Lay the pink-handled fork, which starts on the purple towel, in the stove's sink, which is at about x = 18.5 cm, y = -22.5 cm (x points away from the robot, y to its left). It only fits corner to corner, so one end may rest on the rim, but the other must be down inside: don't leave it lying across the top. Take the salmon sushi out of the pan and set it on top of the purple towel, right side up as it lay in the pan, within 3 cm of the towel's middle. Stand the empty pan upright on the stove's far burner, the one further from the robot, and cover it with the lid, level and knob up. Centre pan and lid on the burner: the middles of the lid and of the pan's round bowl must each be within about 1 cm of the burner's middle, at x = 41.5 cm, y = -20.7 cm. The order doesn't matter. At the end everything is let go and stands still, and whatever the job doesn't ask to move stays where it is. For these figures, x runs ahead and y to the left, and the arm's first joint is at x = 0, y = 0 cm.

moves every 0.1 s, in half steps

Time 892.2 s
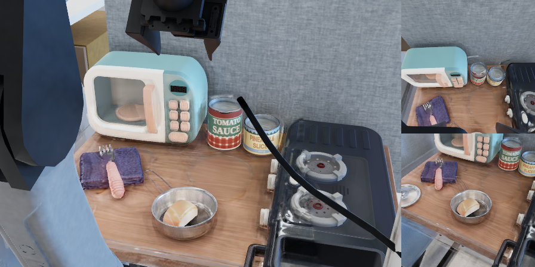C529 R490558412517564575597502476073

R490518497496496499467
R480536497494492500467
R467564491484482498481
R459594483473474499500
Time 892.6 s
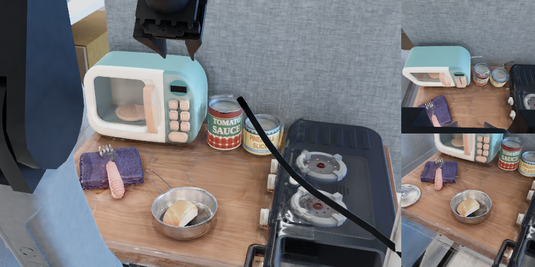C529 R487560412515564575598500480040

R467586483473478499500
R465588484471474499500
R459598485468470497500
R465596484469474500500
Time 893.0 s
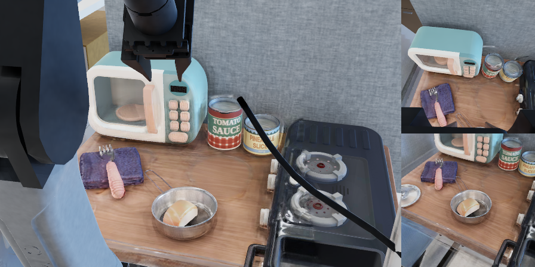C529 R482567411509569572600497491041

R464604480465472499500
R461606477465470499500
R464594478467474499500
R463600476465472501500
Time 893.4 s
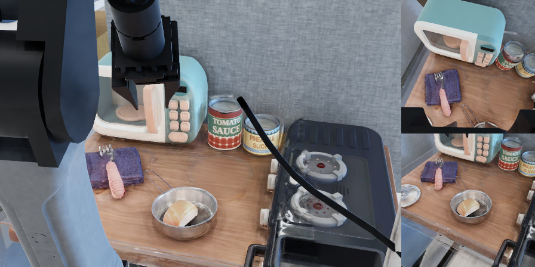C529 R476579410500578562600495506041

R459602476465468499500
R463592476469474500500
R464594472467474499500
R468588473469474500500
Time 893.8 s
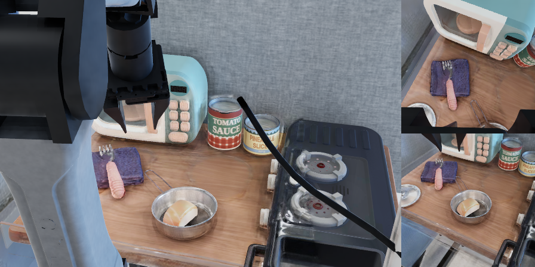C529 R471588409494585553598496519041

R468588473469474500500
R476574473475480502500
R480566474479484501500
R480560474481488501500
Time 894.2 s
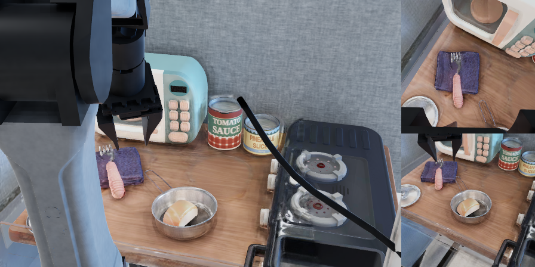C529 R468594408490588546596497528041

R480562476481488501500
R482560474481490501500
R486556475481492501500
R486554474483492502500
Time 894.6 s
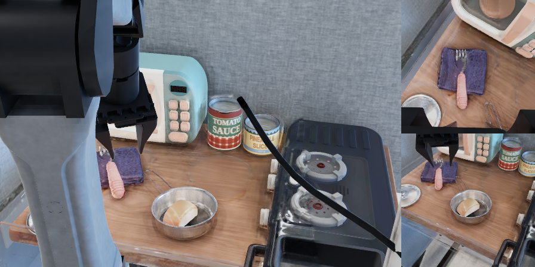C529 R466598408488590543595497531041

R486554475484492500500
R486554474484492500500
R488550474484494500500
R495544474484496500500
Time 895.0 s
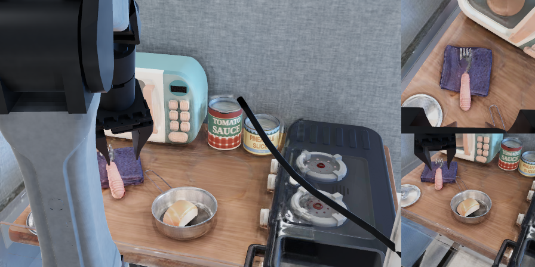C529 R464600408488590541594498534041

R496540476485496500500
R496538476485496500500
R496536476487498501500
R496536476487498501500
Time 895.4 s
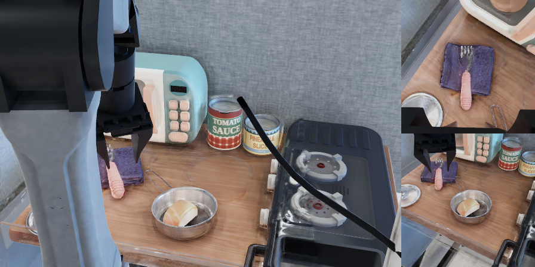C529 R464602407488591539594498534041

R497530481489498501500
R497518489494498500500
R497506495
hold
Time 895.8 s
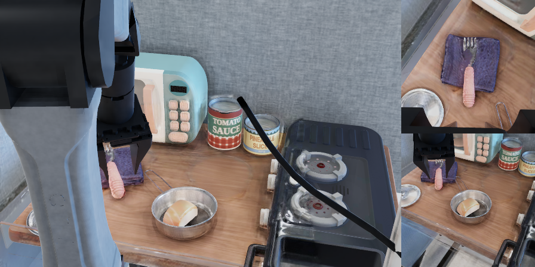C529 R464605405487593535594500535041

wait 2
R497506503
R492514506
R489522510
R487530509
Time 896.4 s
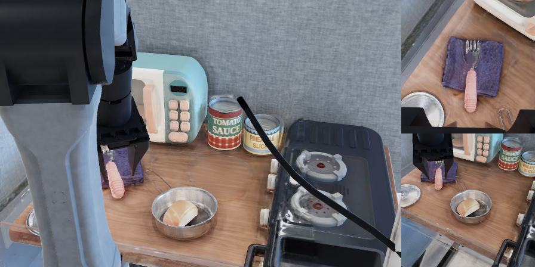C529 R462607406486592536593499537041

R491532512498500501500
R493532512
R495528511
R495522509
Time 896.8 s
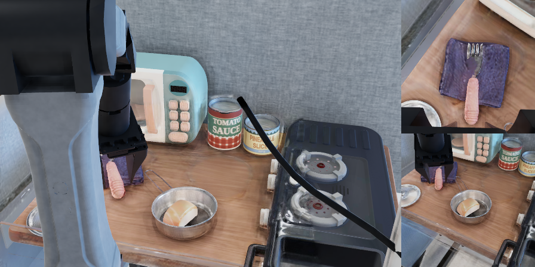C529 R461613409486592535592500538041

R498518508
R498516508
R498516508
R498518508
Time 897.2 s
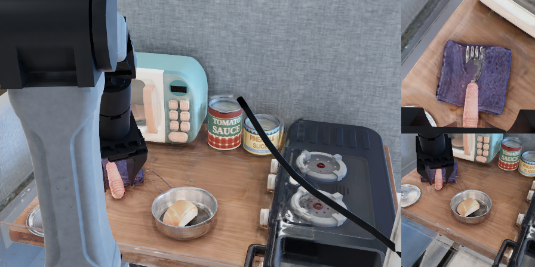C529 R461615410486592536592500538041

R498516506
R499510502
R498504499
hold
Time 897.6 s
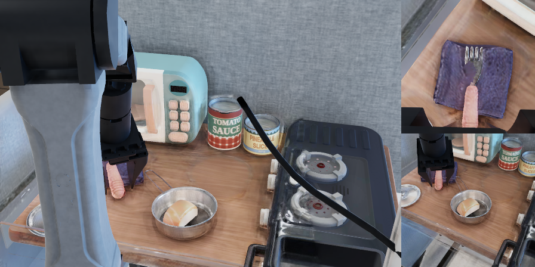C529 R461617411486593535592500538041

hold
R499502502498504499460
R499502502500502500460
R501500502500502500475
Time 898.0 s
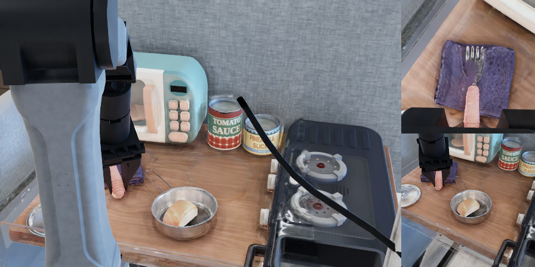C529 R460617411486593535593501537019

R501498502501502498482
R501500502501500498482
R503498503501500498482
R503492505502500499490
R502484507506500500490
R501468511510500501490
R501452513515500500490
R512424503515504500490
R521400491515508500490
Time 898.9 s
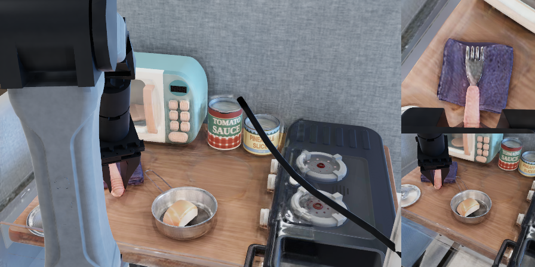C529 R460614408486593534593501537019

R535390487516522500490
R550390491521536499490
R563412480519548497490
R570434471516552496490
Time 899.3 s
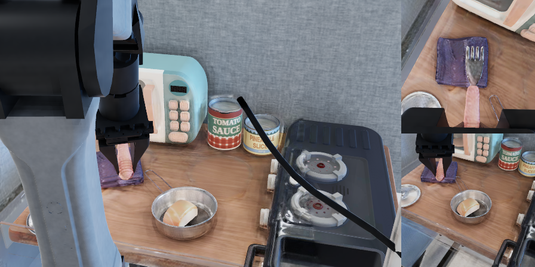C529 R467602404492591541598499521019

R573456460511554497490
R575478446507556498490
R575490437502556499490
R573490437503556497490
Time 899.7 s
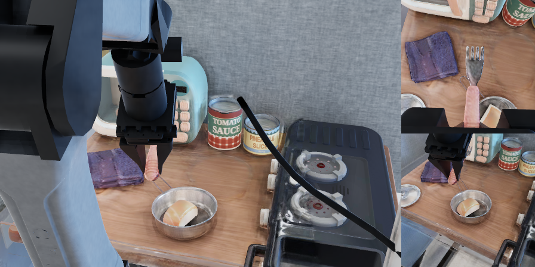C529 R478599397505590543600498492019

R572488439505554497490
R572488439505554497490
R573488437505554497490
R570490438505554497490
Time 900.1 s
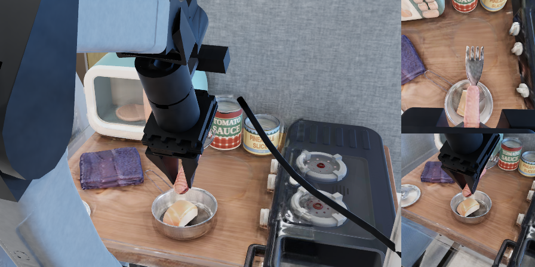C529 R490598388518589541593498464019

R569490438505552497490
R569490436503552497490
R567492435503552497490
R565492435503550497490
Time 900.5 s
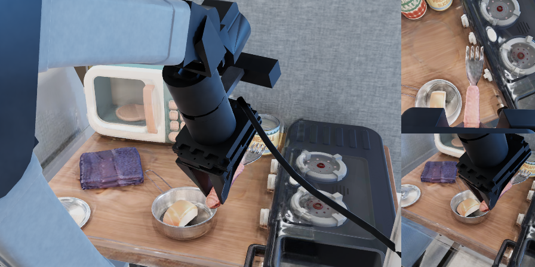C529 R502597379529589536579498439019

R565492435503550497490
R565492435503550497490
R563492436503550497490
R561492436503550497490
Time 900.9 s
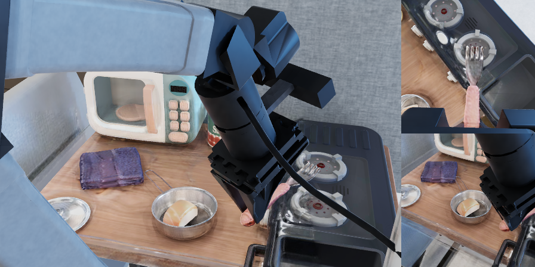C529 R514597370539588527559499419019

R562494438503550497490
R564498439503550497490
R558520447503546497490
R549536457501540496490
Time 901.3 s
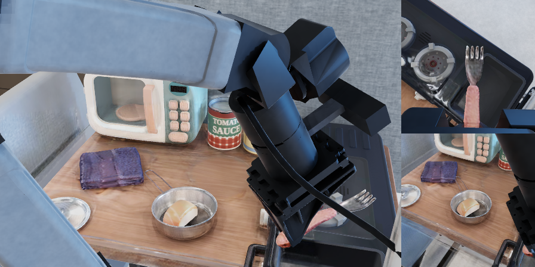C529 R525598361546587517536500407019

R530548465500532500490
R512550472497522503490
R503542480498512501490
R499534487500508500490
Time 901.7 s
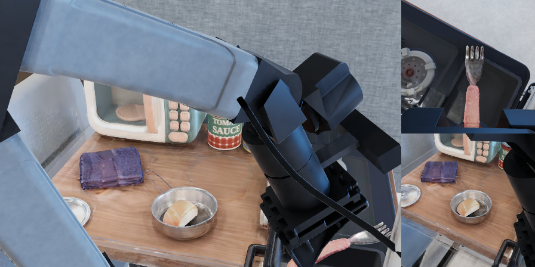C529 R527606359547587513527500404019

R499528487
R499524487
R501522490
R501520490
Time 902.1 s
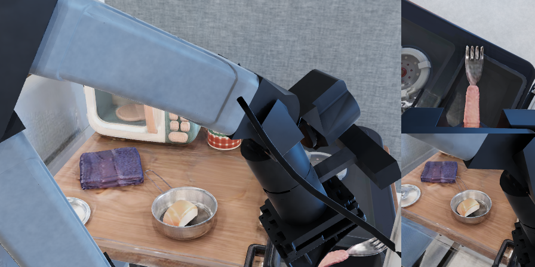C529 R527610358547587513526500403019

R499518489
R499518489
R501514490
R501508490
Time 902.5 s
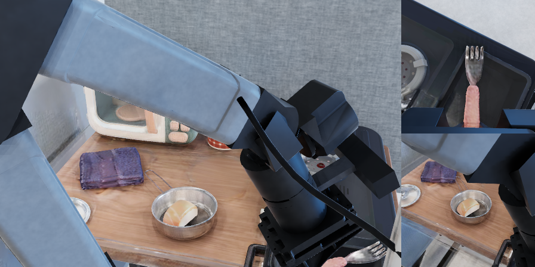C529 R527613358547588512525500403018

R501502490
R501500490
R501500490
R501500490
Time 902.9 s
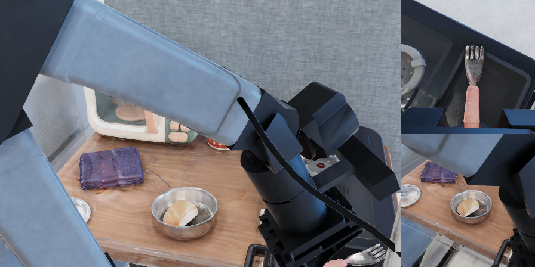C529 R527613358546588512525500403018

R500500492
R501498496
R501498496
R501496496
hold
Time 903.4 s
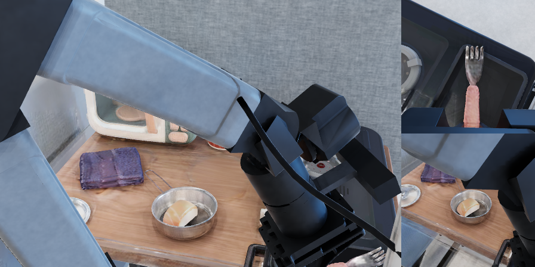C529 R527614357547588511524500403018

hold
hold
hold
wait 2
R499500502500498500514
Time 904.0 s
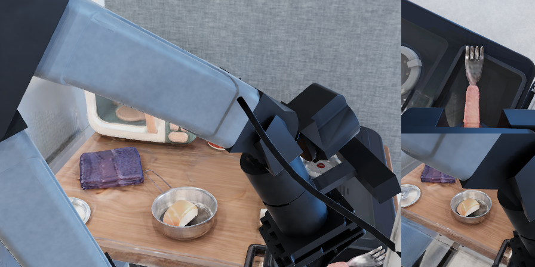C529 R527613357547587511524500403019

R499500502500498500510
R499500502500498500509
hold
hold
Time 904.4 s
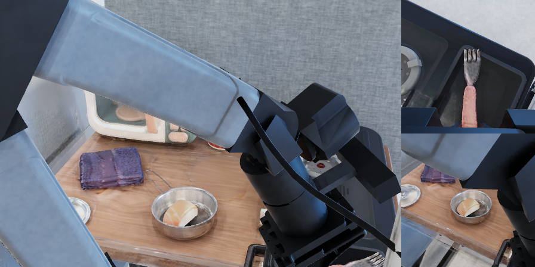C529 R527613357547587511524500403027

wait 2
R501494502501500498500
R503486503502500494500
R507470506505500491500
R509456505505500489500
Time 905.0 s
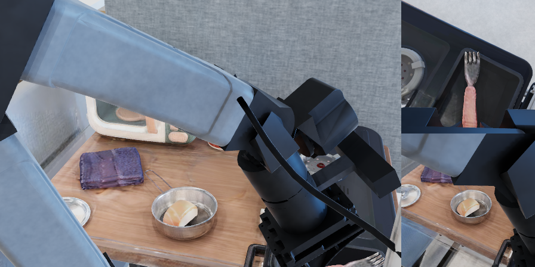C529 R527611357549586512524500403027

R503438505505500491500
R504420507504500493500
R488410528505494491500
R471410548505486489500
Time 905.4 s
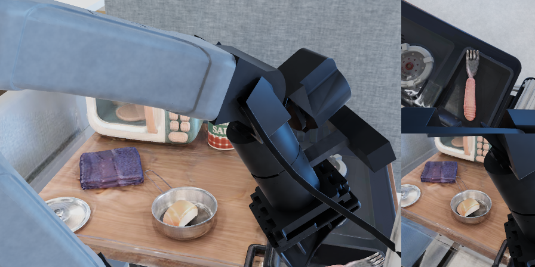C529 R523602357548586513528499404027

R453438560506474491519
R450460563506470491519
R445476560505466495508
R441482559505464497500
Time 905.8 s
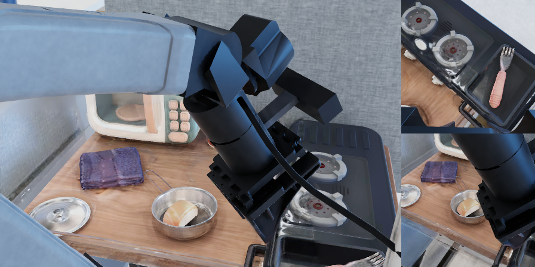C529 R512597367547585525548499412047

R437486556502464499500
R434492555502462499500
R434498555502462499500
R434504553502464499500
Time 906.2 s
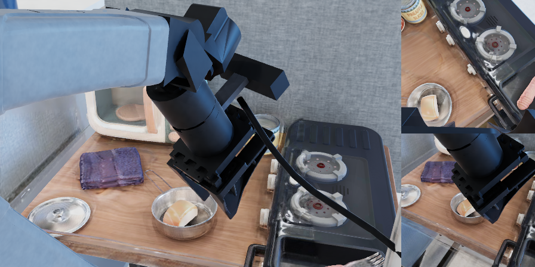C529 R501596376539584537568500427047

R439514548500466500500
R448522540498470501500
R457526530496476501500
R471522517495486503500
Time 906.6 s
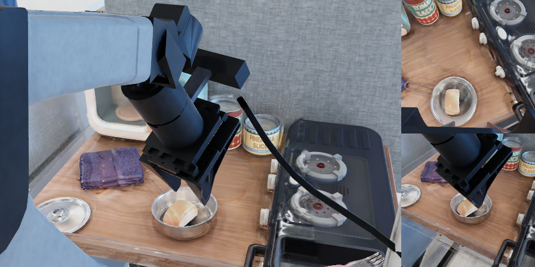C529 R492598382533584544580500440047

R475522514496490501500
R479522515496490501500
R477522515496492501500
R480520511496494501500
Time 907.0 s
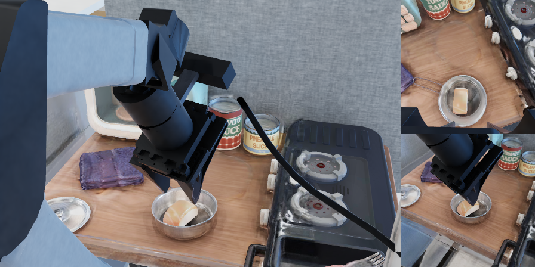C529 R489599385530584546584500445047

R483518510496496501500
R485518508496496501500
R487520509
R485520510498498501500
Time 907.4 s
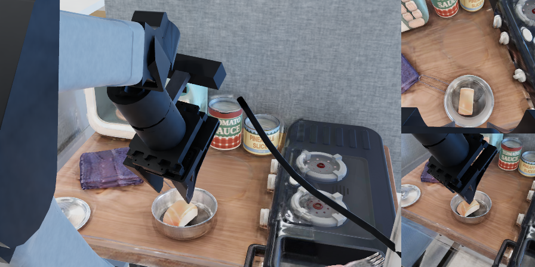C529 R486601386529584547586499449047

R488518507
R493514502
R498512501
R498510501
R498510501
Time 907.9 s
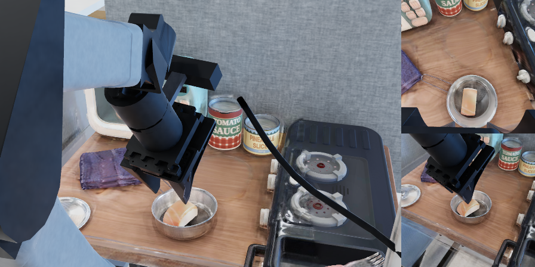C529 R485601387528584547586499450047

R498510501
R498508499
R498506499
hold
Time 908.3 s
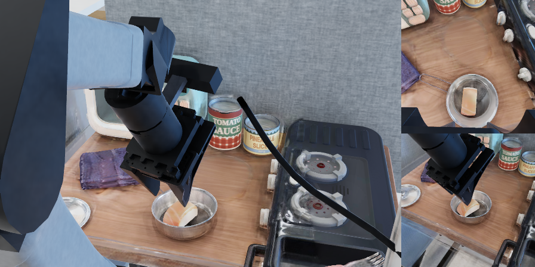C529 R485602387528584546586499449047

hold
hold
hold
R505506505
R510512511500502500500
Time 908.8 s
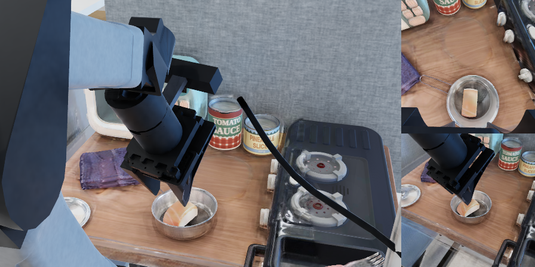C529 R485603388528584546586499448047

R513522514498508501500
R515528514498510501500
R519534513498514499500
R520536510498516499500
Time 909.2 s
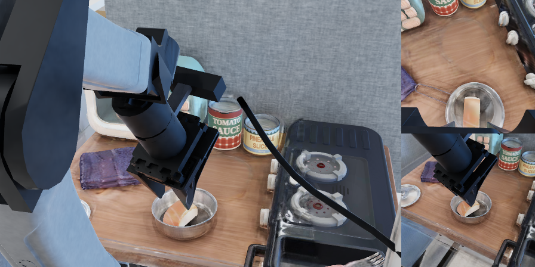C529 R487608392530584545584499445047

R517532505498516499500
R516526502498512499500
R512520501500508500500
R512518501
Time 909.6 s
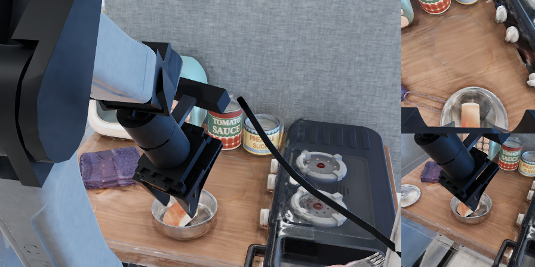C529 R488612393532584543581499442047

R510518501
R510518501
R508516500
R506510500
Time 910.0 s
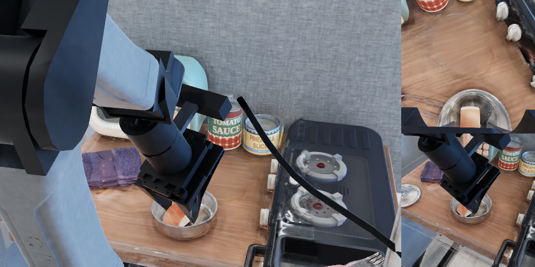C529 R489615393532584543581499441047

R502506501
hold
hold
hold
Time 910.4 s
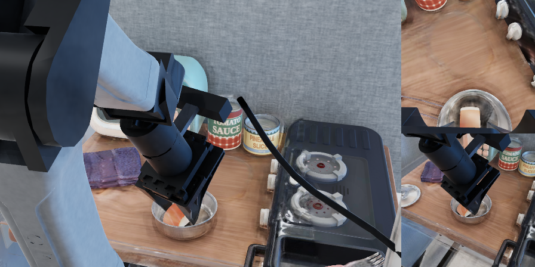C529 R489616393532584543581499441047

hold
R502500499500502500460
R502498499500502500460
R502498501500502500468
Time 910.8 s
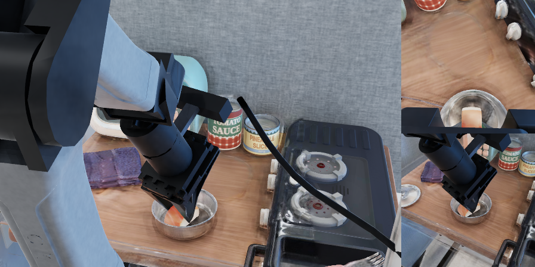C529 R489616393533584543580499440024

R502500501500500500476
R502500501500500500476
R502498501500500500476
R502492501
R503484505504500499490
R504468507509500498490
R505450512514500495490
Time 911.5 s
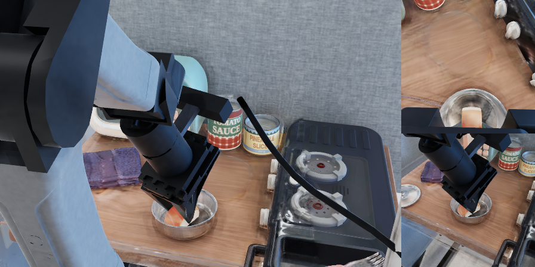C529 R489616393533585542580499440024

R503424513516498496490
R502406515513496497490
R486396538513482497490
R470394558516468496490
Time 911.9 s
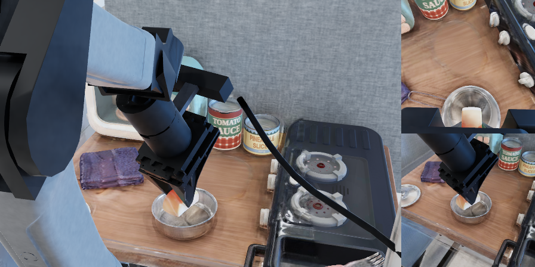C529 R488605393533584543581499441022

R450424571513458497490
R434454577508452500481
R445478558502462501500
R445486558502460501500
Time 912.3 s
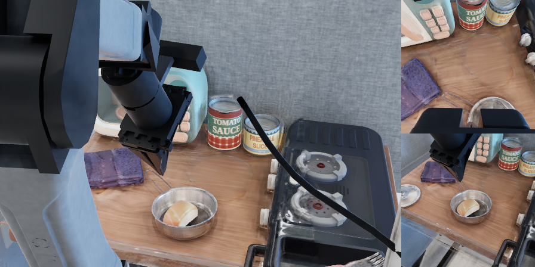C529 R481601401524584549590499457000

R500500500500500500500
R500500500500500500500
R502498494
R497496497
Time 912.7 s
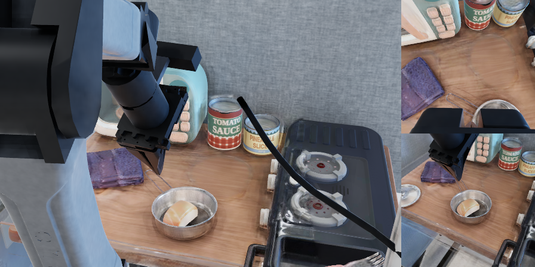C529 R480602402523584549591499459000

R497496497
R500498484500504500540
R504500468500510500540
R509500453500520500537
R513496452502524501515
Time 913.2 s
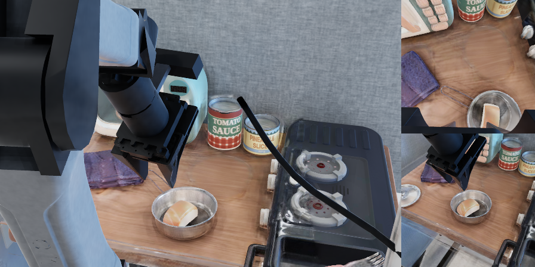C529 R480603397525585546589498455045

R513494460504526501500
R511494474504518501500
R508494477504516501500
R508494477504514501500
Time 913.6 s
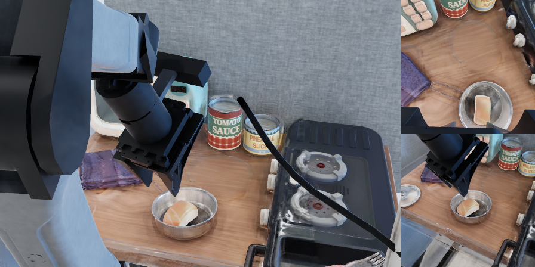C529 R482603393529585544584498446045

R507496475504512501500
R506496477502512499500
R506496477502510501500
R506496479502510501500
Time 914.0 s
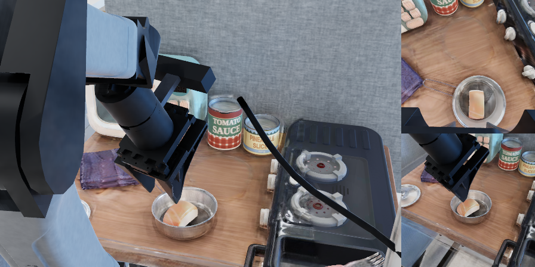C529 R483603390532585542582498442045

R505496481502510501500
R504496486502508499500
R503496490
R502494494
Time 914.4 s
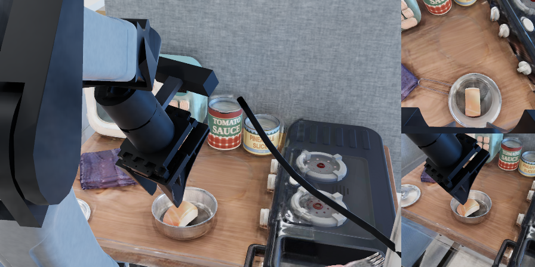C529 R484603388533585541579498439045

R501494496
R499494496
R499494496
R499496496
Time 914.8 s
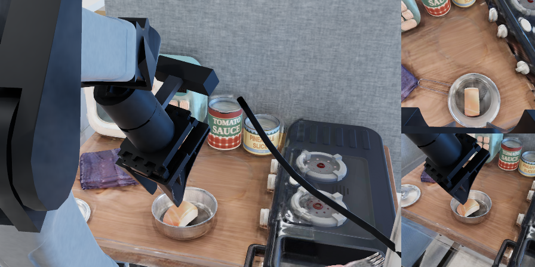C529 R484603388534584542579499439045

hold
hold
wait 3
R505506503
R512512507
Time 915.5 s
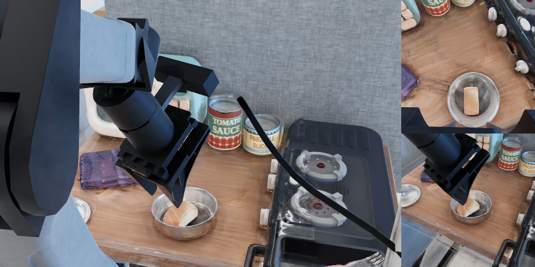C529 R484603387534584542579498438045

R519522513499498502500
R522528518
R518542517495492503500
R513546514495490503500
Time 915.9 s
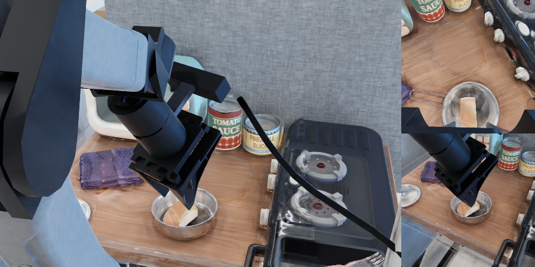C529 R488606390535583543577500436045

R508542510495490503500
R502538507495490503500
R500532508495492503500
R500528506495494503500
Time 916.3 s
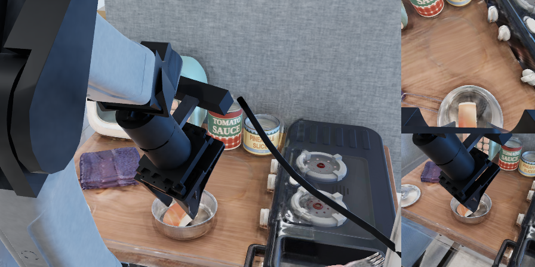C529 R489612391534584543578499438045

R500526506497494503500
R502524507497494503500
R500526506497494503500
R497520505498494501500
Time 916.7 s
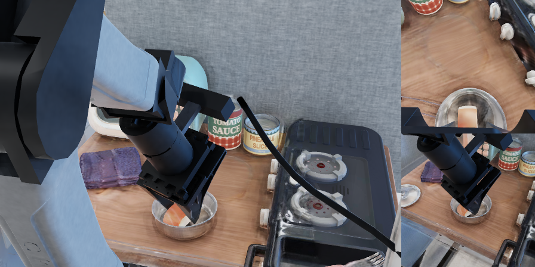C529 R489614392534584543579500438045

R495514505496494501500
R495510505498496501500
R496508507
R496506507
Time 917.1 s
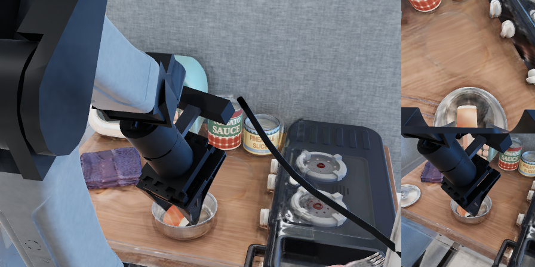C529 R489615392534584542579499438045

R498506508
R498506506
R498504506
R497500505
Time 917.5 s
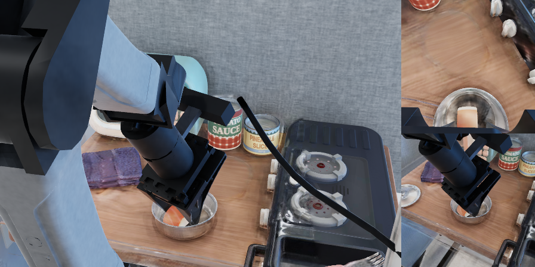C529 R489616392534585542579499438045

R497498503
R499498504
R499498504
R499498504
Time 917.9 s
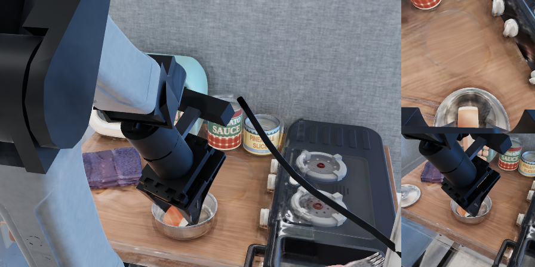C529 R489616392533585542579499439045

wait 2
R501496502
R501496502
R501496502
R501496502
R501496502
R501496502
R499498502
R499498504
R501496502
R501498502
hold
R499498502
R499498502500500500460
R501498502500500500460
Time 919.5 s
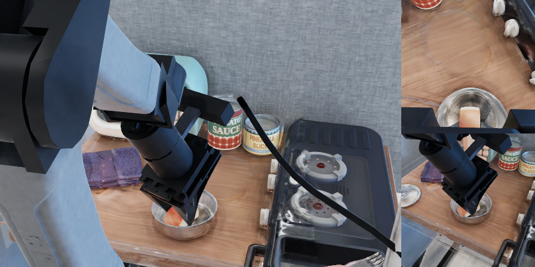C529 R489616393533585542579499439027

R499498502500500500469
R500500500500500500476
R500500500500500500476
R500500500500500500476
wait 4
R500494500
R501486502504500499490
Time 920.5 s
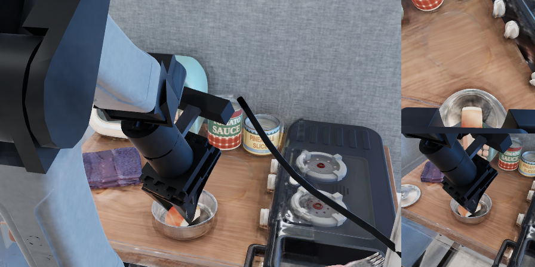C529 R489616393533585542579500439024

R502470507509500498490
R504454509514500495490
R502430509514498495490
R500416506511496497490
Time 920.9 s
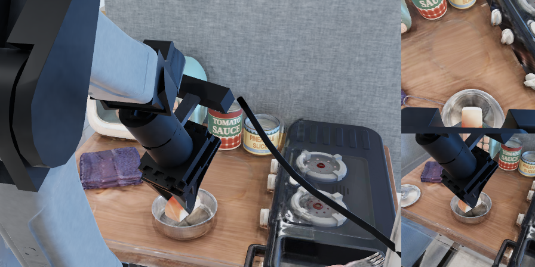C529 R489609393533583544580501439024

R482416520507482498490
R465420536507470498490
R449450552504460499490
R441478559501458498490
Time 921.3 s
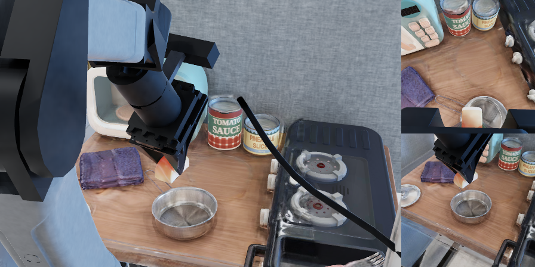C529 R484597400528581552587501452024

R454502539496468499490
R454508541496468499490
R451504553498464499490
R458500549500470500490
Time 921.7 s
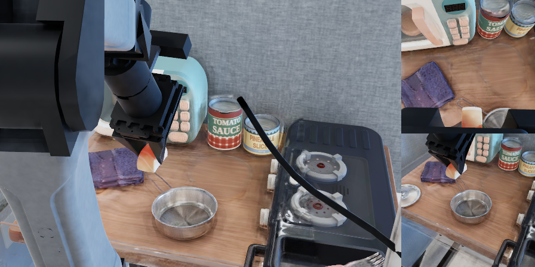C529 R476599407518582554595500468024

R452502547500468500490
R447502550500464500490
R457502544501470498490
R455504546498466499490
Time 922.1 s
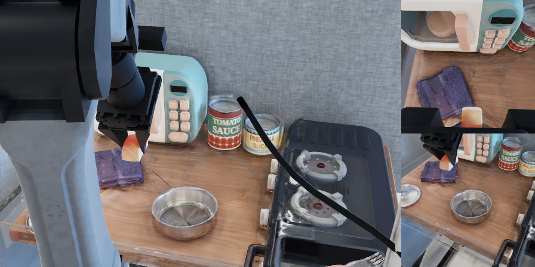C529 R468599415509583555599500484024

R449504551498464499490
R455502544500468500490
R454514539500468500490
R459522539500470500490
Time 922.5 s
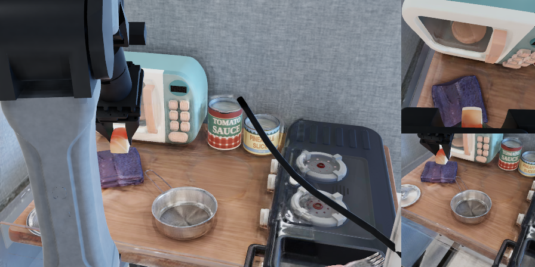C529 R461601423500583556600500500024

R460526541498470499490
R471520523498478499490
R484520514500486500490
R490522508502492501490
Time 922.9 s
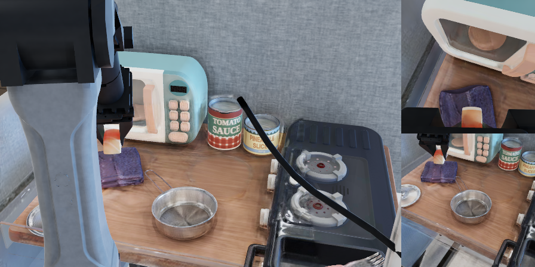C529 R457604427494583555600500510024

R493530504500494500490
R495538495496494499490
R495542486492496498490
R496546482492496498490
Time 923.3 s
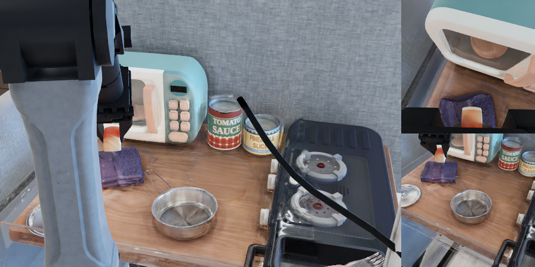C529 R456605430493581558599500512024

R497550481490496499490
R497552479490498499490
R498548477490498499490
R500540477490498497490
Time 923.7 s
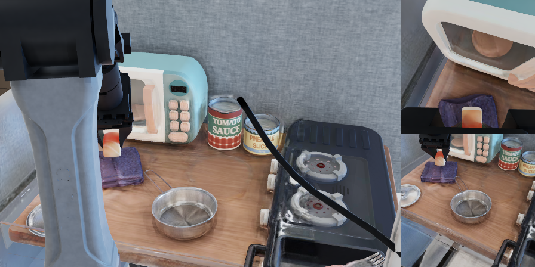C529 R456608430493581558599500512024

R500534477490498497490
R499530479492498498490
R501530480492498498490
R502530478492498500490
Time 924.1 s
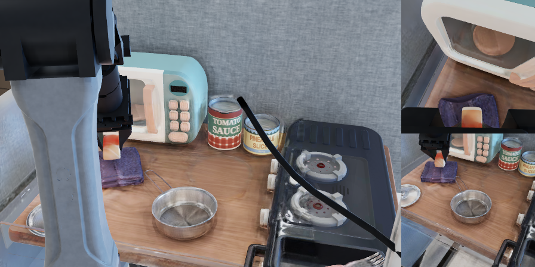C529 R456609429493582557599500513024

R501526480492500500490
R499516489
R499506496
hold
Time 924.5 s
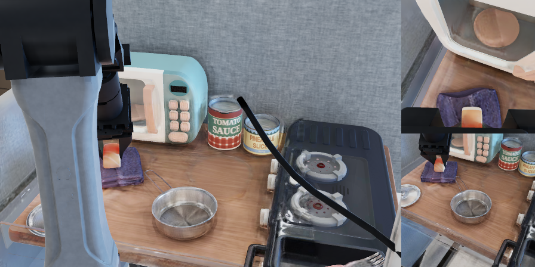C529 R456612427493584554599500513024

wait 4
R500498500500500500514
R500498500500500500514
R500498500500500500513
hold
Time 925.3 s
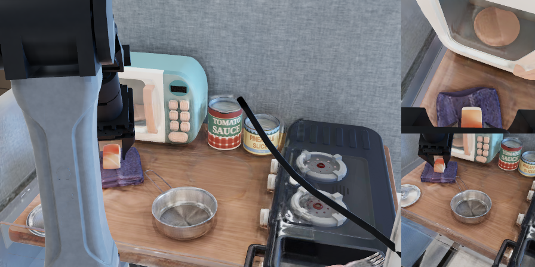C529 R456612427493584554599500513038

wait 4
R499492502504500501500
R498484506506500500500
R500468508510500501500
R499450512516500502500
R511428499514498502500
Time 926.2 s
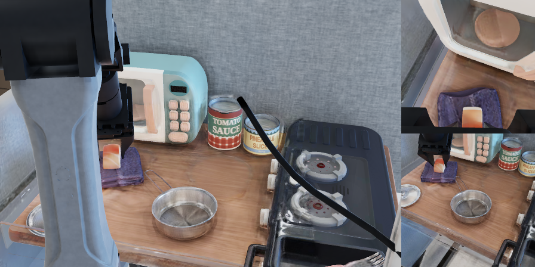C529 R455610427493583555599500513037

R521410485512498501500
R538424467508486500508
R557440466509474498508
R559460464505470497505
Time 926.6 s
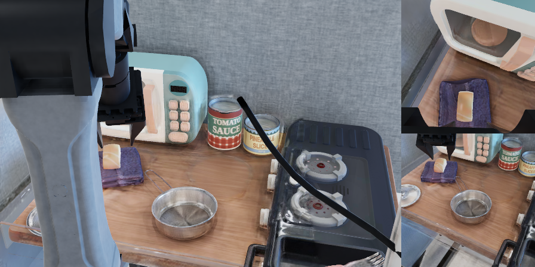C529 R461601421489583555598501519046

R558480453499464496500
R555488449497458495500
R552488452499460496500
R554486454503458497500
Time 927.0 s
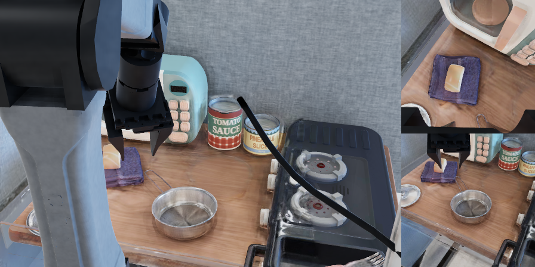C529 R470601412481586547594502534046

R551488458505458497500
R548492459505460495500
R533492476507468496500
R526492480507472496500
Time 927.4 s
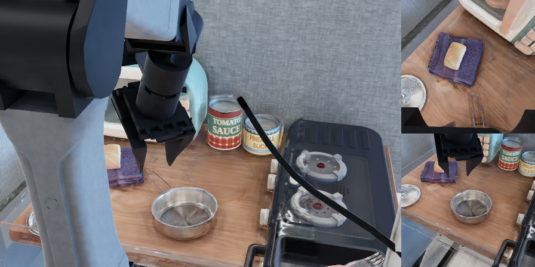C529 R477602405474587541587504548046

R526494482507478496500
R528494481505482495500
R526494482505486495500
R523494485505488497500
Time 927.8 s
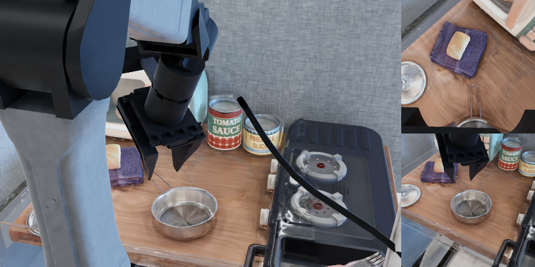C529 R480603402471588538584504554046

R520494487505490497500
R520494489505490497500
R518494488505490497500
R518496488505492497500
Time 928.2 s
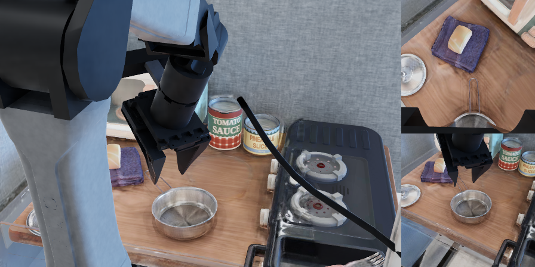C529 R482603400469588537581504559046

R515496492505494497500
R510494494505496497500
R507492496
R507492496
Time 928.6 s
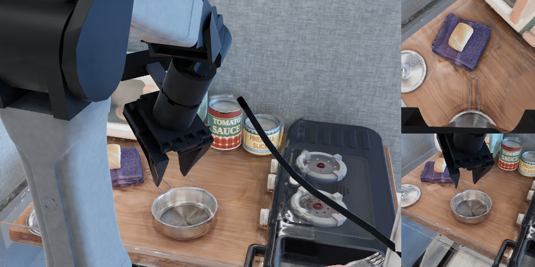C529 R483604400469588537580503560046

R507492496
R507492496
R505492497
R502492499
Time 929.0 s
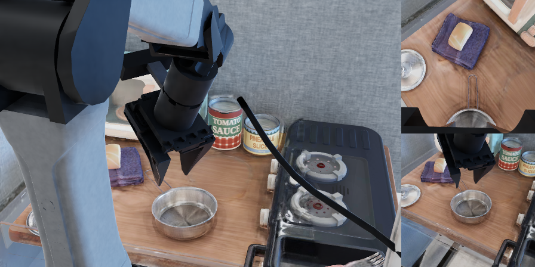C529 R483603399469587538580502560046

hold
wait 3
R494504507
R486506513
R475512522
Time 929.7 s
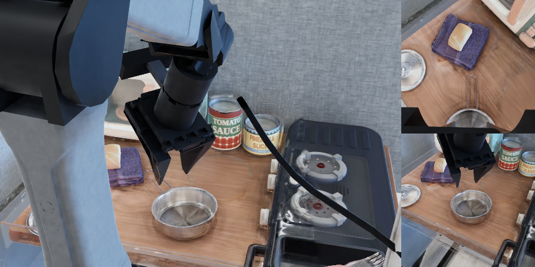C529 R483602400470587539579500561046

R469516529498504501500
R467532529496506501500
R473546524492508500500
R482548514489508501500
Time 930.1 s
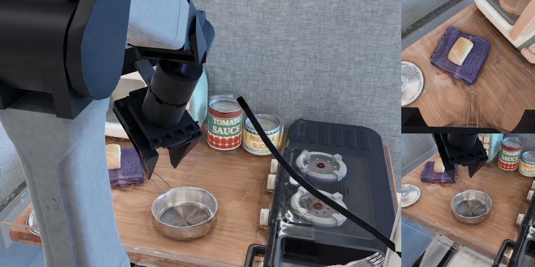C529 R478605405469586541579499561046

R488548505489508501500
R497544503492508500500
R496540501492506500500
R496540501490504499500
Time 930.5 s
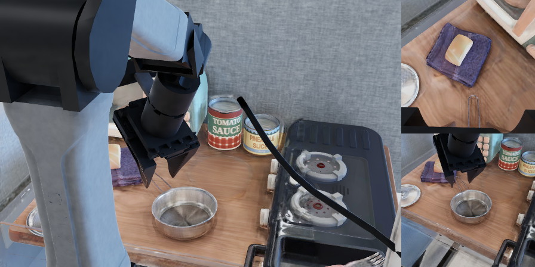C529 R478609406469586541580500560046

R495536503492504498500
R497534503492504498500
R501528502492504498500
R507524506492504498500
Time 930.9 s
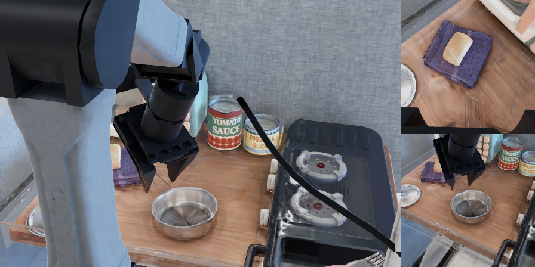C529 R478612406469586540580501560046

R505520505494502498500
R504516507
R502512507
R502512507
R502512507
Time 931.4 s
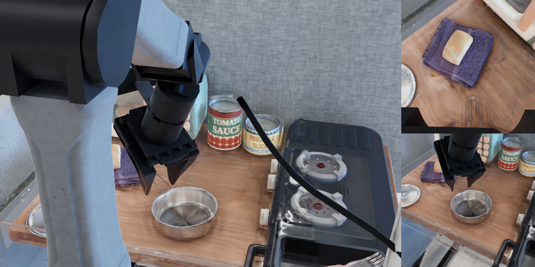C529 R478613406469587539580502560046

R502512507
R502508507
R502502507
R502498509
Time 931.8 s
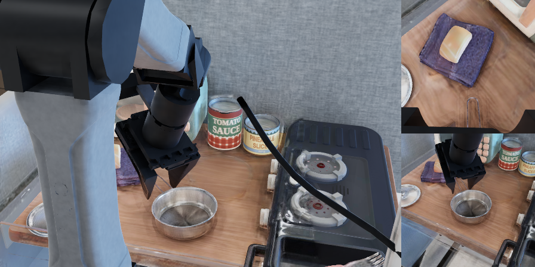C529 R478614406470588538581502559046

R502496507
R500496506
R500494506
R500494506
R500496506
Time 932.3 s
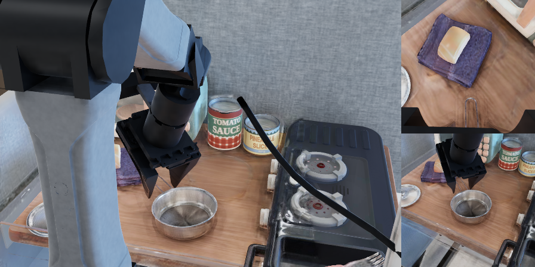C529 R478614407470587538581501559046

R499498504
hold
hold
R500500500500500500460
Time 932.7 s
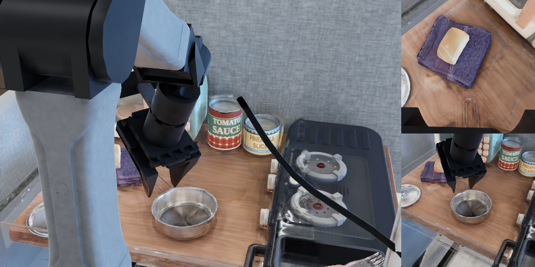C529 R478614407470587538581501559038

R500500500500500500460
R500500500500500500469
R500500500500500500484
R500500500500500500484
R500500500500500500484
R499492502
R499484502502500501490
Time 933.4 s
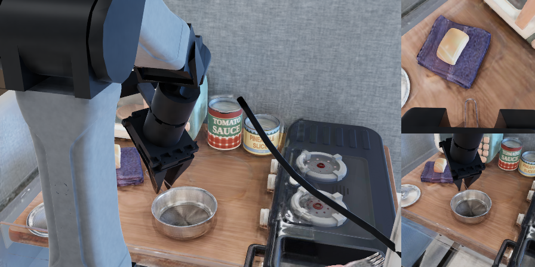C529 R478614407471587539581501559017

R499468504506500500490
R499456502506500500490
R500430500506500500490
R499406502509500498490
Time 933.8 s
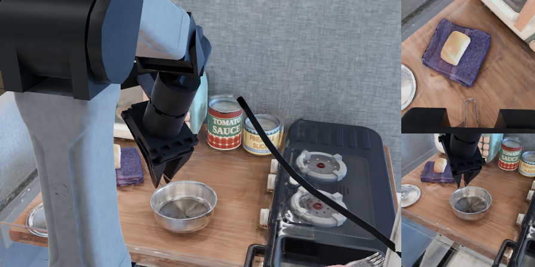C529 R478611407470588537581503559016

R521386514511506499490
R540378519511512499490
R563412527509514498490
R581450530509516498490
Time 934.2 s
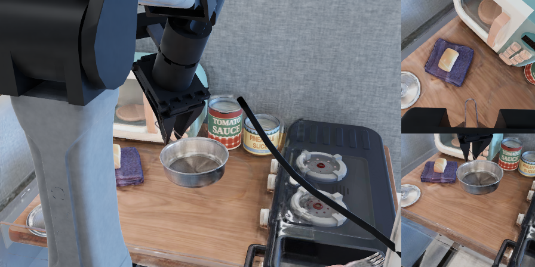C529 R485592411474586543584499554016

R584488527502514501490
R557506511495508503490
R556504515497506503490
R563494521499506502490
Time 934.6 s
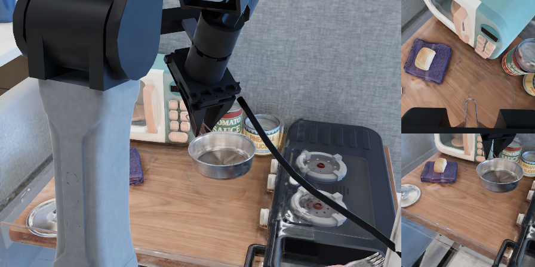C529 R496592415477587543588501547016

R580492528502508501490
R562496517
R560500516501504502490
R563498519501506502490
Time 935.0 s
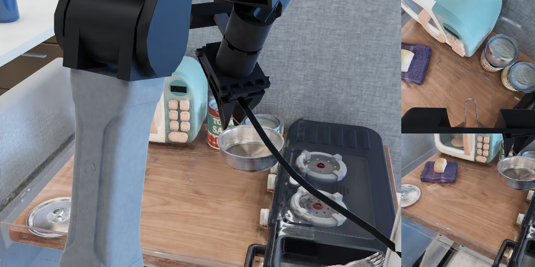C529 R507591420480587544591500541016

R578498527501508502490
R560498516499506502490
R559500518499506502490
R565498520499506502490
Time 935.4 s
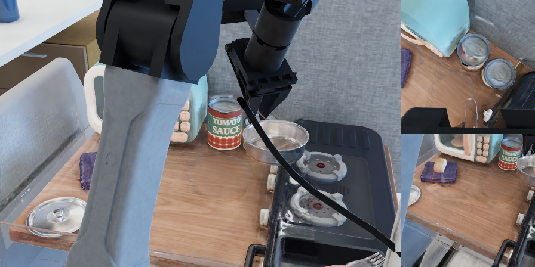C529 R517591424481588545593501536016

R580498526502510501490
R562502515502508501490
R560504514499506502490
R560502514499506504490
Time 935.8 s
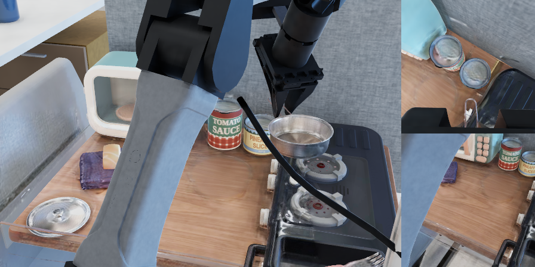C529 R529591429484588546595501530016

R567504520502506501490
R549506509
R534516503
R524522502
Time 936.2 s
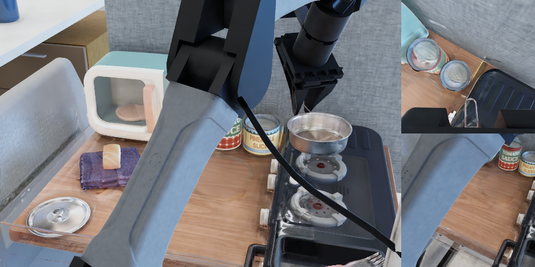C529 R537592432486587547596501527016

R522526502
R518528496
R512526495
R508524494
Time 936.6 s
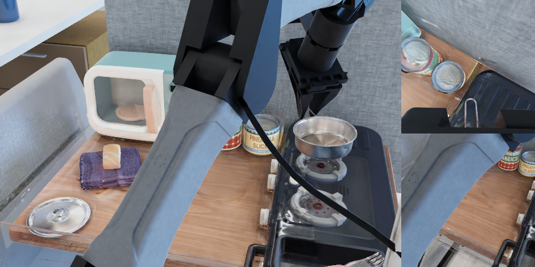C529 R539595434487587548596499527016

R500532485497498505490
R496532482496498507490
R498528483497498505490
R498520485
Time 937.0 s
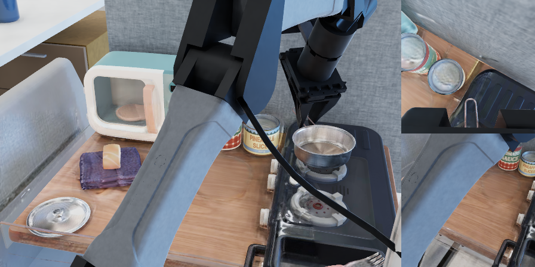C529 R539599434487587547596500527016

R498512485
R498506485
R500502485
R500502485
R500502485
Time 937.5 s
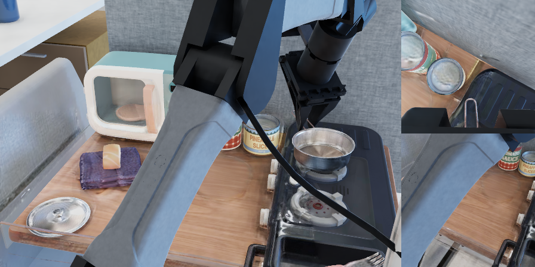C529 R539600434486588546596501527016

R500502485
R499498487
R500494494
R498494493
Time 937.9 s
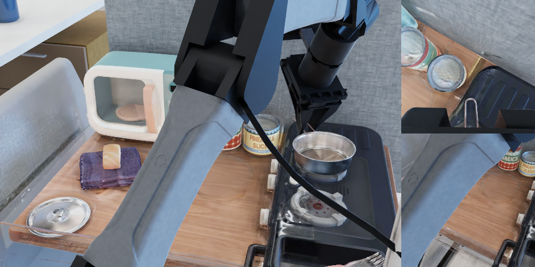C529 R539601432485588546596502528016

R499494496
R499494498
R500494500
R500494500
R500494500
R500494500
R500494500
R500494500
R500494500
R499494502
R499494502
R499496502
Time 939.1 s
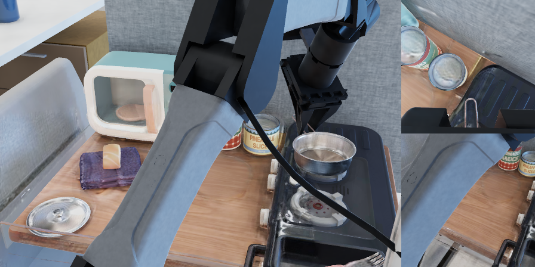C529 R539601432484588546596502528016

R499496502
hold
hold
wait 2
R500500500500500500517
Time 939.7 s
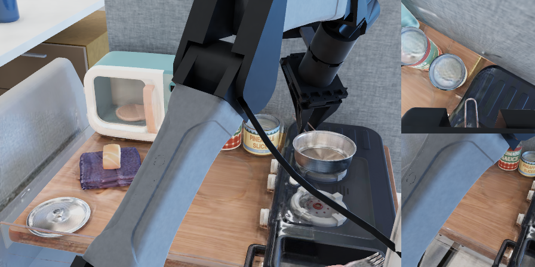C529 R539600432485587546596502528016

R500500500500500500517
R500502500500500500516
hold
hold
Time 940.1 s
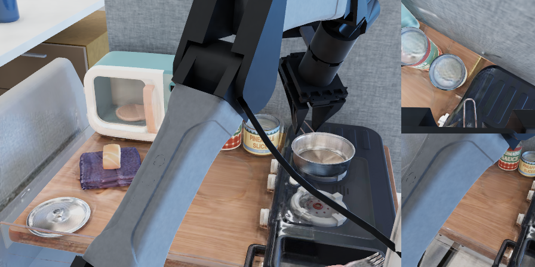C529 R539600432485587546596502528033

hold
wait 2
R501496502502500499500
R503488505
R503472505507500496500
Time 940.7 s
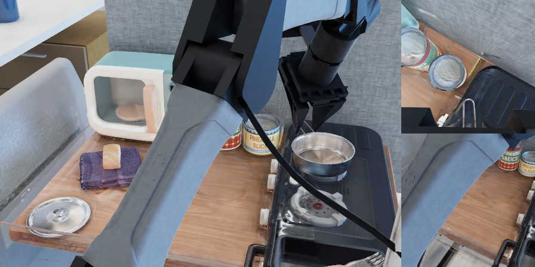C529 R539600432485587547596501528033

R506456508510500492500
R490440499510500492500
R473434486507500496500
R447454475501502498500
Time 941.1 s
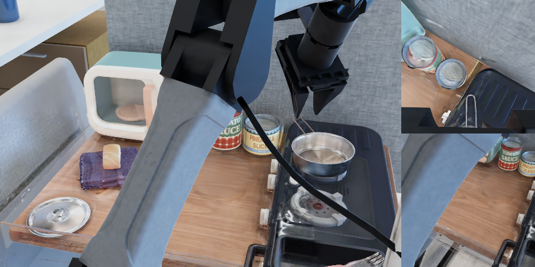C529 R538590430489585551596496528033

R427480470496504501500
R420502468493506504500
R416512467489508503500
R421512464487510503500
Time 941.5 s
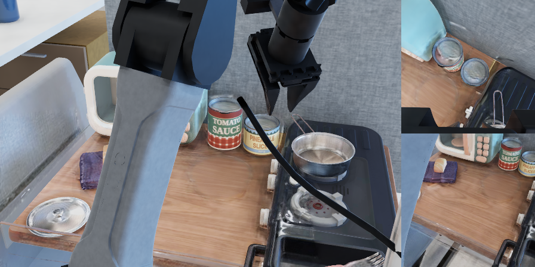C529 R525588425489586550596497527033

R423510463487512501500
R424508465489512501500
R423508463487514501500
R425510463487514501500
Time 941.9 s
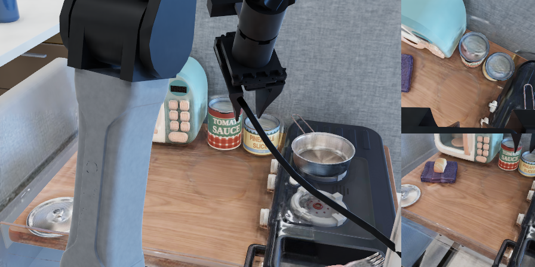C529 R511587419490588547597498524033

R424510465488514499500
R425512463488514499500
R427512464487514501500
R427512464487514501500
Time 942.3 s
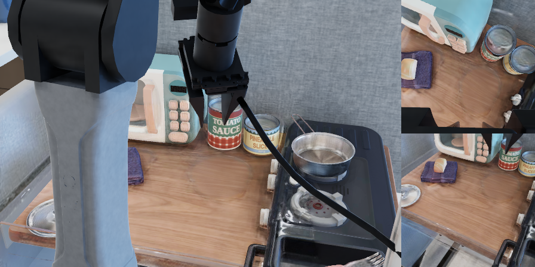C529 R498587413492589544598499521033

R427512464488516499500
R427512464488516499500
R427510464488516499500
R429512464488516499500
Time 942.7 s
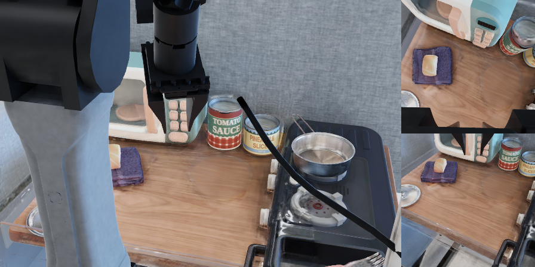C529 R484587408493591541598500518033

R427514462488516499500
R428520460485516500500
R428526458485518500500
R430528460486518498500
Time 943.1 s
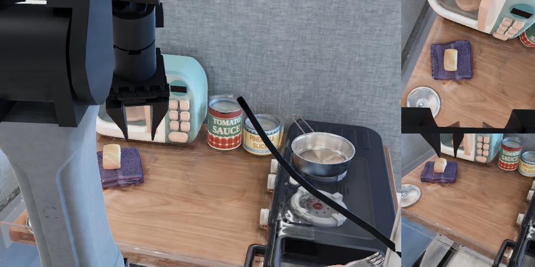C529 R471588402494592538599500515033

R432536461486518498500
R433540463486518498500
R435546464486518498500
R434546468488518497500
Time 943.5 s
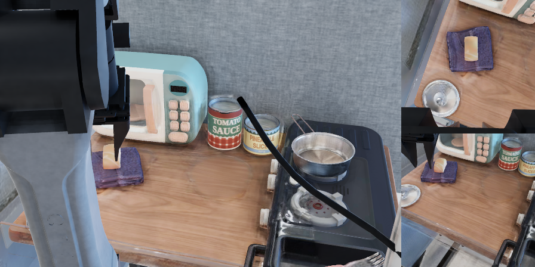C529 R458593396495594533599501511033

R438544469490518497500
R445540473490518497500
R460532479493516496500
R467528483495514497500
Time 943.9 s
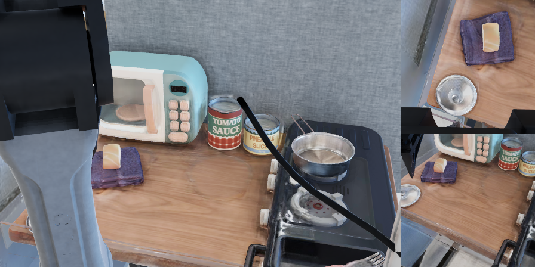C529 R449598391497595530600501506033

R473528484495510497500
R477526486495508497500
R480524489495508497500
R484522491495506497500
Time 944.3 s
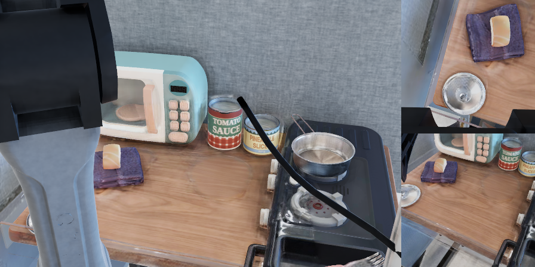C529 R445600389497595530600502504033

R486522492495506495500
R486522490495504495500
R488524491493504494500
R490524491493504494500
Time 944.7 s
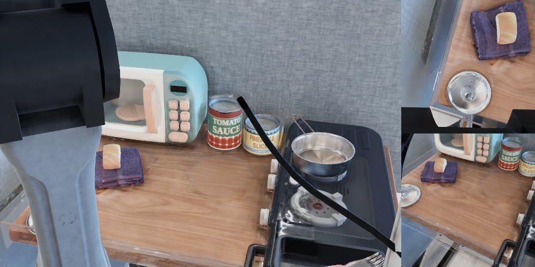C529 R443601388497595530600502503033

R493522494493504494500
R497522495493504494500
R501522496493502494500
R501522496493502494500
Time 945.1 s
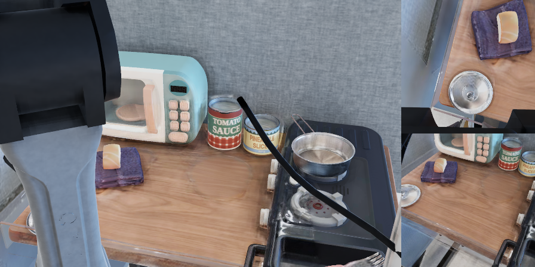C529 R442601388498595530600502502033

R501522496493502494500
R501520496493502494500
R503518497495500497500
R502512499
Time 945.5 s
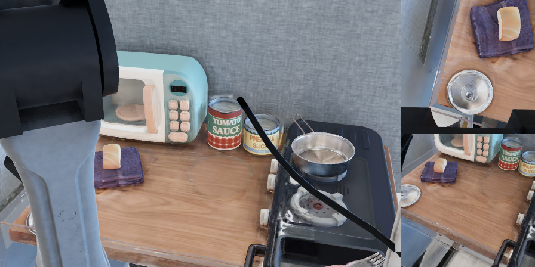C529 R442603388499596528600500502033

R500506500
hold
hold
hold
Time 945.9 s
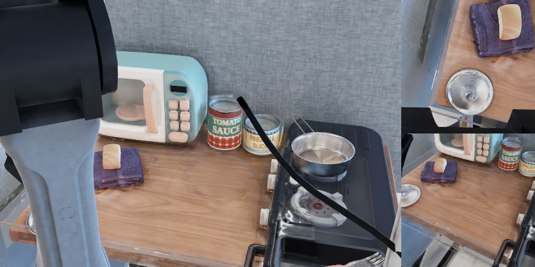C529 R442603388500596528600500502033

hold
R501508504
R502514509
R503526511
R503532511
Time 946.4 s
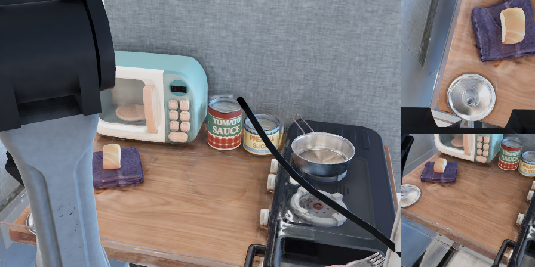C529 R441606390499596529600500502033

R505538514
R507536512
R508530510
R506524508
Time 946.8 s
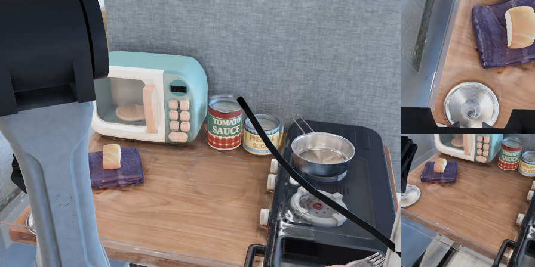C529 R441611392500596529600500502033

R506520508
R507520506
R505520503
R505518503
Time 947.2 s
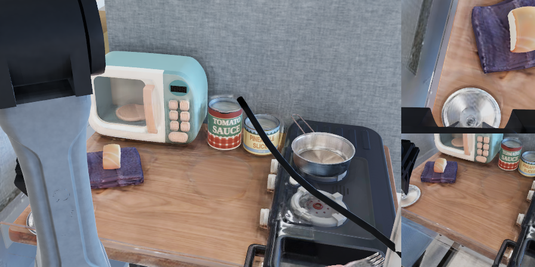C529 R441615394500596529600500502033

R505516503
R502510501
R498506499
hold
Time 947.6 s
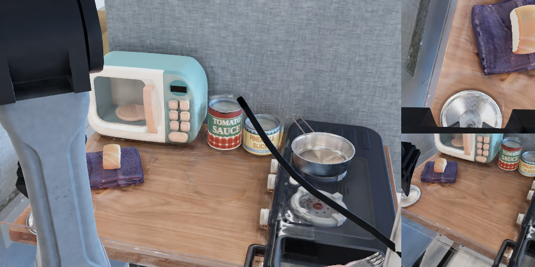C529 R441616394500596529600500502033

hold
hold
hold
R500500500498500499466
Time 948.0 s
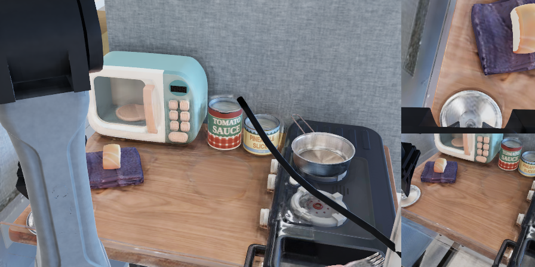C529 R441616394500596528600499502025

R500498500498500499466
R500498500500500500482
R499498502500500500487
R500498500500500500487
R499498502500500500487
R499490502
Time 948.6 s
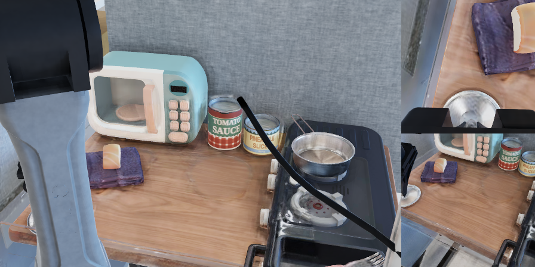C529 R441616394500596528600499502014

R499484504502500501490
R496466507505500503490
R495450511509500505490
R511428513509500505490
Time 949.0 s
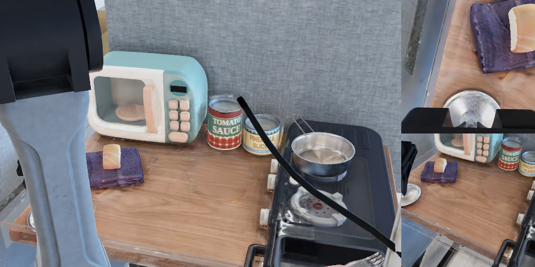C529 R441614394501596527600498501014

R525410515511502505490
R546412521511506505490
R557422526513508506490
R566428530513510506490
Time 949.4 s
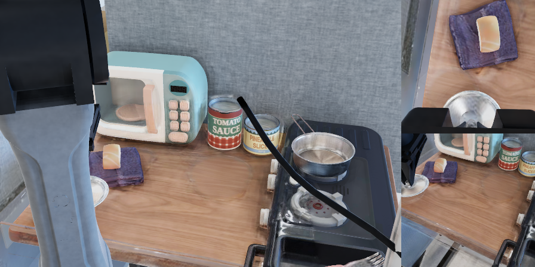C529 R450605394503597525600498496014

R572438526511510505490
R575446528513510506490
R578452527514508504490
R551460520512502503490
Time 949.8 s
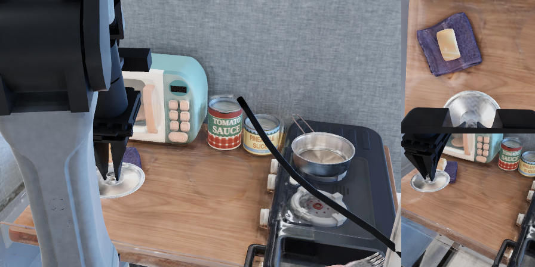C529 R464600396504597525599499487014

R551458520512502501490
R559456520512504503490
R579454523510510501490
R556462521510506501490
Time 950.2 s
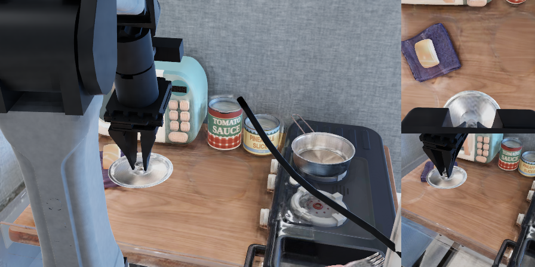C529 R474596398505596526598500481014

R554468523508504500490
R561474520506504502490
R581472522506508500490
R557474517506504500490
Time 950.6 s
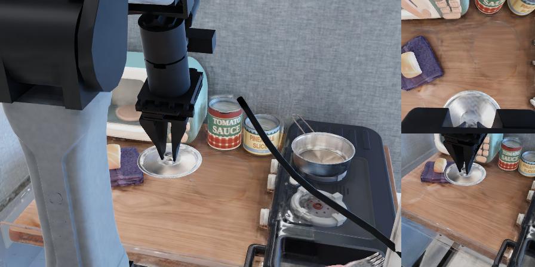C529 R485594400507596526597500476014

R557474517506504500490
R563472519504506501490
R583470522504510499490
R561474520507506498490
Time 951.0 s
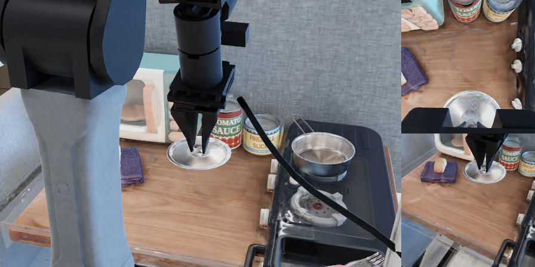C529 R496591401508597525595500470014

R559478518507506498490
R566478518504506499490
R586478521504510499490
R562482517505506497490
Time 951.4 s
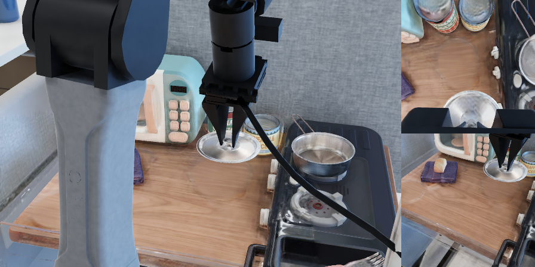C529 R507590403509597524594500465014

R562484517505506497490
R568486518504508499490
R588486519507512498490
R565490513505508497490
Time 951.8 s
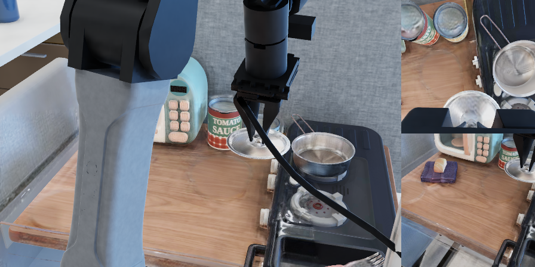C529 R518590405510597524591500459014

R563490513505506497490
R566488516504506499490
R576490518505510497490
R565492511503508497490
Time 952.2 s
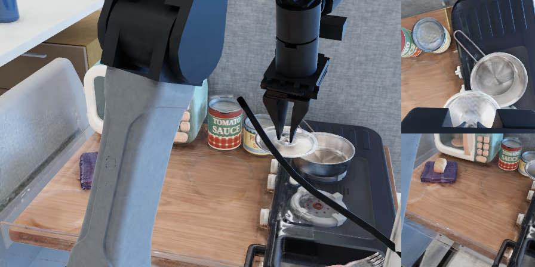C529 R528590407511597523589500455014

R553490512503506497490
R544488512
R543488509505502497490
R538490506
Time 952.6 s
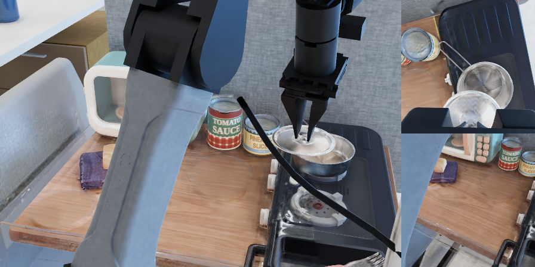C529 R534590408512597522588500453014

R531490506
R527490507
R525490509
R525492507505502497490
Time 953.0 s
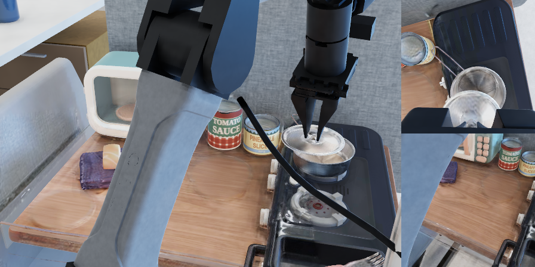C529 R538590409512597523588500453014

R527492507
R521492506
R515490504
R510490503
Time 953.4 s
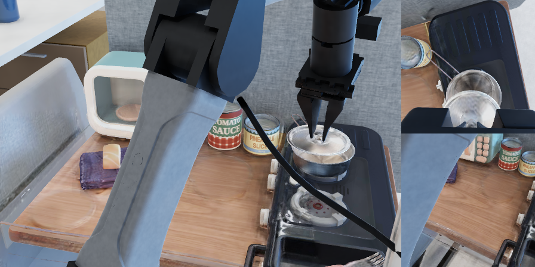C529 R540590409512597523588500452014

R509490505
R509490505
R509490505
R508492502
R504496501
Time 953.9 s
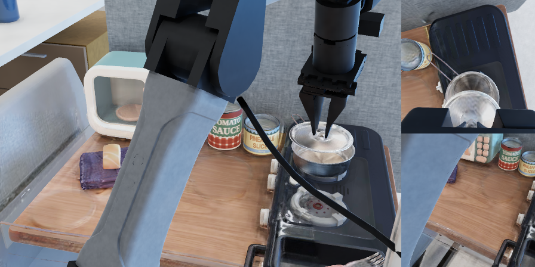C529 R541589409513596524588500452014

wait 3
R500506506
R501512513
R504522518
R504524522
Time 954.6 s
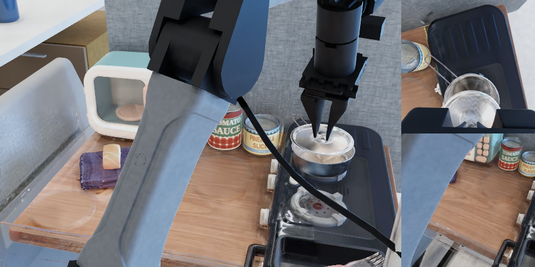C529 R542591410513596524588500452014

R501520521
R501516519
R504512518
R504512518
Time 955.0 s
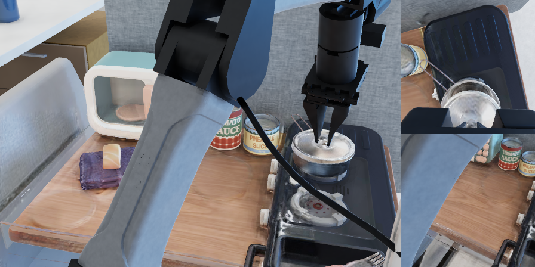C529 R543594412512596524588501452014

R504514518
R504514518
R502512515
R499508512
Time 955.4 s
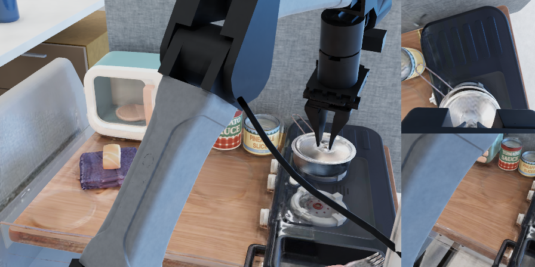C529 R544596413512596524588501452014

R497502510
R497502510
R495502509
R496502507
R496502507
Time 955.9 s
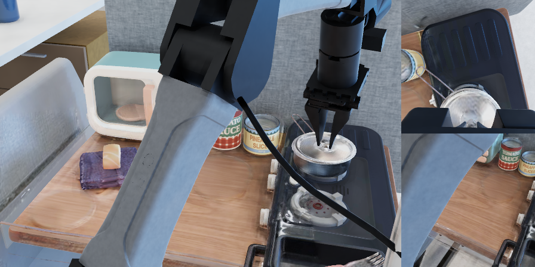C529 R544596414513596524588500452014

R495502505
hold
hold
hold
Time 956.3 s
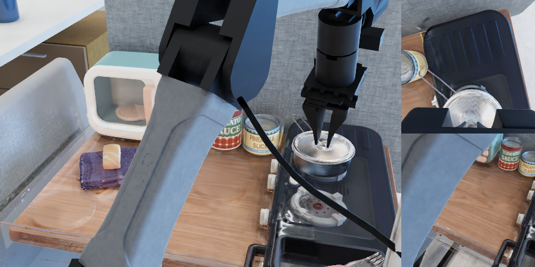C529 R543596414513596525588501452014

hold
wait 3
R501502498498500501517
R501502498498500501517
R501502498500500500515
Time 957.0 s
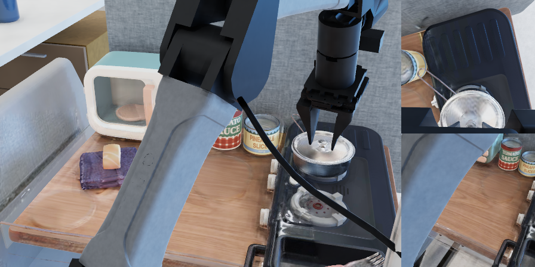C529 R543597414513596524587501451032

hold
R501496498
R501496498
R501496498
R500496500
R500490500
R501482502503500497500
R505464505508500494500
R506448508511500490500
R501424498511500490500
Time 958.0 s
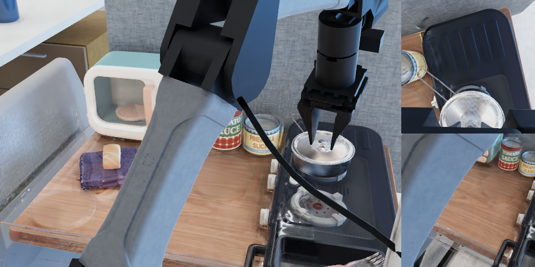C529 R543597414513596524587501451030

R492402485510500492500
R481390464510500492500
R474386452512500493500
R479414461510498494500
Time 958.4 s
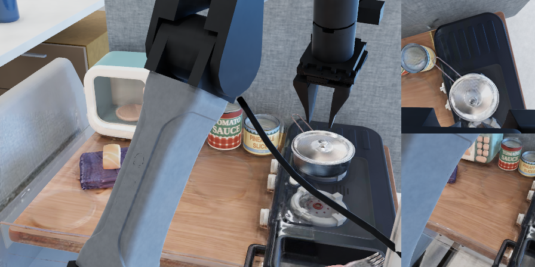C529 R540583410515595527587500451030

R489452472505500497500
R496488484
R495502486
R495502488
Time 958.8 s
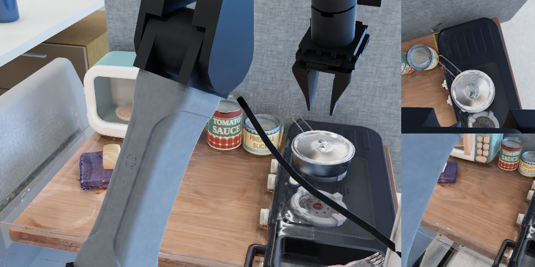C529 R539579409517594529587499451030

R495502488
R498500491
R500498494
R499496498
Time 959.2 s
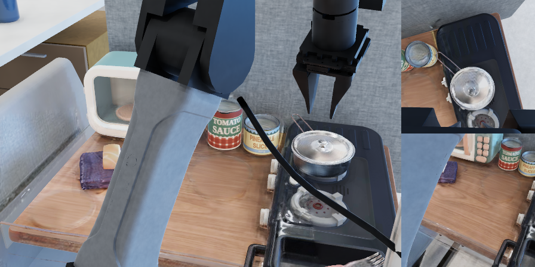C529 R539580407515595528587500451030

R498496499
R498496499
R498494499
R498494499
R500494500
R500496500
R500494500
R500496500
hold
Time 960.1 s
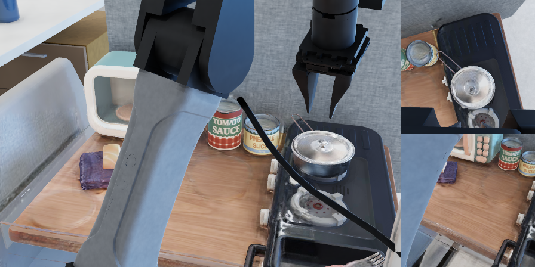C529 R539579407515595528587500451030

hold
hold
hold
hold
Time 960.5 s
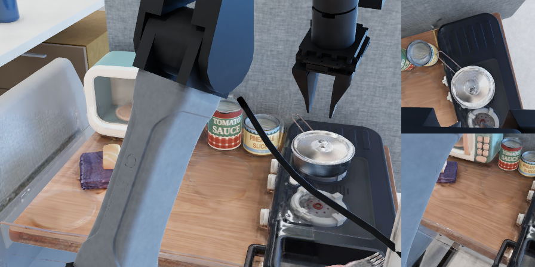C529 R539579407515595528587500451030

hold
hold
hold
hold
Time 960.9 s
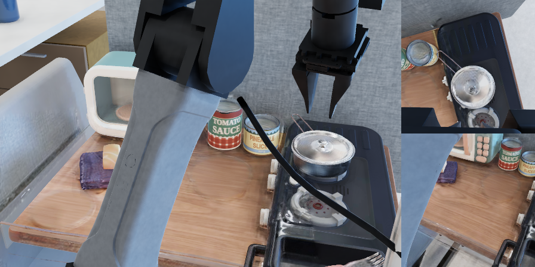C529 R539579407515595528587500451030

hold
hold
hold
hold
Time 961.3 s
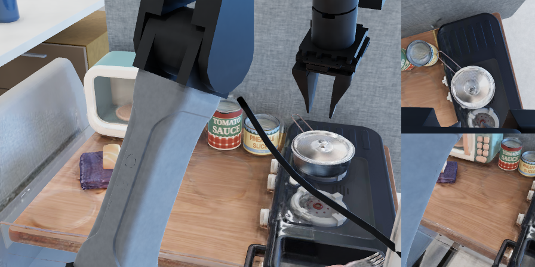C529 R539579407515595528587500451030

done
